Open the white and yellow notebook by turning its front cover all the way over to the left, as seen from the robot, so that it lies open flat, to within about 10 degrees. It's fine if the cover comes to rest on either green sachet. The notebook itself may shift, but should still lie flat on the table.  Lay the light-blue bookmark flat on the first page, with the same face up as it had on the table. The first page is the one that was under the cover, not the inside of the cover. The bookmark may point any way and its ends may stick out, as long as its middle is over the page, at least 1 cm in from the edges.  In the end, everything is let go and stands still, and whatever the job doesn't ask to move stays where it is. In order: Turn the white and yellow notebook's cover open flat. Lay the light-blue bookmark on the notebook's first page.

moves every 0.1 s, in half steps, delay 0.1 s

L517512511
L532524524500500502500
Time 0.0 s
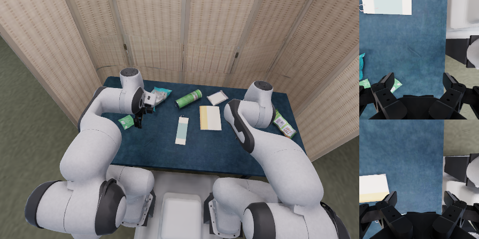C556 R580713368498600497488497401085e567625253 L455711382501600498488498401085e442625266

L553538538500498504500
L570552549
L580560557498496504500
L582564560
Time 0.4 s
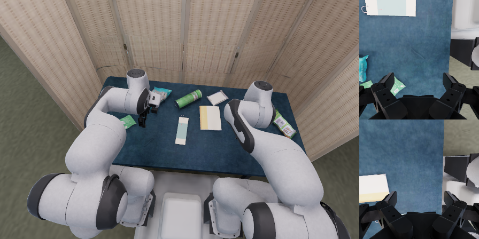C556 R580713368498600497488497401085e567625253 L462716386498600500488500401085e444623272

L581562563496496504500
L581560563496496502500
L564546550
L564546550498496502500
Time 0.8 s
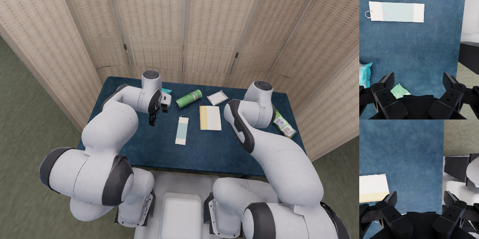C556 R580713368498600497488497401085e567625253 L472724394496600499489499401085e447619285

L566546552
L572550555500496504500
L561544546
L562548550
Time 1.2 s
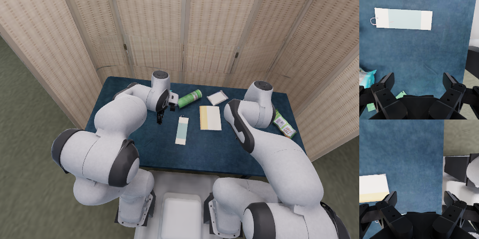C556 R580713368498600497488497401085e567625253 L481729400495600499491499400085e449617296

L562552554500498506500
L566556560500498506500
L556548550500498506500
L560550552
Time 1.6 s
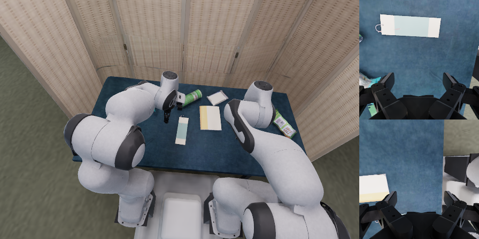C556 R580713368498600497488497401085e567625253 L489735406493600499491499400085e452618308

L562552556500498506500
L568556559500496506500
L560548550
L564552552500498504500
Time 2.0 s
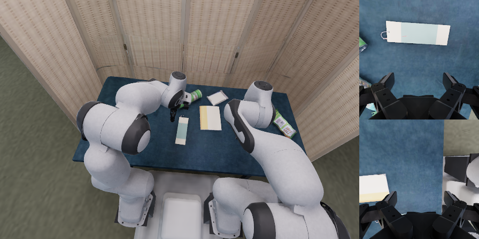C556 R580713368498600497488497401085e567625253 L498741412491600499493499400085e455620320

L566554554502498506500
L570556559502498506500
L562548550
L564552552500498504500
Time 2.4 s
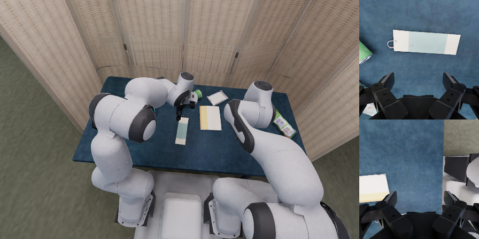C556 R580713368498600497488497401085e567625253 L506747418488599500493499400085e459624331

L564554554
L568556557502498506500
L555548548500498506500
L557550548500496506500
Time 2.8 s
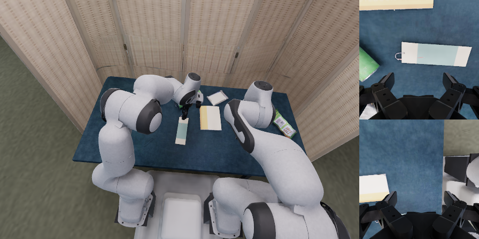C556 R580713368498600497488497401085e567625253 L515754424488599501494500400085e463630341

L556552552501496508500
L560554558501496510500
L550546549501498508500
L552552551499498508500
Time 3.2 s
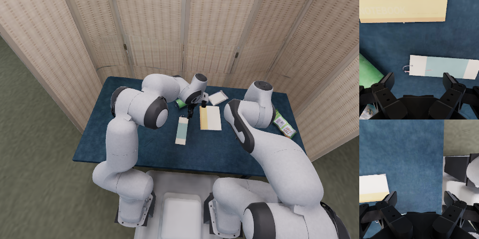C556 R580713368498600497488497401085e567625253 L524760430486599501495500400085e468637349

L554556552501498508500
L552556555501496510500
L545548547501496508500
L539546541501498508500
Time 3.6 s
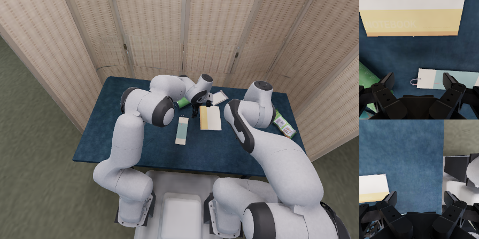C556 R580713368498600497488497401085e567625253 L532766436485599500496499400085e473645356

L533542536500498506500
L524536532502498506500
L520532529502498506500
L516526525503498508500
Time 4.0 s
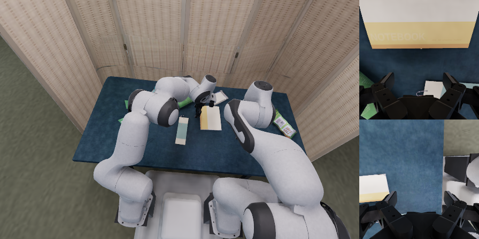C556 R580713368498600497488497401085e567625253 L536771440484599500496499400085e477652360

L514522521503498508500
L511520519502498506500
L511520517502498506500
L509522517500498506500
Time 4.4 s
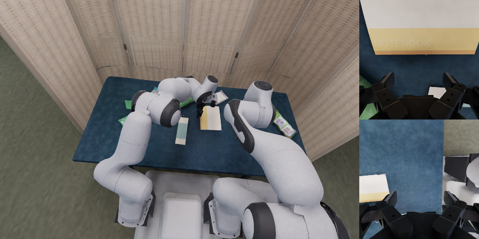C556 R580713368498600497488497401085e567625253 L539773442484599500496499400085e479656362

L507520516500498506500
L505516514502498506500
L501514512502500506500
L499510508502500506500
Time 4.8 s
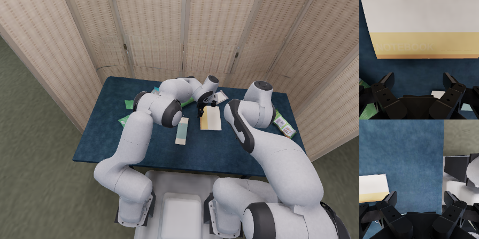C556 R580713368498600497488497401085e567625253 L540775443484599500496499400085e480658362

L496508506502500506500
L496506506502498506500
L496506506502498506500
L498506504
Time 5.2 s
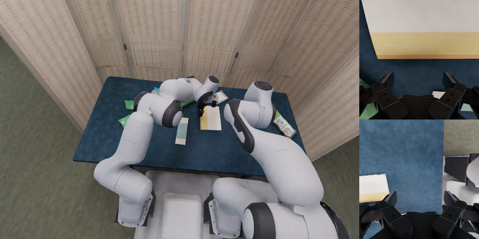C556 R580713368498600497488497401085e567625253 L540775443482598500497500400085e481658363

L500506504
L500504502
hold
hold
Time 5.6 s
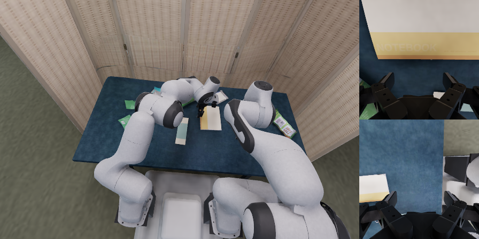C556 R580713368498600497488497401085e567625253 L540776444481598501497500400085e482659363

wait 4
L494510502
L490524505
L486534507
L490542507
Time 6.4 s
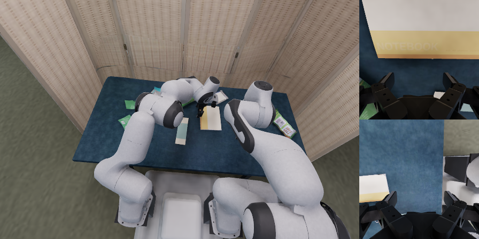C556 R580713368498600497488497401085e567625253 L538777444480598500497500400085e482660363

L496540506
L503536508
L507532510
L507528510
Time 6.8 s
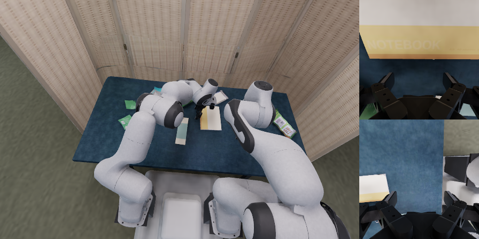C556 R580713368498600497488497401085e567625253 L537783444479598499497499400085e482663364

L507526510
L507524510
L507522508
L507522508
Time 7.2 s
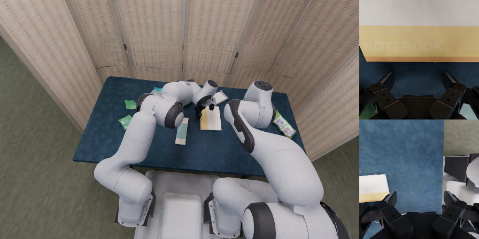C556 R580713368498600497488497401085e567625253 L537784444479598499497499400085e482664365

L507522508
L507522508
L507522508
L507522508
L507522508
L507522508
L507520508
L507520508
L500500500500500500500
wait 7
L500498500502500498500
L500496500504502494500
L506496500504502494500
L512496497
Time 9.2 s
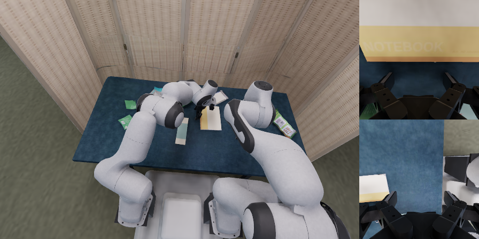C556 R580713368498600497488497401085e567625253 L537784444480598500497500400085e482664365

L519498491
L531498486
L543498485
L553498484
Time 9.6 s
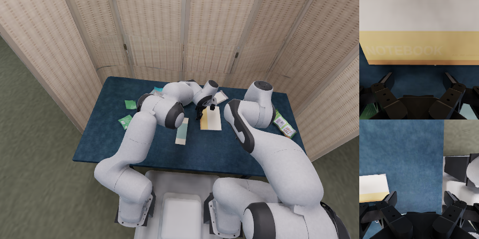C556 R580713368498600497488497401085e567625253 L540784443480598501497500400085e483664364

L559498488
L561500488
L561504488
L559506488
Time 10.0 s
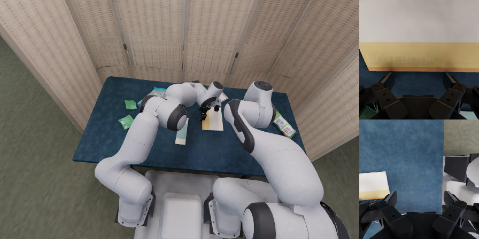C556 R580713368498600497488497401085e567625253 L547783441481598503496502400085e487665363

L561506488
L561506488
L561504488496496498500
L563504488496496496500
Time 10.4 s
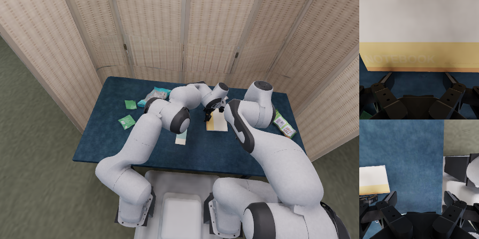C556 R580713368498600497488497401085e567625253 L555783440480598503496502400085e491669362

L559504488494496496500
L555504488494498496500
L547506489494498496500
L539506489494498494500
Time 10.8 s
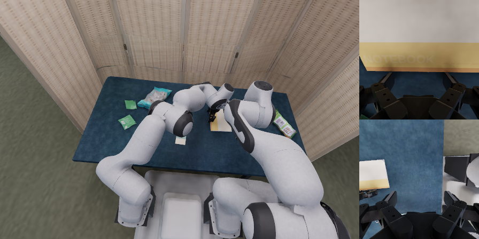C556 R580713368498600497488497401085e567625253 L562783439479598503495502400085e494673362

L529506490494496494500
L519504491494496494500
L501492492494496494500
L487480493494496494500
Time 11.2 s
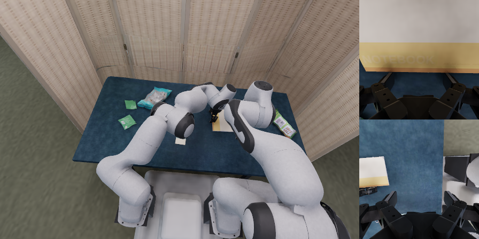C556 R580713368498600497488497401085e567625253 L564784439479598503495503400085e495675362

L477460492494496494500
L469438492494498494500
L471442486494498496500
L477454480492500497500
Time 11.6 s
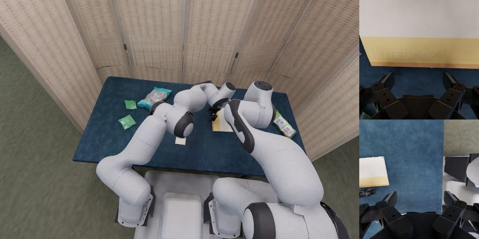C556 R580713368498600497488497401085e567625253 L562780441480598504497504400085e494673362

L484470473492500497500
L488486473492500497500
L490492473492500497500
L492492474492500497500
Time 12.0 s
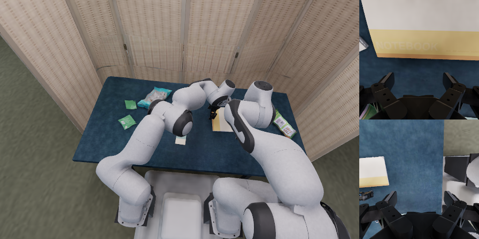C556 R580713368498600497488497401085e567625253 L561777440480598504497503400085e493670361

L493490480492502497500
L493490486494502496500
L497494492
L500500496
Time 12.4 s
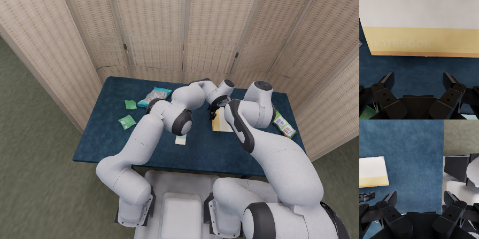C556 R580713368498600497488497401085e567625253 L559775438481598501497500400085e492668361

L504504498
L506506500
L506506502
L504504506
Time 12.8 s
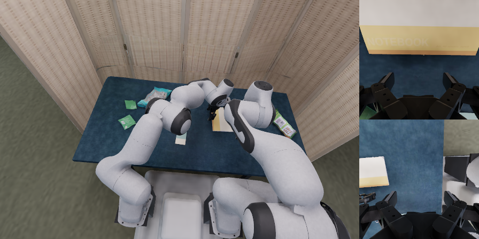C556 R580713368498600497488497401085e567625253 L559775437481598500497499400085e491667361

L504504506
L502504506
L502504506
L502504506
L502504506
L502504506
L502504504
L502504504
L502502504
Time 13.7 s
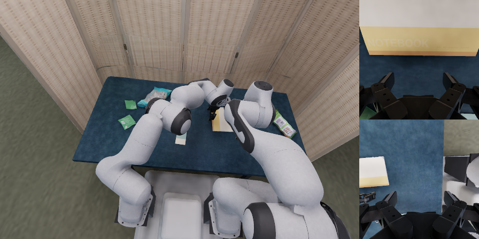C556 R580713368498600497488497401085e567625253 L560776437481598500497499400085e491667361

L502502504
L502500506
L500500504
hold
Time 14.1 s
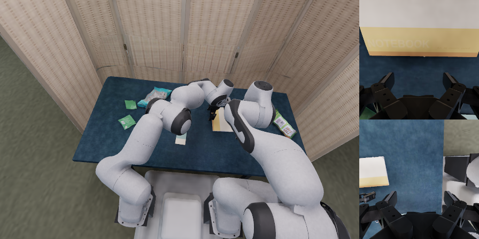C556 R580713368498600497488497401085e567625253 L560776438482598500497500400085e491667361

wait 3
R507516516 L502494498500500496500
R514532533500498496500 L504490496501500490500
R524552552500498494500 L506490496501500484500
R533570564497496492500 L501490492499500482500
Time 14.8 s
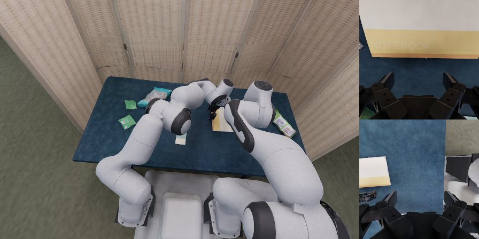C556 R581714371499600499488499401085e567624256 L562776439485599501497501400085e491668361

R539582569495496490500 L493490484497500482500
R543584573493496490500 L490488479497502480500
R545582575493496490500 L490484475497502480500
R548576579493496488500 L490482471496502478500
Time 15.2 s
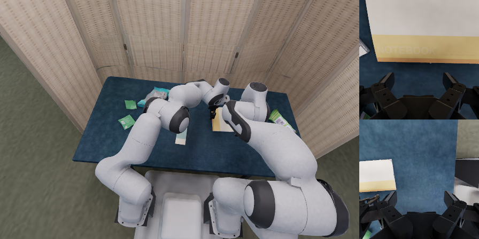C556 R584725380502600500489500401085e568620268 L563777441495600501497501400085e488666363

R538554561495496490500 L490482471497500486500
R536554562495496490500 L490482469497500486500
R539556565497496490500 L492482468497502484500
R541564573497496490500 L494484470499502480500
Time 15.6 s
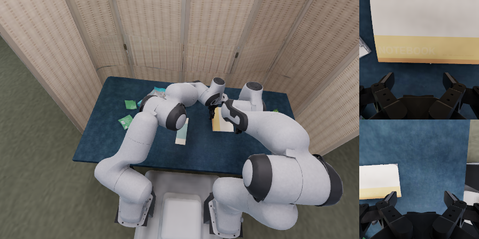C556 R589733388505600499491499400085e570617283 L563776440503600501497501400085e485663363

R534554558497496492500 L490486471499502486500
R534560562495498492500 L488486471497502486500
R537564566497498490500 L490484469497502484500
R539570573497498488500 L494484470497502480500
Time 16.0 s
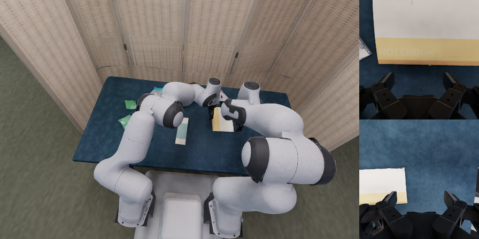C556 R592740395508600499492499400085e572618295 L563777440511599500497501400085e481662364

R532556560497498490500 L490484471497500486500
R532562562497498492500 L490484471497500486500
R535564568499498490500 L492484470499502484500
R539570575499500490500 L496484470499502482500
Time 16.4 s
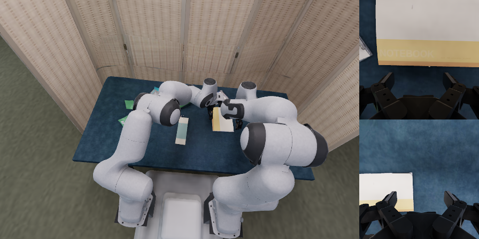C556 R596747403511599499494499400085e574620307 L564776440520598500498501400085e478661365

R532558560499500492500 L492484468499502486500
R534562562497500492500 L490484469497502486500
R537566568499500490500 L492484468497502484500
R541570575499500490500 L494484468499502482500
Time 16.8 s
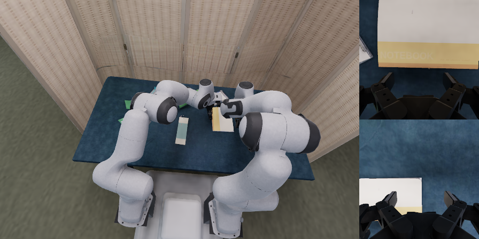C556 R599755411514599498495499400085e576623318 L564776440527596500498500400085e475660367

R534558560499500492500 L492484470499502486500
R535564564499500492500 L494486468499502486500
R535566566501500492500 L496486468499502484500
R537566568501500492500 L498486468499502482500
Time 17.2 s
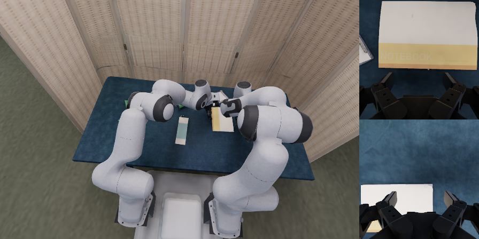C556 R603762419516599498496499400085e578628328 L564776440535594500498501400085e471660368

R532556558501500492500 L496488470497502486500
R530552552499500492500 L496492470497502488500
R525546548500500494500 L500494472499502490500
R523540544502500494500 L504496472499502490500
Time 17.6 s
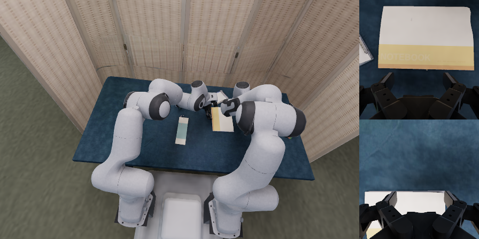C556 R606769425518598498496499400085e579633336 L564775439541591500498500400085e468659369

R521536539 L506498472499502490500
R518532533 L506500474497502490500
R518528529 L504500476497502490500
R518526527 L504500476497502492500
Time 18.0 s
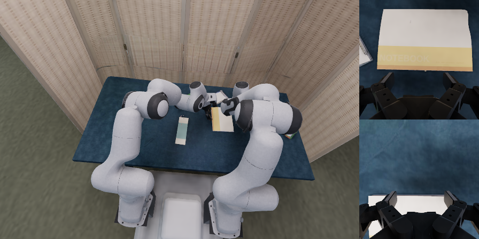C556 R607772429518598499496499400085e580637340 L564775438544590499498500400085e466659369

R518526527 L504500478499502492500
R518526527 L506500476499502492500
R516524523 L506498476500502494500
R513522519 L502498478
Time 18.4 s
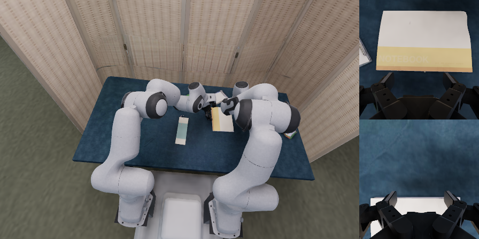C556 R608774431519598499496499400085e581638342 L565776437546589499498501400085e465660370

R511518515 L501498484
R511514511 L501498486
R511512511 L499498488
R511512511 L499498492
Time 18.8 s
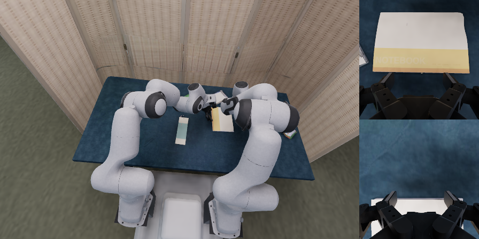C556 R609775432519598499496499400085e581640343 L565776436547588499497500400085e464660370

R509512509 L498498496
R507510508 L498498498
R504508504
hold
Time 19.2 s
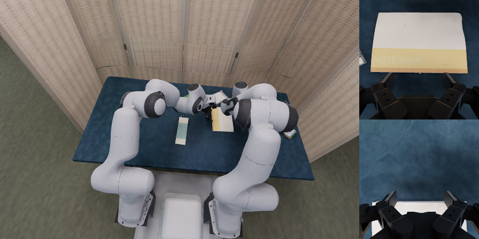C556 R610776433520598499496500400085e581641344 L565776435547588499497500400085e464660370

hold
R498496498
R498494498
R498496498
R498496498
R498496496
R498496496
R498496496
R498496496
R498496496
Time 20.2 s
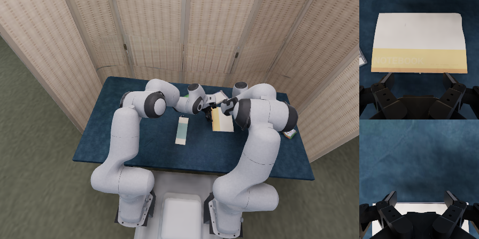C556 R610776433520598499496500400085e581641345 L565775435547588499497500400085e464660370

R498496496
R498496496
R498496496
R498496496
R500498496
R500498496
R500500494
R500500494
R500514496 L500512502
R500528498 L502526502
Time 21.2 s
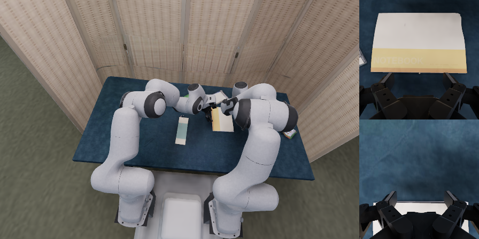C556 R610776433520598499496500400085e581641345 L565776435547588499497500400085e464659370

R502538500 L504536500
R502546504 L508542501
R505548508 L514542501
R505546512 L518540505
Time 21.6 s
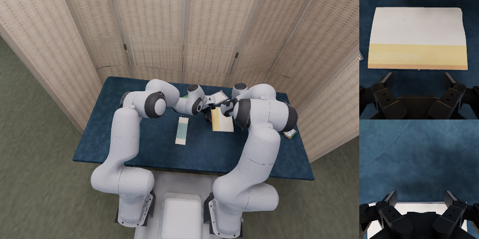C556 R610779431520598498496499400085e581642345 L563779434546589498497500400085e464660370

R505542514 L519536507
R505536516 L519532509
R505530516 L519528511
R507528518 L521526513
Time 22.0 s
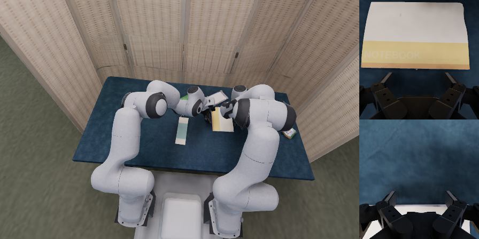C556 R610782431520598498496499400085e581643347 L563781434546589498497499400085e465661371

R499526518 L521524513
R491526519 L523524514
R483526519 L525526514
R479526519 L525528514
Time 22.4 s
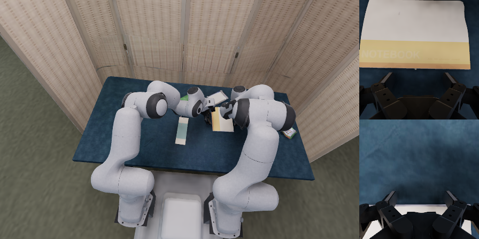C556 R608783431520598498496499400085e581644347 L563782433546589498497499400085e465662371

R483526517 L527528516
R487526517 L527530516
R489526515 L527530516
R491526515 L527530516
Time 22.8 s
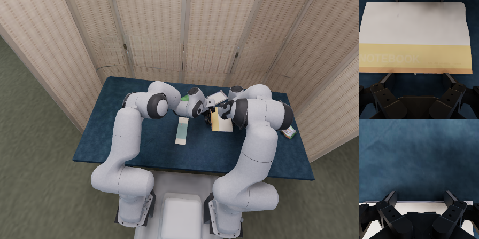C556 R605784431520598498496499400085e580644348 L564783433546589498497500400085e466663371

R489530515 L527530516
R485532515 L527530516
R485530515 L527530516
R485532515 L527530516
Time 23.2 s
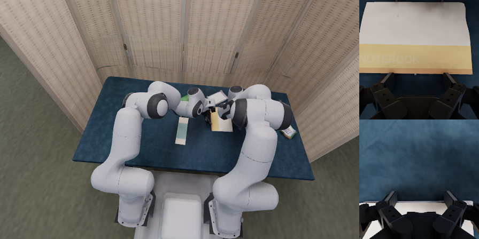C556 R605784431521598498496499400085e579644348 L564783433546589498497500400085e466663371

R485534515 L525528516
R485534515 L525528516
R500500500500500500500 L500500500500500500500
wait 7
R486500507 L510506499
R475500514 L518510499
R467500514 L518510499
R459500515 L518510499
R457500513 L518510499
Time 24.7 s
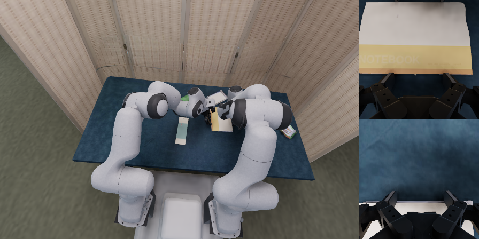C556 R605783431522598498496499400085e579644348 L564783433545589498497500400085e466663371

R453500513 L518510499
R455496513500500504500 L520510499
R455492513500500506500 L520510497
R455484511501500518500 L522510496
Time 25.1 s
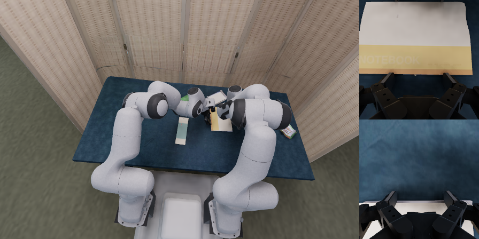C556 R605783432522598499496500400085e579643347 L564783434545589499497500400085e466663371

R453476511502500528500 L522512496
R453472509501500540500 L522512494
R452468507501500550500 L524512494
R450468507502500556500 L524512494
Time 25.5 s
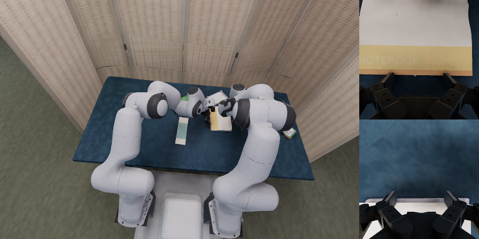C556 R603780432510599499496500400085e583642345 L563783434545589499498500400085e466662371

R450470507502500560500 L524512492
R449472510502498562500 L524512494
R447474510502498562500 L524512494
R445470512502498562500 L524512494
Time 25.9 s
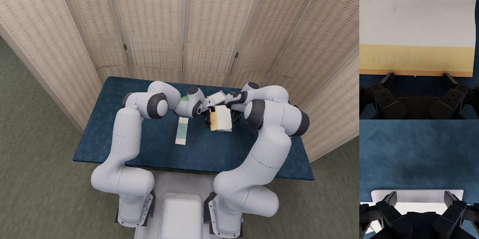C556 R602775432485599501495500400085e592640340 L563783434545589499497500400085e466662371

R443472514502496556500 L524512494
R447478516501496546500 L522512494
R454472523505496544500 L510502497
R462462529507498546500 L496492500
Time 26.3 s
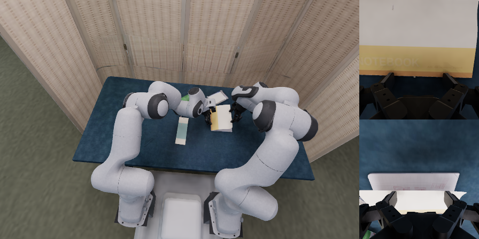C556 R595770430465593499496497400085e597640337 L565783433545589499497500400085e467662371

R476470532507498538500 L494492500
R490480533508500528500 L494492500
R496492532507500520500 L494494498
R494500532507500516500 L494496498
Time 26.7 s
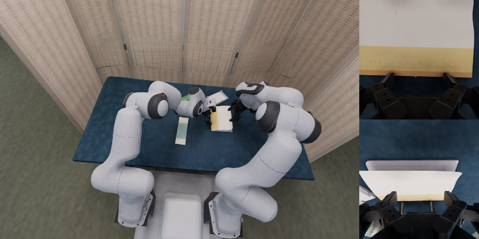C556 R593766430456590499496497400085e599640336 L565782433545589499497501400085e467662371

R492500531507498516500 L494496498
R492500531507498514500 L494496498
R498500528507500512500 L496496498
R503500520505500508500 L498494498
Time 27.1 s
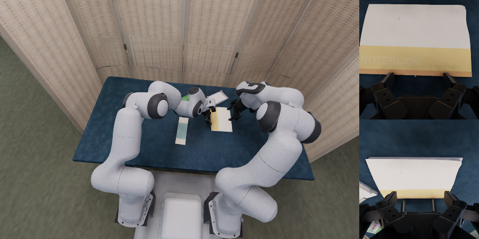C556 R592766432452588500496499400085e601641337 L564783433545589499497500400085e466662371

R503500510 L500496498
L500496498
R498496498
R496496496
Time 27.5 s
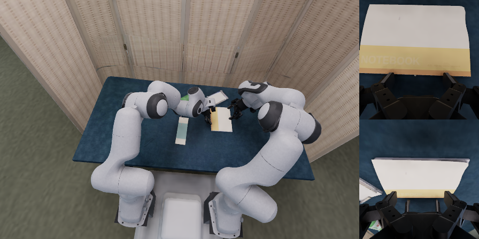C556 R593767434449586502496500400085e603643338 L564782433546589498497500400085e466662371

R498496496
R500496496
R502498496
R502498496
R502498496
R502498496
R502498496
R502498496
R502498496
R502498494
R500498494
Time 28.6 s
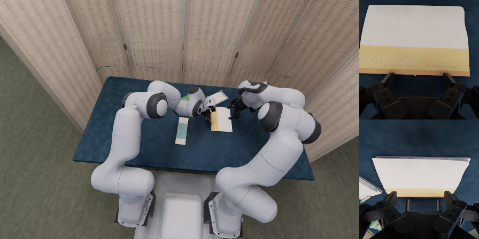C556 R592766434449586502496500400085e602643338 L564782433546589498497499400085e466662371

R498500494
R498500494
R498502496
hold
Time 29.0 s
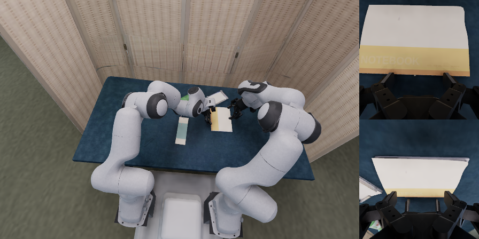C556 R592766434450587501497500400085e602642338 L564782433546589498497499400085e466662371

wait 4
R506504502499502492500
R512508501501502484500
R524516500500502468500
R532522498499500456500
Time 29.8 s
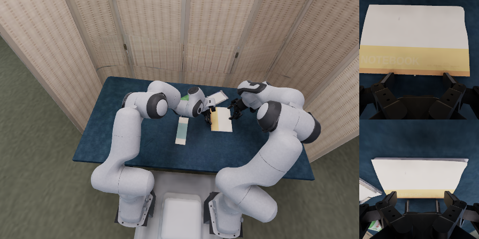C556 R593767434454589502495500400085e600642338 L564782433546589498497499400085e466662371

R536524495498498448500
R536524495498498444500
R538524495498498444500
R540526495498498444500
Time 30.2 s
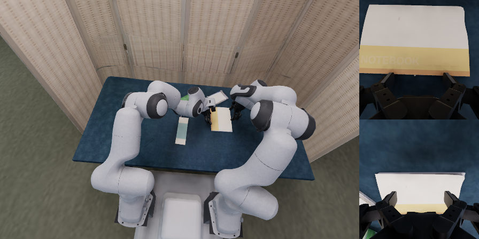C556 R599770433478598500495499400085e593640339 L564782433546589498497499400085e466662371

R530520496499498460500
R528518498499498464500
R528518498500498468500
R530518500500498468500
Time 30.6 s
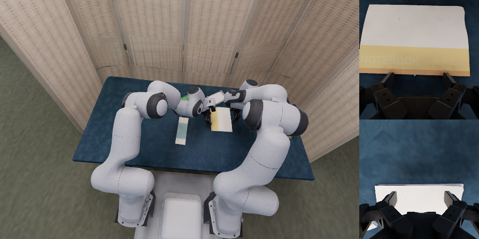C556 R603773433497600499494499400085e587639341 L564782433546589498497499400085e466662371

R522516500500498474500
R518516501500498474500
R518516503500496474500
R520518503500496472500
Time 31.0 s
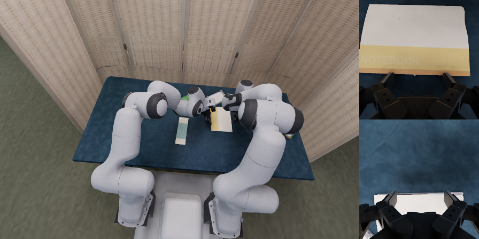C556 R606774432510600498493498400085e583639342 L564782433546589498497499400085e466662371

R518520503500496474500
R512520505501496482500
R506520506501496488500
R507518508502496494500
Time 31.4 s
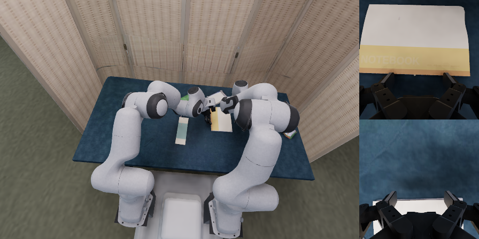C556 R607774431518598497493498400085e581639343 L564782433546589498497499400085e466662371

R507518508502496494500
R507518508502496494500
R505518508502494496500
R503518508
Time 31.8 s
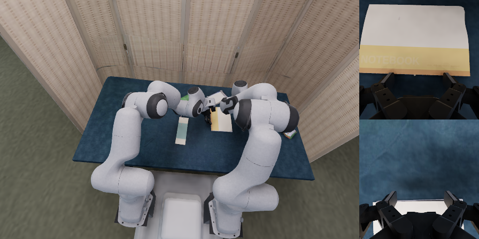C556 R608774432520598498493499400085e580639343 L564782433546589498497499400085e466662371

R500518506
R500512506
R502506506
R502500506
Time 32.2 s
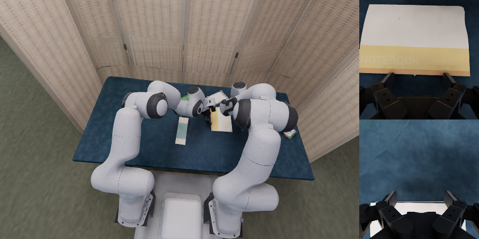C556 R608777432520598498495499400085e581640344 L564782433546589498497499400085e466662371

R502496506
R502496506
R502496506
hold
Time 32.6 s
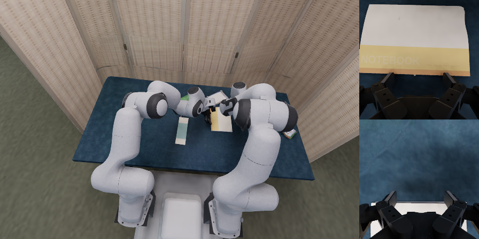C556 R608776432521598499495500400085e581641344 L564782433546589498497499400085e466662371

hold
hold
hold
hold
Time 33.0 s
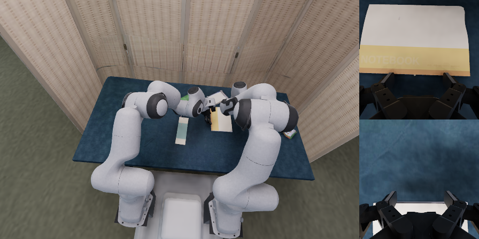C556 R608776433520598499495500400085e581641344 L564782433546589498497499400085e466662371

hold
hold
hold
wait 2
R500514500 L496500504500502498500
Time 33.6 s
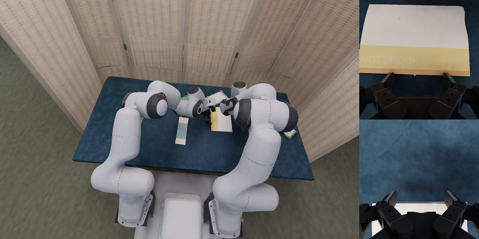C556 R608776432520598498495499400085e581641344 L564782433546589498497499400085e466662371

R500530500 L493502509502506496500
R500540500 L495504508502506496500
R500544504 L497506508500506496500
R500538506 L500508506
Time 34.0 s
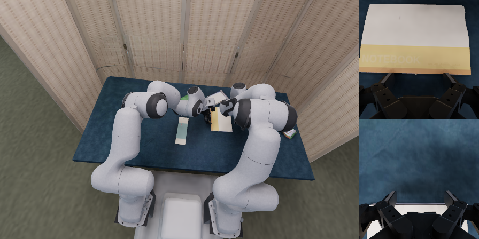C556 R608780431520598496495497400085e581642346 L563782434546589498497500400085e465662371

R503530508 L504512504
R503520510506502498500 L506514504
R505514510506502498500 L508518503
R505510508506502498500 L510522503
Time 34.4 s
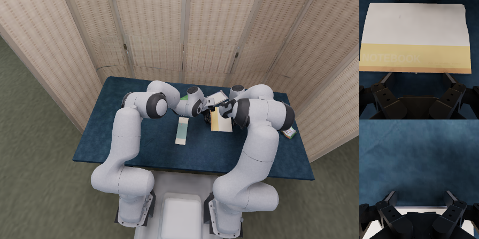C556 R607784432520598496495497400085e582645348 L563782434545589498496500400085e465662371

R505508508506502498500 L510524503
R496508506 L512524505
R488510507 L513522507
R480510507 L513518509
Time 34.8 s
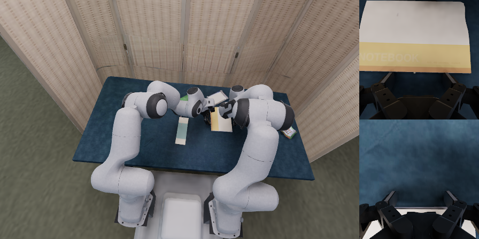C556 R607785432521598496495497400085e582645348 L563783433545589497496499400085e465662371

R474512508 L513518509
R472510508 L515520509
R468510506 L515520509
R468514504 L515520509
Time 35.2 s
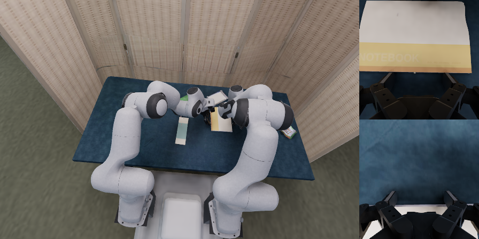C556 R606785432521598497494498400085e581645349 L563783433545589497495499400085e465663371

R470516504e484506507 L513518507
R468516504 L511516507
R468516502 L511514507
R470516502 L511514507
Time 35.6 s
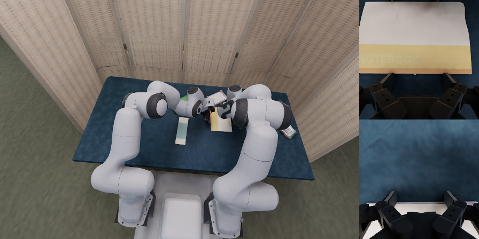C556 R605785433522598497494498400085e580645349 L563784433545589497495499400085e465663371

R472518502 L509512507
R472518502 L509510507
R472520502 L507508508
R500500500500500500500 L500500500500500500500
hold
L500498500
L498496498
L498496498
L496494496
L496492496
L496492496
L496492496
L496494496
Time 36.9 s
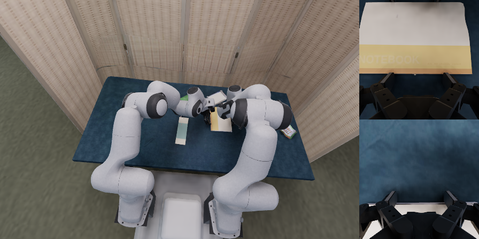C556 R605785433522597497494498400085e580645349 L563783433545589497495499400085e465663371

L496494496
L496494496
L496494496
L496494496
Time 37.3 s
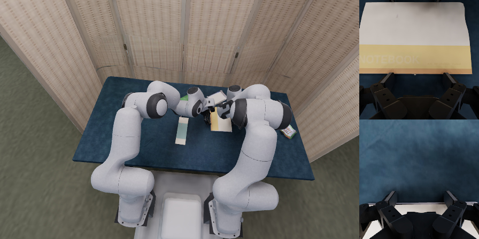C556 R605785433522598497494498400085e580645349 L563783433545589497495499400085e465663371

L496494496
L496494494
L496494494
L496494494
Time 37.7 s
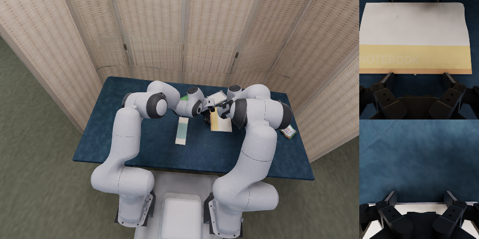C556 R605785433522598497494498400085e580645349 L563783433546589497495499400085e465663371

L496496496
L498498498
hold
hold
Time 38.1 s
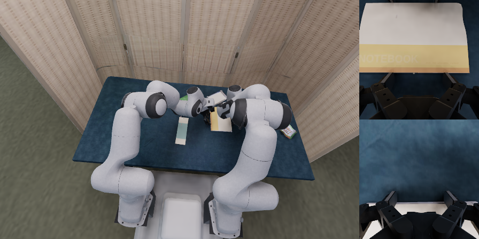C556 R605785433522598497494498400085e580645349 L563782433545589497495499400085e465662371

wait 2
R494500500502500502500 L506510502
R490500501504500502500 L514518501
R480500499 L514518501
R470500498 L514518501
R464500495 L512516503
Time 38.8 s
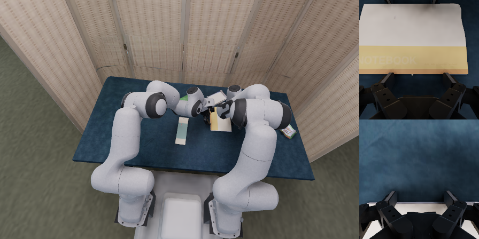C556 R603785434521598498495499400085e579645349 L563783432545589497494499400085e465662371

R461500493 L512516503
R463498493 L512516503
R461498493 L514516503
R461492493500502504500 L514516503
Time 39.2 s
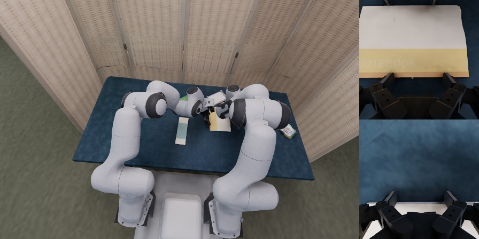C556 R602785434521598499496499400085e580645349 L562783432545589497495499400085e465662371

R461488493500502506500 L514516503
R459478493501502516500 L514516503
R457470493502502526500 L514514503
R455462493503502538500 L514514503
R453454493503502544500 L514514501
R451448493503502550500 L514514501
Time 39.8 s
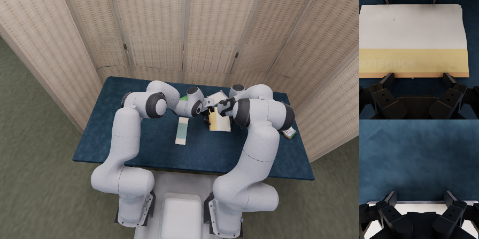C556 R602783434504600500495500400085e586644346 L562783433545589497495499400085e465662371

R451446491504502552500 L514514501
R447446492502502554500 L516514501
R445448492500502556500 L516514501
R443448492500500554500 L516514501
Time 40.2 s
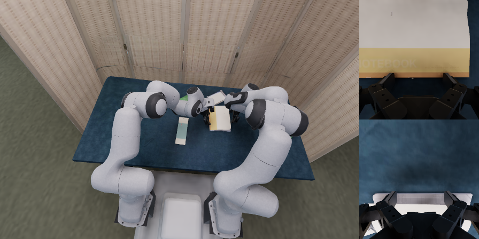C556 R600778434481598503495502400085e594643342 L562783433545589497495499400085e465662371

R443450492497500548500 L516514501
R445462494497500538500 L516514501
R443460494497498536500 L506502502
R444454496499498538500 L498492502
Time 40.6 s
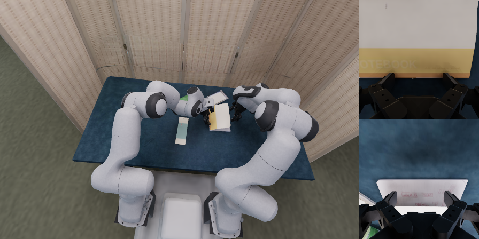C556 R595772434461592504493501400085e601643339 L562783433545589497495499400085e465662371

R462464497498498528500 L496492502
R480474497497498518500 L496494502
R492486497499498510500 L496494500
R494490496498498506500 L496494500
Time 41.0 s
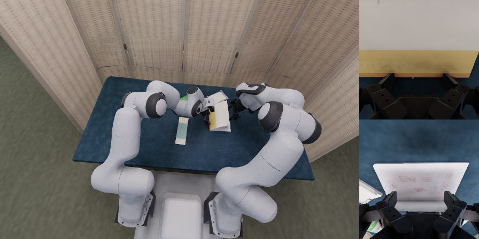C556 R591768434452588504494501400085e602642338 L562783433545589497495499400085e465662371

R494492496 L496494500
R496492496 L496494500
R496492496 L496494500
R500494498 L496496500
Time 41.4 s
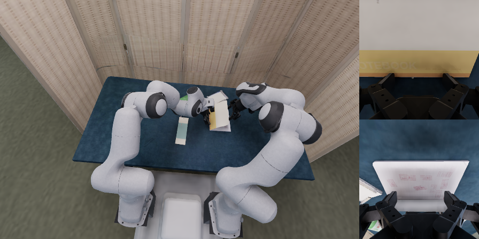C556 R590767434450587503494500400085e603643337 L562782433545589497495499400085e465662371

R502498498 L496496500
L496496500
L496496500
L496496500
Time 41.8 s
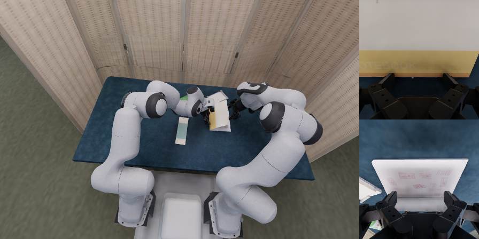C556 R590767434449586503494500400085e604643337 L562782433545589497495499400085e464662371

L496496500
L490492501
L484488501
R484482501 L478476498
R466462502 L473464492
R452450503 L463440483
R446442500 L452418475
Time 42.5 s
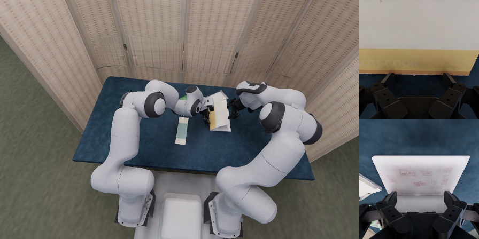C556 R587765435448586503496501400085e603642337 L561780433546589497496499400085e462659370

R462450495 L456426477
R459456491498504496500 L448420472502504502500
R455460487496506496500 L444418470
R451466483496506496500 L446422470
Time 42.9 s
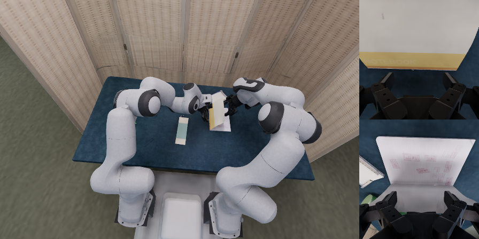C556 R581759437448586503497501400085e600640336 L557770432547588498497500400085e458652366

R437468482496506496500 L444422470
R425468481498506496500 L444422470
R419472482498508496500 L452434471500504502500
R419478484498508494500 L460446475
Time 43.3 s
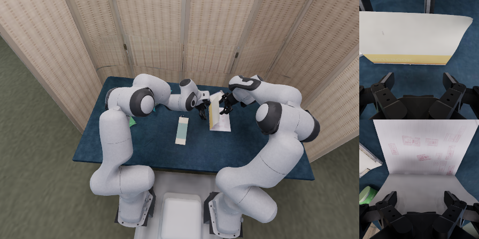C556 R571755437447585501498500400085e597638336 L551759429548588498497500400085e453645361

R427488485499508492500 L463470481
R435496486499510492500 L465488486
R443502488500510494500 L455506489
R451504487500510494500 L445516492
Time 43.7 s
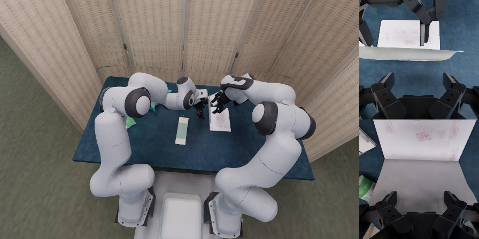C556 R559755437448585501498500400085e593637336 L547757428547588498496499400085e450641358

R483498487500510494500 L434530497
R511492487502510496500 L426540499
R549482481502510494500 L430550501
R576474475502508494500 L436560502
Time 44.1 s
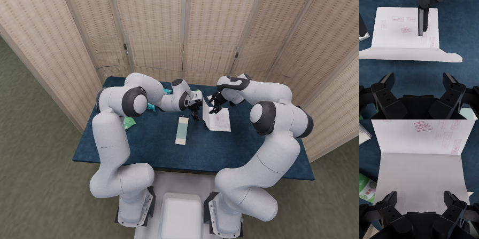C556 R558755437448586501497499400085e593637336 L537763427546589496495498400085e447641359

R570476473502506494500 L458548505
R571474455499504492500 L470548506
R568476439499502488500 L480544507
R571476425499502486500 L481546509
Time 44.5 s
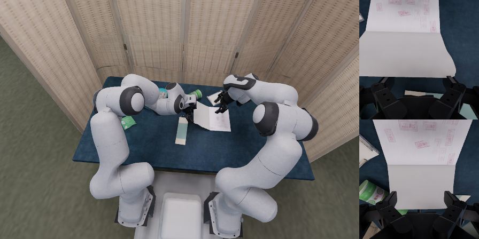C556 R569752436450586502495500400085e594635333 L531770427546589496496498400085e444643361

R555480430499502486500 L485536509
R557478422499502484500 L485538509
R558480416499502482500 L487538509
R566480407499500480500 L487540509
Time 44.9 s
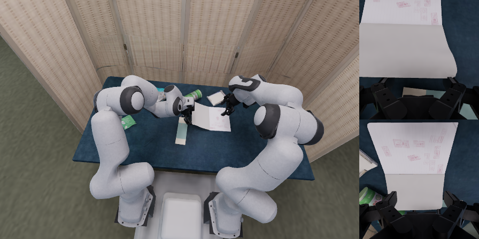C556 R577750429454589502494500400085e592631328 L529775427547588496496498400085e443646363

R554482418499500482500 L489534509
R558482416499500482500 L493530509
R562482413501500480500 L495526508506504500500
R568484405499500480500 L495526510506504500500
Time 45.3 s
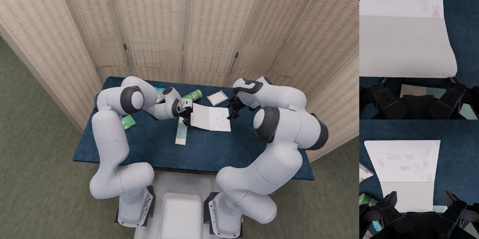C556 R586749421459591502494500400085e589627321 L527779427547588496496497400085e442649365

R556486418499500482500 L497522510506504500500
R560484414499500480500 L491516511506502500500
R562484411498500478500 L487512513506502500500
R570482405498500476500 L483508511506502502500
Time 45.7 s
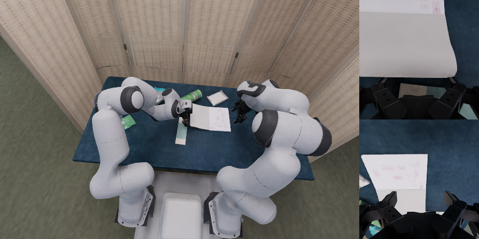C556 R594747412464593502494500400085e585624316 L526781427547588496496498400085e442650366

R558484418499500480500 L483506511504504502500
R560484416499500480500 L479504510504504500500
R564484413498500478500 L473504510504504500500
R570484405498500476500 L468504508
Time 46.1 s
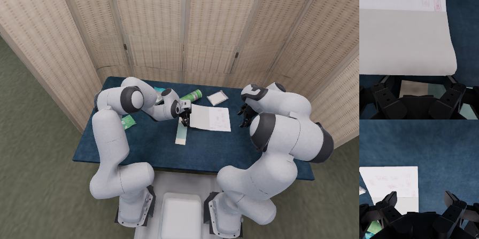C556 R602746404470595502494500400085e582621310 L525781428547588497496498400085e441650366

R556484418499500480500 L472502506
R558482418501500480500 L476490504
R562482415500500478500 L478474502
R568482409500500478500 L478462500
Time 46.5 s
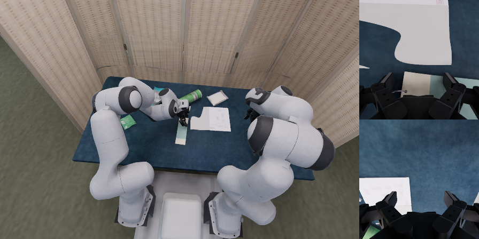C556 R611744395476597501494500400085e578619305 L521781429547588497497499400085e439649365

R557486422501500480500 L480464497
R559484420501500480500 L475464492502496506500
R560484418500500478500 L475468486503488510500
R568484411500500476500 L477468482501480512500
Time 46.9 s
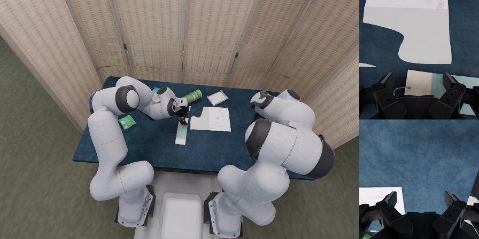C556 R619743386481598500494499400085e575618301 L520778429548588498498499400085e438648364

R555486424500500478500 L481472483503482510500
R555484424500500478500 L483474485503478512500
R557484422502500478500 L485478485503472514500
R564484415502500478500 L485480485501468516500
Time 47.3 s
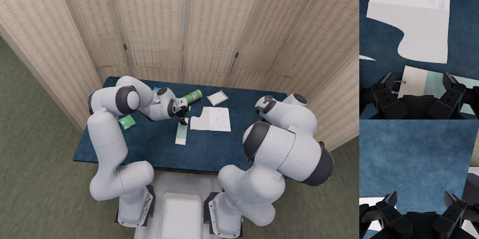C556 R628741377488599499494499400085e572618297 L519776427545589502509498400085e441643360

R568482409502500476500 L483482483501462518500
R568482409500500476500 L481480483501456520500
R545486431501500480500 L481478481502452522500
R523488454501500486500 L481476481500452522500
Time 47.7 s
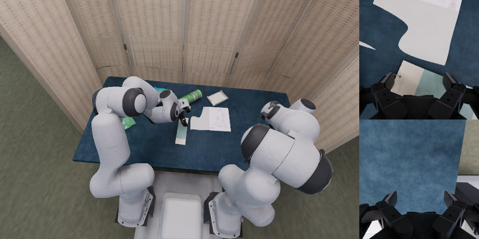C556 R638739367495600499493499400085e570617294 L517776424537593508530497405085e449639356

R506492472503498490500 L485474479499450520500
R501494480503498490500 L485474481499450518500
R501496480503498490500 L487476481497450516500
R499496480501500490500 L487478481497450516500
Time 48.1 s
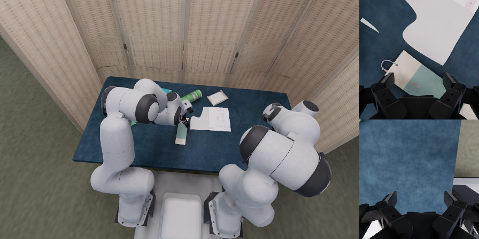C556 R639739366497600500493499400085e568617293 L516776421525596513553498415085e460635349

R497496480501500492500 L487480481495450514500
R497494486 L488482477493452515500
R498496494 L488482475491454513500
L488482475489454513500
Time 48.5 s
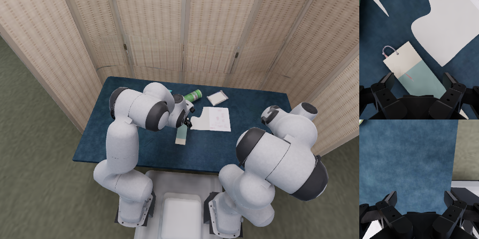C556 R639738363500600500494500400085e565617291 L515776418515598514574499433085e468633343

R498500504 L486482475489454513500
R500504506 L486484475487454513500
R502504506 L488484475487454511500
R502504504 L492486476487454509500
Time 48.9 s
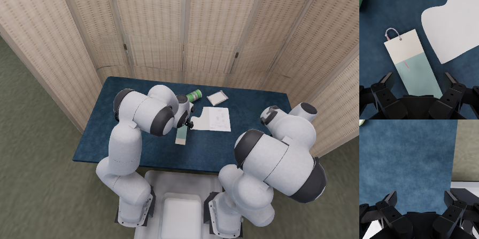C556 R639738363501600500494500400085e564617290 L513776414506599509588499453085e472632339

R502504504 L492490478487454509500
R502504504 L494494478487454509500
R502504504 L495498480490464507500
R502504504 L499502484494476504500
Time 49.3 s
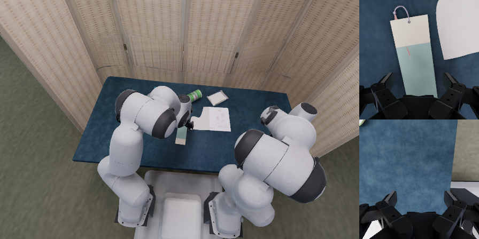C556 R639738363501600500494500400085e564617290 L512777409501600503597499475085e474631338

R502504504 L499504488496484502500
R502504506 L499508488498488502500
R502502506 L497510488498490502500
R502502506 L499512486498492502500
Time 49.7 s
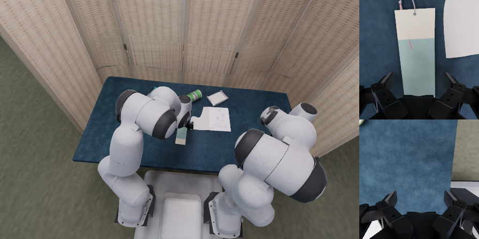C556 R639738363500600500494500400085e565617290 L511778407500600501598500482085e474632337

R502500506 L499514488498492500500
R502498504 L501512492498494500500
R502498504 L502508498
L504506502
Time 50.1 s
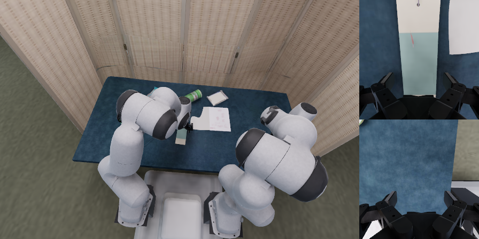C556 R639739364500600500493500400085e565617291 L511780405500600499599500485085e475632337

L506502504
L506502504
L506502504
L506502504
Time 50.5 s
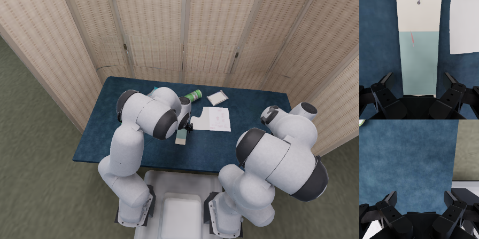C556 R639738364500600500493500400085e566617291 L511780405500600499599500485085e475632337

L504502506
L503502508
L501500508
L500500506
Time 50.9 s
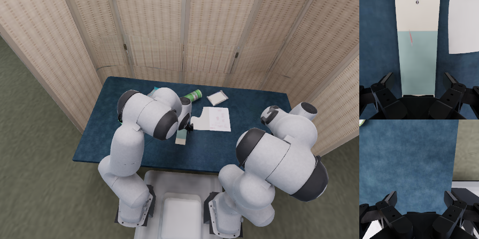C556 R639738364500600500493500400085e566617291 L511780405500600500599500485085e475632337

L500500504
hold
hold
hold
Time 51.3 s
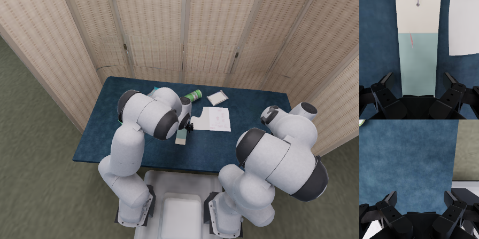C556 R639738364500600500493500400085e566617291 L511780405500600500599500486085e476632338

hold
L502506500
L502512502
L502516502
L502520502
L504522500
L504518500
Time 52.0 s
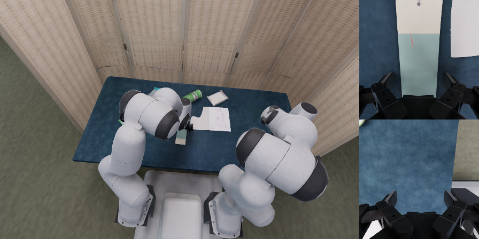C556 R639738364500600500493500400085e566617291 L511783406500600500599500486085e477634339

L506516500
L506512498
L506510498
L506508498
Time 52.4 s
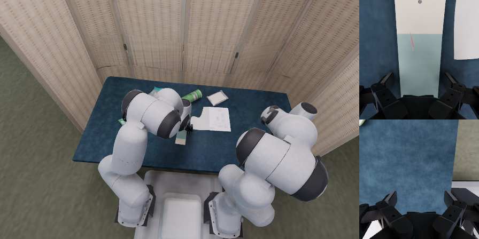C556 R639738364500600500493500400085e566617291 L511785406499600500599501487085e478635340

L506510498
L500500500500500500500
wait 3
L500500500500500500495
L500500500500500500495
hold
L496498498
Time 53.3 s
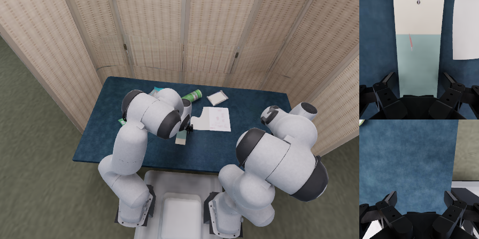C556 R639738364500600500493500400085e566617291 L511784406500600500599500486080e478635340

L496498498
L496498498
L496498498
L496498498
L496498498
L496498498
L496498498500500500495
L496496498500500500495
L496496498500500500491
L494498496500500500495
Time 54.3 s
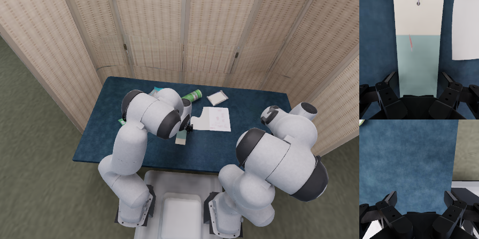C556 R639738364500600500493500400085e566617291 L511784406500600501599500487075e478634340

L494498496498500500491
L494498494498500502495
L492498495498500502488
L500500500500500500492
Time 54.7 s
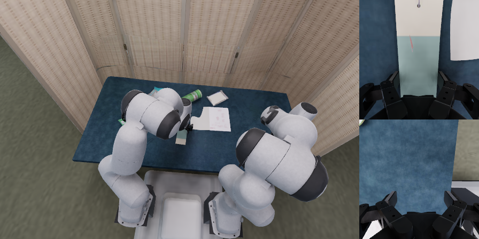C556 R639738364500600500493500400085e566617291 L512783407500600501599500487065e478634339

L500500500500500500493
L500500500500500500494
L500500500500500500494
L500488500500500500486
L500474500500500500486
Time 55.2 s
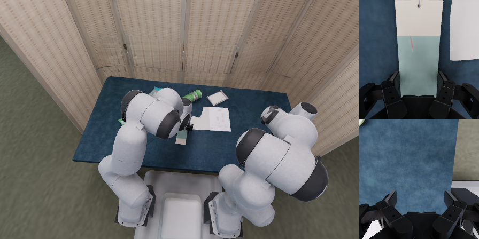C556 R639738364500600500493500400085e566617291 L512783407500600501599500487064e478634339

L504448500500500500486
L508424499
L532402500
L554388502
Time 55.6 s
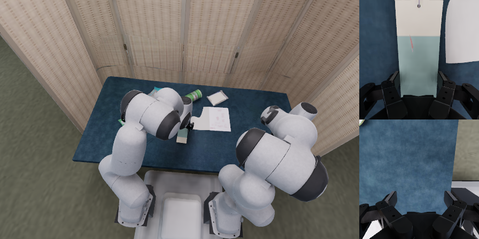C556 R639738364500600500493500400085e566617291 L514778409501600502599499487055e477633337

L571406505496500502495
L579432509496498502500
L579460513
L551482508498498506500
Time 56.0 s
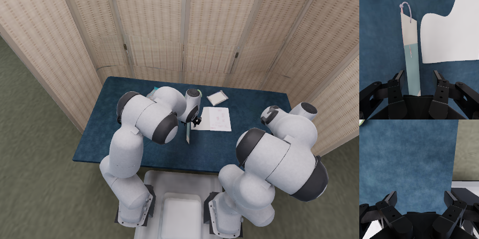C556 R639738364500600500493500400085e566617291 L528766411503600502599497489050e477631334

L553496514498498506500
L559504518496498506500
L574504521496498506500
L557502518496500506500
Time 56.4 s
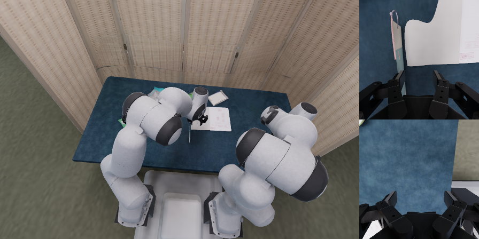C556 R639738364500600500493500400085e566617291 L537765413503600502600497490050e481633334

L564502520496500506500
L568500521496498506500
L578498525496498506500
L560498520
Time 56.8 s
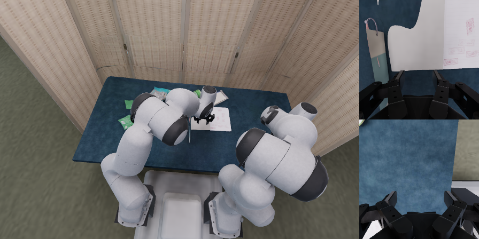C556 R639738364500600500493500400085e566617291 L549766415502600501600498491050e486638337

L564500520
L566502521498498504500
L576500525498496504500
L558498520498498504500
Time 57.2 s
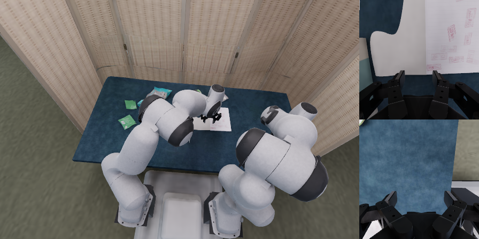C556 R639738364500600500493500400085e566617291 L560766418502600501600498492050e492643339

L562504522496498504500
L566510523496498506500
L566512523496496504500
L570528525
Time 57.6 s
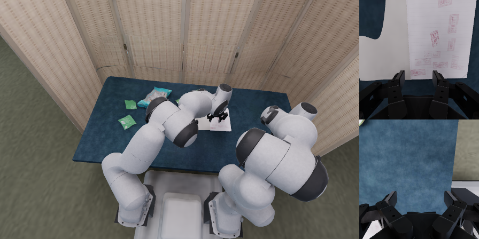C556 R639738364500600500493500400085e566617291 L570768420502600501600498493050e497651342

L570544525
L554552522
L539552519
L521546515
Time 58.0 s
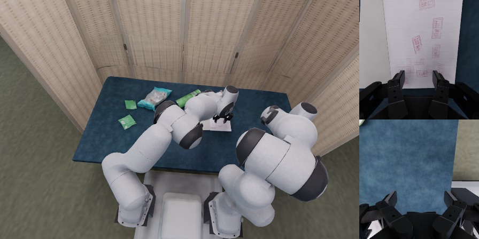C556 R639738364500600500493500400085e566617291 L580776422501600501600499494050e503660345

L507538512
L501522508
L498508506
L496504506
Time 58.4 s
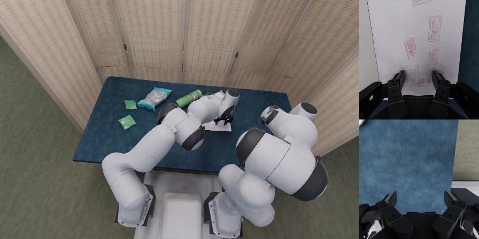C556 R639738364500600500493500400085e566617291 L581781423500600501600500494050e505666347

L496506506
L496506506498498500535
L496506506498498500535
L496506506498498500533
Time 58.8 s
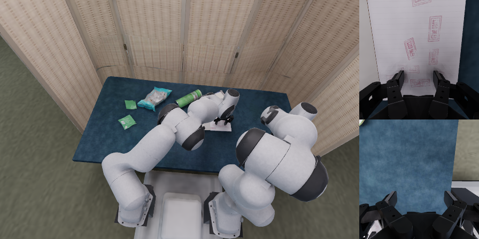C556 R639738364500600500493500400085e566617291 L581782423500600501600500493064e505666347

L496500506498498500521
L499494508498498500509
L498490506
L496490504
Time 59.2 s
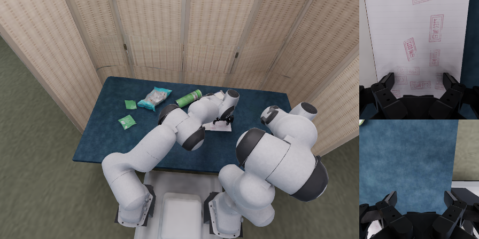C556 R639739364500600500493500400085e566617291 L581783424500600501600500494085e505667347

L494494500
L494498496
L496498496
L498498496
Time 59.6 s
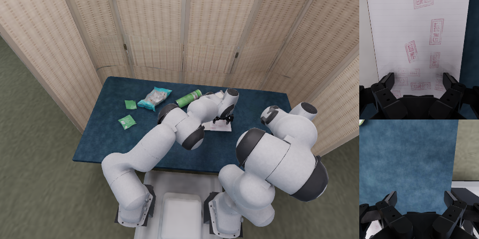C556 R639738364500600500493500400085e566617291 L581782424500600500600500495085e505667348

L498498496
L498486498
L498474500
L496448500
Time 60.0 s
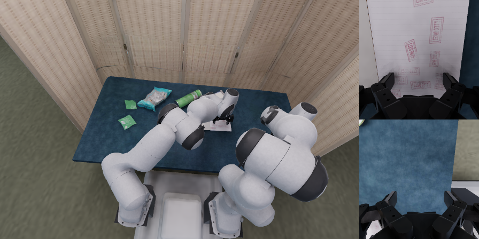C556 R639738364500600500493500400085e566617291 L581782424500600499600500495085e505667348

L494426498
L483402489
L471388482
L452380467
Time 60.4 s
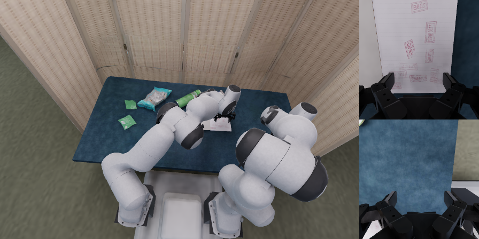C556 R639738364500600500493500400085e566617291 L582769424501600499600499494085e502660346

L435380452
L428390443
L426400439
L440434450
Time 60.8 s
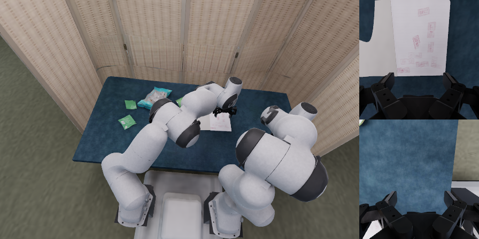C556 R639738364500600500493500400085e566617291 L577754420502600499600498494085e497650342

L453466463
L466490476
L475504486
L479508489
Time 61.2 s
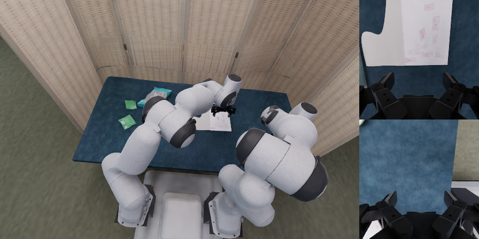C556 R639738364500600500493500400085e566617291 L573749416501600498600499494085e493644338

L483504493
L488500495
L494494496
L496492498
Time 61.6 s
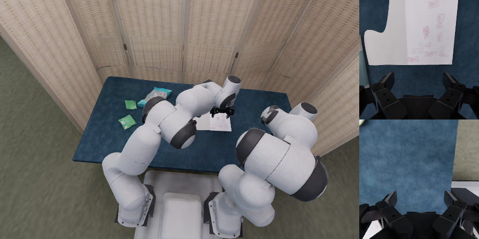C556 R639738364500600500493500400085e566617291 L572750415499600499600501494085e493643337

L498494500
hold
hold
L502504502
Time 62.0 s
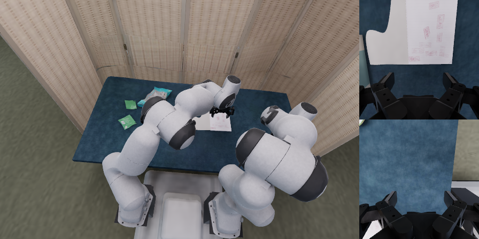C556 R639738364500600500493500400085e566617291 L571749415500600500600500494085e492642336

L502504502
L502504502
L504502502
L504502502
L504502502
L504502502
L504502502
L504502502
L504502502
L504502502
L504502502
L502502502
L488504501500500500465
L474506500500500500465
L444508496500500500468
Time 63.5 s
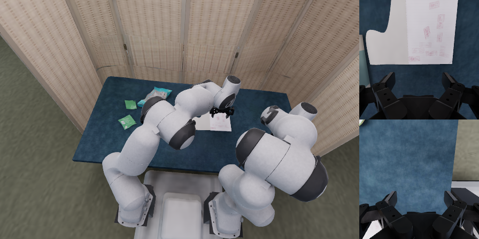C556 R639738364500600500493500400085e566617291 L571749415500600500600500494068e492641336

L415510492500502500483
L419504490
L407494482
L400488479
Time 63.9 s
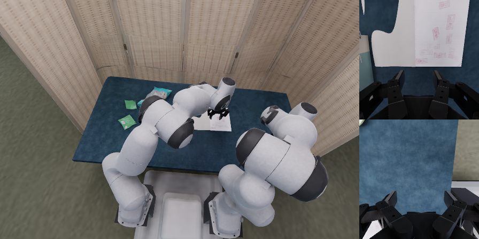C556 R639738364500600500493500400085e566617291 L563753416499600500600501495050e489639336

L398488477
L390490474
L384494472
L390494474
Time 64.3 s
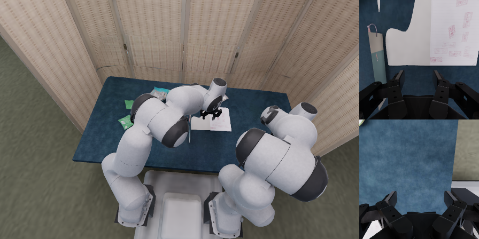C556 R639738364500600500493500400085e566617291 L550753415499600500600501495050e484635334

L390498474498504498495
L398500473500504498495
L416498476500504498495
L428504477
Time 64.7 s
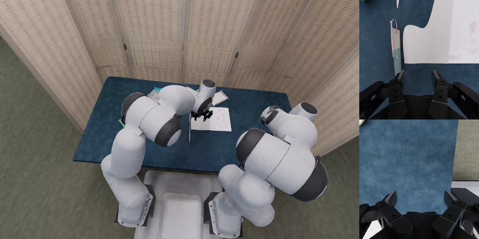C556 R639738364500600500493500400085e566617291 L537755413499600500600501495045e478631332

L440506480
L447508484
L455506485
L459504487
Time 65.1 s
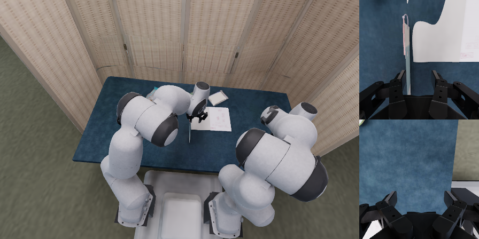C556 R639738364500600500493500400085e566617291 L531758412499600500600501494045e476629331

L463502489
L465500490
L467500490
L467500490
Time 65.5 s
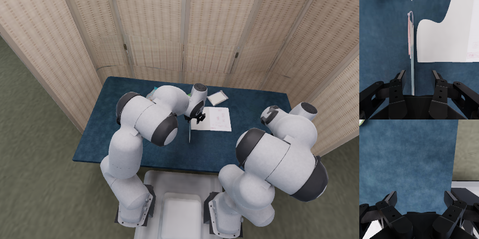C556 R639738364500600500493500400085e566617291 L528760411498600500600502494045e476629332

L469500490
L473496490
L477492490
L479490491
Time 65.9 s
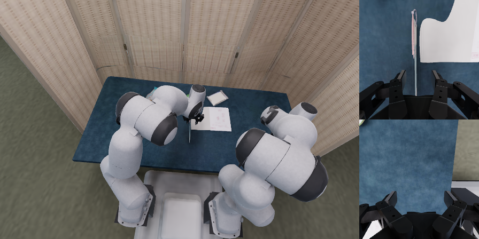C556 R639738364500600500493500400085e566617291 L527762411498600500600502494045e475629332

L481488491
L481488491
L481488491
L483490493
L489492493
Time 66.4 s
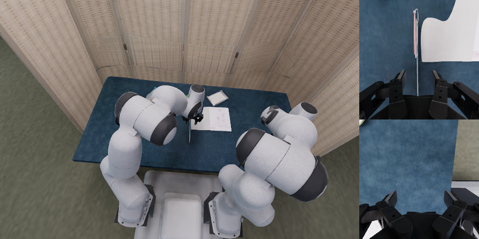C556 R639738364500600500493500400085e566617291 L525761411499600500600501493045e474628331

L496494494
L502498496
L504502500
L506504502
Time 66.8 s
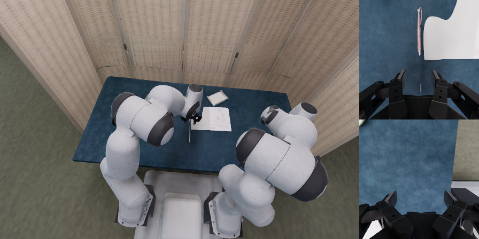C556 R639738364500600500493500400085e566617291 L524760410499600500600501493045e473627330

L506504502
L506504502
L506504502
L504504502
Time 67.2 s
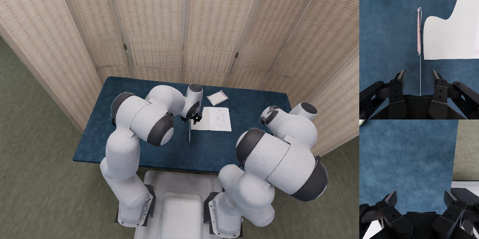C556 R639738364500600500493500400085e566617291 L524760410500600500600500493045e473627330

L504504502
L504504502
L504504502
L504504502
L504504502
L504504502
L504504504
L502504504
L502502504
L502500504
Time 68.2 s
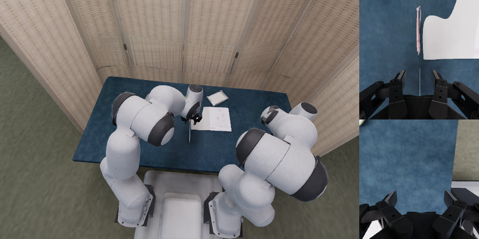C556 R639738364500600500493500400085e566617291 L524760410500600500600500493045e473628330

hold
hold
hold
hold
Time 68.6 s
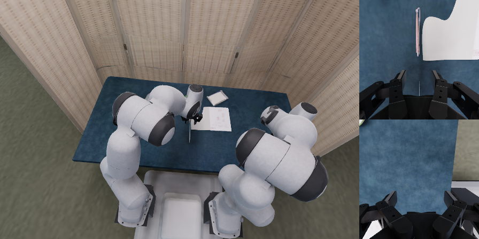C556 R639738364500600500493500400085e566617291 L525760410500600500600500493045e474628331

hold
L500512498500500500495
L500526500500500500495
L500538500500500500490
L500548500500500500494
L500546500500502500491
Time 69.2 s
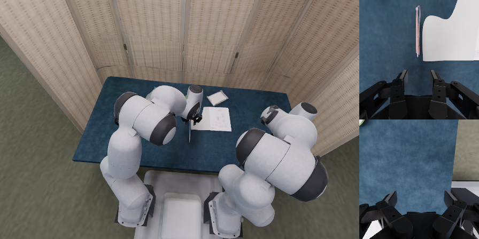C556 R639738364500600500493500400085e566617291 L525764410500600500600500494034e475629332

L500538500
L500524502500502498490
L500512504500500498494
L500504506500500498484
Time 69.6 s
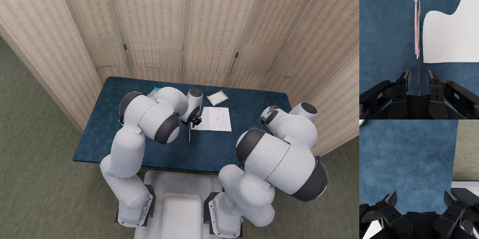C556 R639738364500600500493500400085e566617291 L525770410499600499600501493024e478631334

L500498506502500498490
L500498504502500498490
L498498504
hold
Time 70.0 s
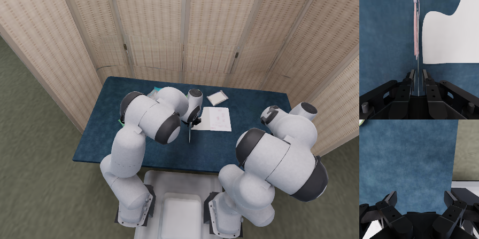C556 R639738364500600500493500400085e566617291 L525769410500600500600500493014e478632334

hold
hold
hold
hold
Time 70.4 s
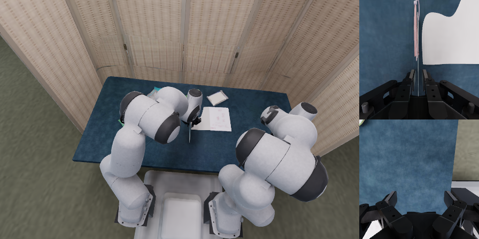C556 R639738364500600500493500400085e566617291 L525769411500600500600500493014e478632335

hold
L500500496500500500486
L500500496500500500486
L498500498500500500488
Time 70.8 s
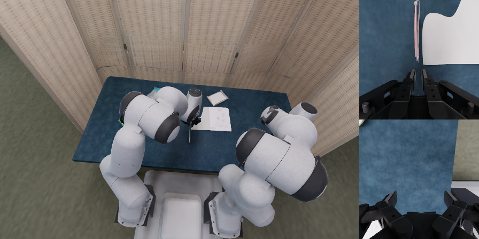C556 R639738364500600500493500400085e566617291 L525769411500600500600500493003e477632335

hold
hold
hold
hold
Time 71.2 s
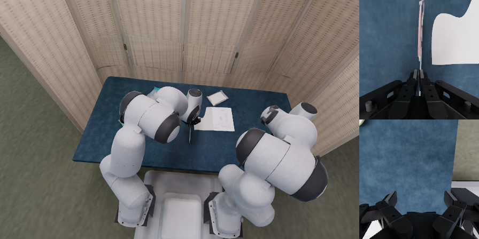C556 R639738364500600500493500400085e566617291 L525769411500600500600500493003e477631334

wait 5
L498492498
L498484498
L498472498
L498460498
L498448498
L496442496
L493452492
L489464493
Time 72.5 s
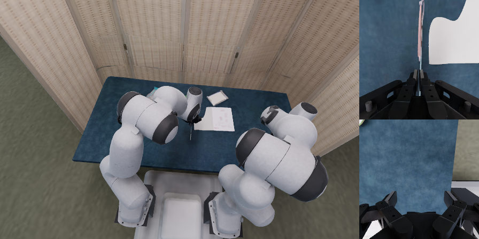C556 R639738364500600500493500400085e566617291 L526764411502600501600498493003e476630333

L487476493498500506497
L487484493496500506497
L488486495498500506497
L488486497498500506497
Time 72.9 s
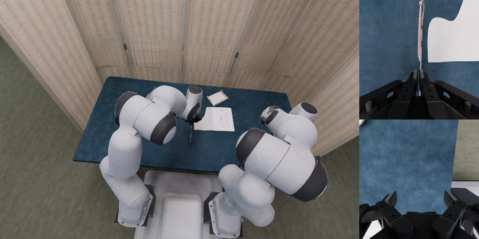C556 R639738364500600500493500400085e566617291 L526763410502600500600498493003e474629332

L492486499
L496488498
L502492498
L504496498
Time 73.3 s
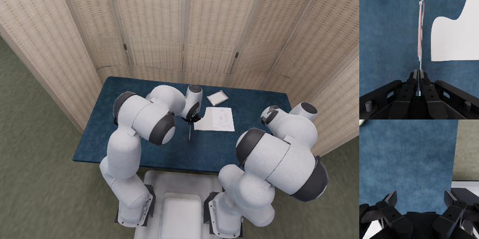C556 R639738364500600500493500400085e566617291 L524761410500600500600500493003e474628331

L504500498
L502504500
hold
L498504502
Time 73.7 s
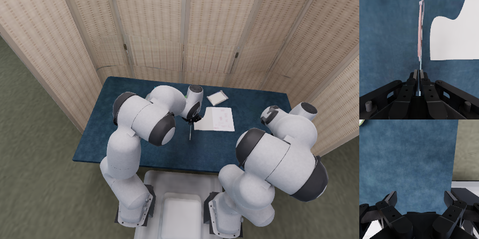C556 R639738364500600500493500400085e566617291 L525761410500600500600500493003e474628331

L498504502
L500504502
L500504500
L500504500
L500504500
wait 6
L512504505500500496497
L523504508499500492497
L545506515499500482497
L566506523498500474497
L586510532497500464497
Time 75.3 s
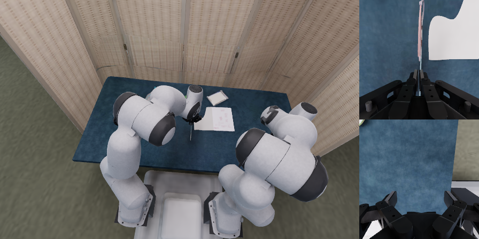C556 R639738364500600500493500400085e566617291 L528761410505600499600495494003e474629332

L597512541497500460497
L583512542498500466497
L585512544499498464497
L593510546499498462497
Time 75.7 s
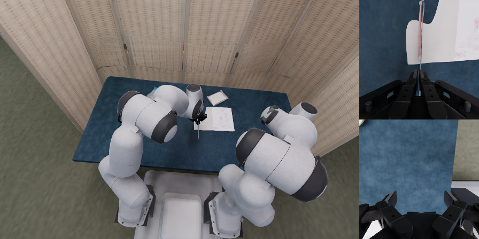C556 R639738364500600500493500400085e566617291 L540763413521598498598479494003e476632336

L589508542499498464497
L593508542499498462497
L597508545499498460497
L589506544499498462497
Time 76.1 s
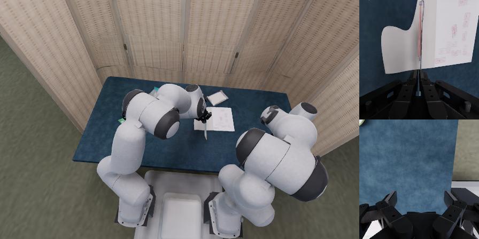C556 R639738364500600500493500400085e566617291 L552764416538593497593462495003e478636342

L593506546499498460497
L598506549499498458497
L591504546499498462497
L596504549501496460497
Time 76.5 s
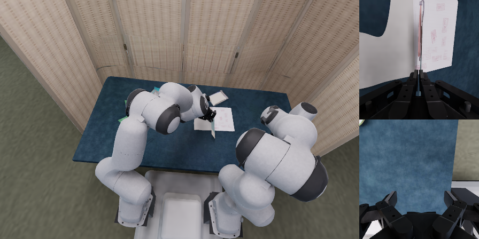C556 R639738364500600500493500400085e566617291 L564765420553585496585447496003e479642349

L598504549501496458497
L587502546501496462497
L577506543501496462497
L567508541501496464497
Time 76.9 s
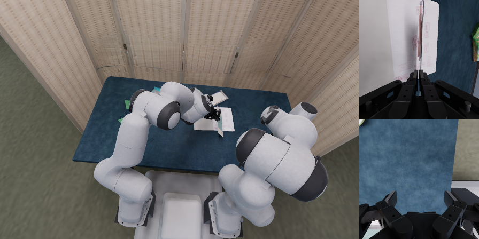C556 R639738364500600500493500400085e566617291 L576767423566575495575434496003e479649356

L551506537502496470497
L540510531500494472497
L534510528500494472497
L532508524502496474497
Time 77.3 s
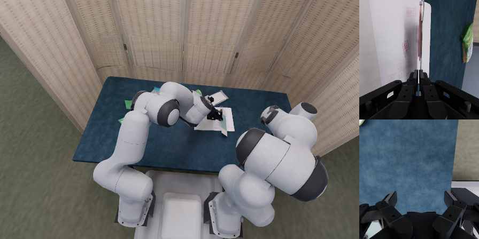C556 R639738364500600500493500400085e566617291 L581771425575566495566425497003e478656362

L526504522502496478497
L524500522501496480497
L522498523501496480497
L519498521501496480497
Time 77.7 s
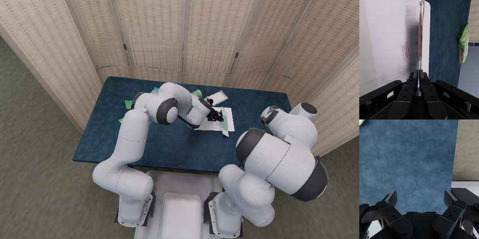C556 R639738364500600500493500400085e566617291 L583773425578562495562422497003e477659365

L517500519501496482497
L515502517501496484497
L513502515499496488497
L511504515499496490497
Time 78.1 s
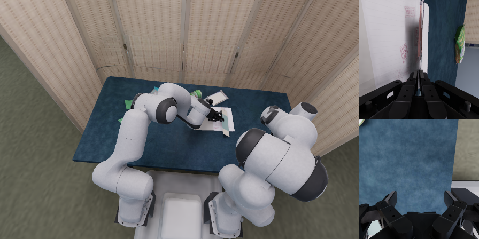C556 R639738364500600500493500400085e566617291 L584774426580559496559420497003e476661367

L511504513499498490497
L511504513499498490497
L509504513499498490497
L509502513499496492497
L509502513501496492497
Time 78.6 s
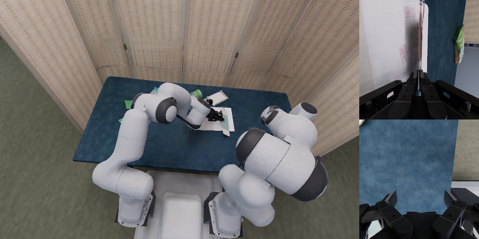C556 R639738364500600500493500400085e566617291 L584774426581559495559419497003e476662367

L509502511501496492497
L509502511501496492497
L507502512499498492497
L505502512500498494497
L505502510
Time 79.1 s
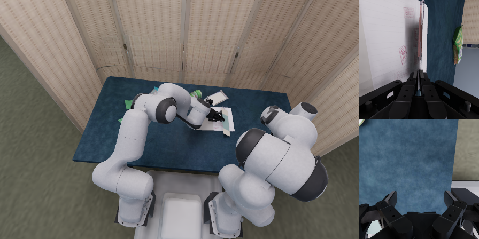C556 R639738364500600500493500400085e566617291 L585774427582557496557418498003e476663368

L503500508
L502500506
L500500506
hold
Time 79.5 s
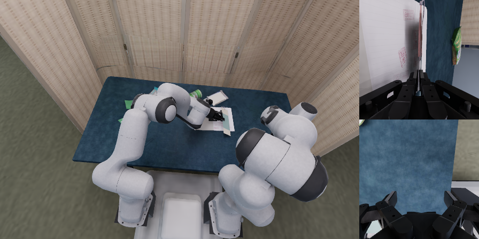C556 R639738364500600500493500400085e566617291 L585774427583556496556417498003e475663368

hold
hold
hold
L498500500500500500514
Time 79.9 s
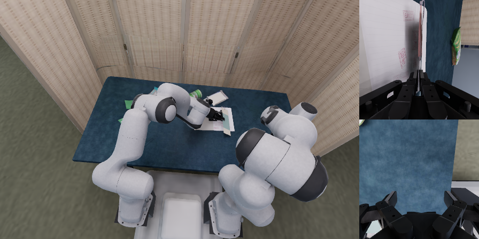C556 R639738364500600500493500400085e566617291 L585774428583556496556417498003e475664368

L498500500500500500508
L498500500500500500508
L500496502
L502490502
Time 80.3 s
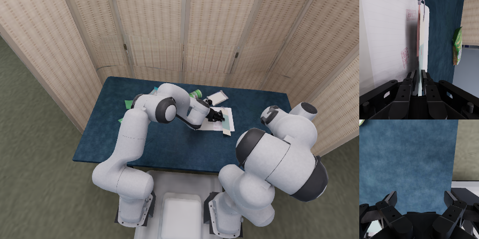C556 R639738364500600500493500400085e566617291 L585776427583556496556417499011e475664369

L502488502
L502490500
L502492496
L502494494
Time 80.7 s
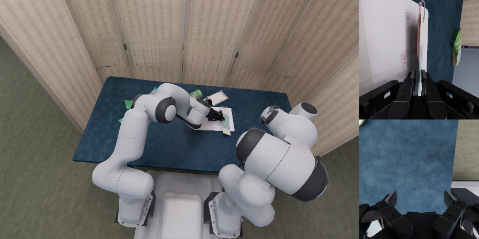C556 R639738364500600500493500400085e566617291 L585775428583556497556417499011e475664369

L500494494
L500494494
L496496496500500502509
L494496496500500502509
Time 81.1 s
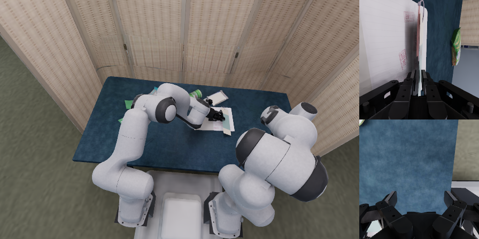C556 R639738364500600500493500400085e566617291 L585775428583556496556417498012e475664369

L488496497500500502508
L482498495
L472500496
L464502495
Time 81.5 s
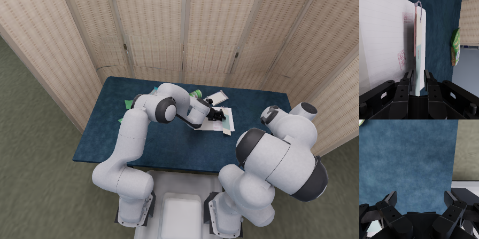C556 R639738364500600500493500400085e566617291 L585774428583556497555417498020e475664369

L454502495
L450500495
L445498494
L443498492
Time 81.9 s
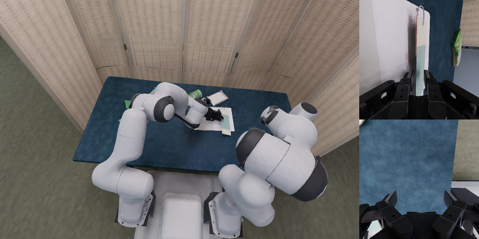C556 R639738364500600500493500400085e566617291 L579775429583556498556417498020e472662369

L449486490498502506500
L457476489499502512500
L461458487500502522500
L459446485498502532500
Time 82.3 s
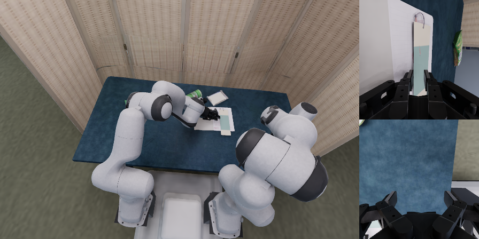C556 R639738364500600500493500400085e566617291 L575772430581558498558419498020e471658366

L457438481499502544540
L456432479501500550540
L458430473502498554540
L458432469502498554540
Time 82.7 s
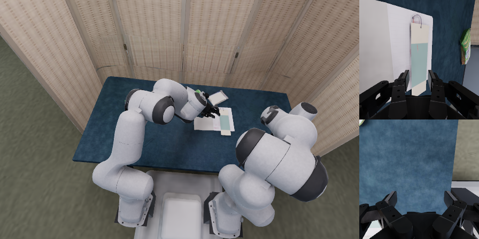C556 R639738364500600500493500400085e566617291 L571762429568573497573432497046e474648357

L458436467502498554539
L457440465502498554527
L457444465502498552515
L458444467501498550500
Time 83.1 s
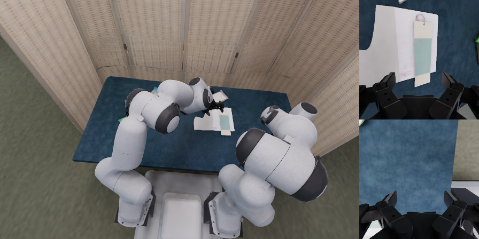C556 R639738364500600500493500400085e566617291 L567752425546589498588454495085e478639345

L462450471501496546500
L464456476501496542500
L473474488502496528500
L482490497501498518500
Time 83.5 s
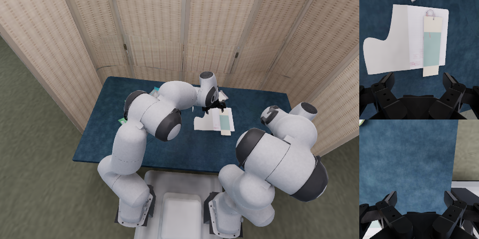C556 R639738364500600500493500400085e566617291 L564744420529596498596471495085e479634338

L486502503501498510500
L488508507501498510500
L490508507501498508500
L492506507501498508500
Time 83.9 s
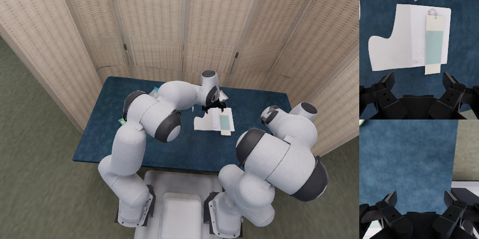C556 R639738364500600500493500400085e566617291 L563743420527596498596473495085e479634337

L496506506500498506500
L500504504
L504504504
L504504504
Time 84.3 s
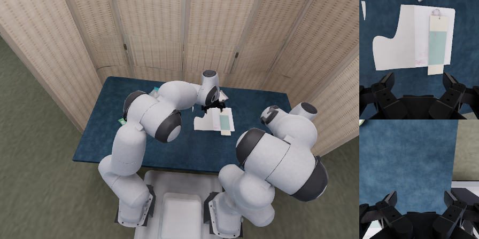C556 R639738364500600500493500400085e566617291 L562743420524597499597476496085e479634337

L502504504
L502504504
L500504504
hold
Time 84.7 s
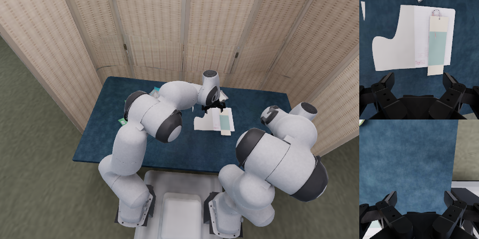C556 R639738364500600500493500400085e566617291 L562744421524597499597476496085e480634337

hold
hold
hold
hold
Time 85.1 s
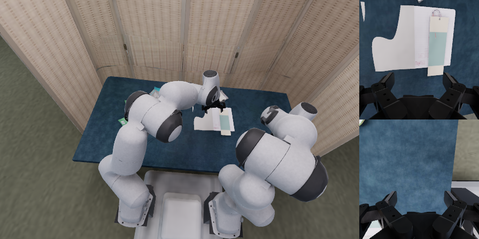C556 R639738364500600500493500400085e566617291 L562744421524597499597476496085e480634338

hold
hold
hold
hold
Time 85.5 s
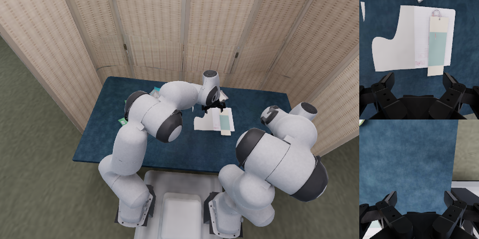C556 R639738364500600500493500400085e566617291 L562744421524597499597476496085e480634338

hold
hold
hold
hold
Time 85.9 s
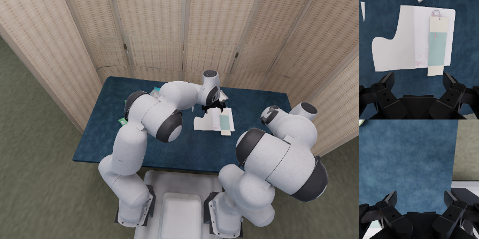C556 R639738364500600500493500400085e566617291 L562744421524597499597476496085e480634338

hold
hold
hold
hold
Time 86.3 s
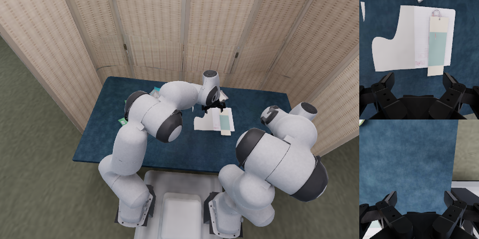C556 R639738364500600500493500400085e566617291 L562744421524597499597476496085e480634338

done
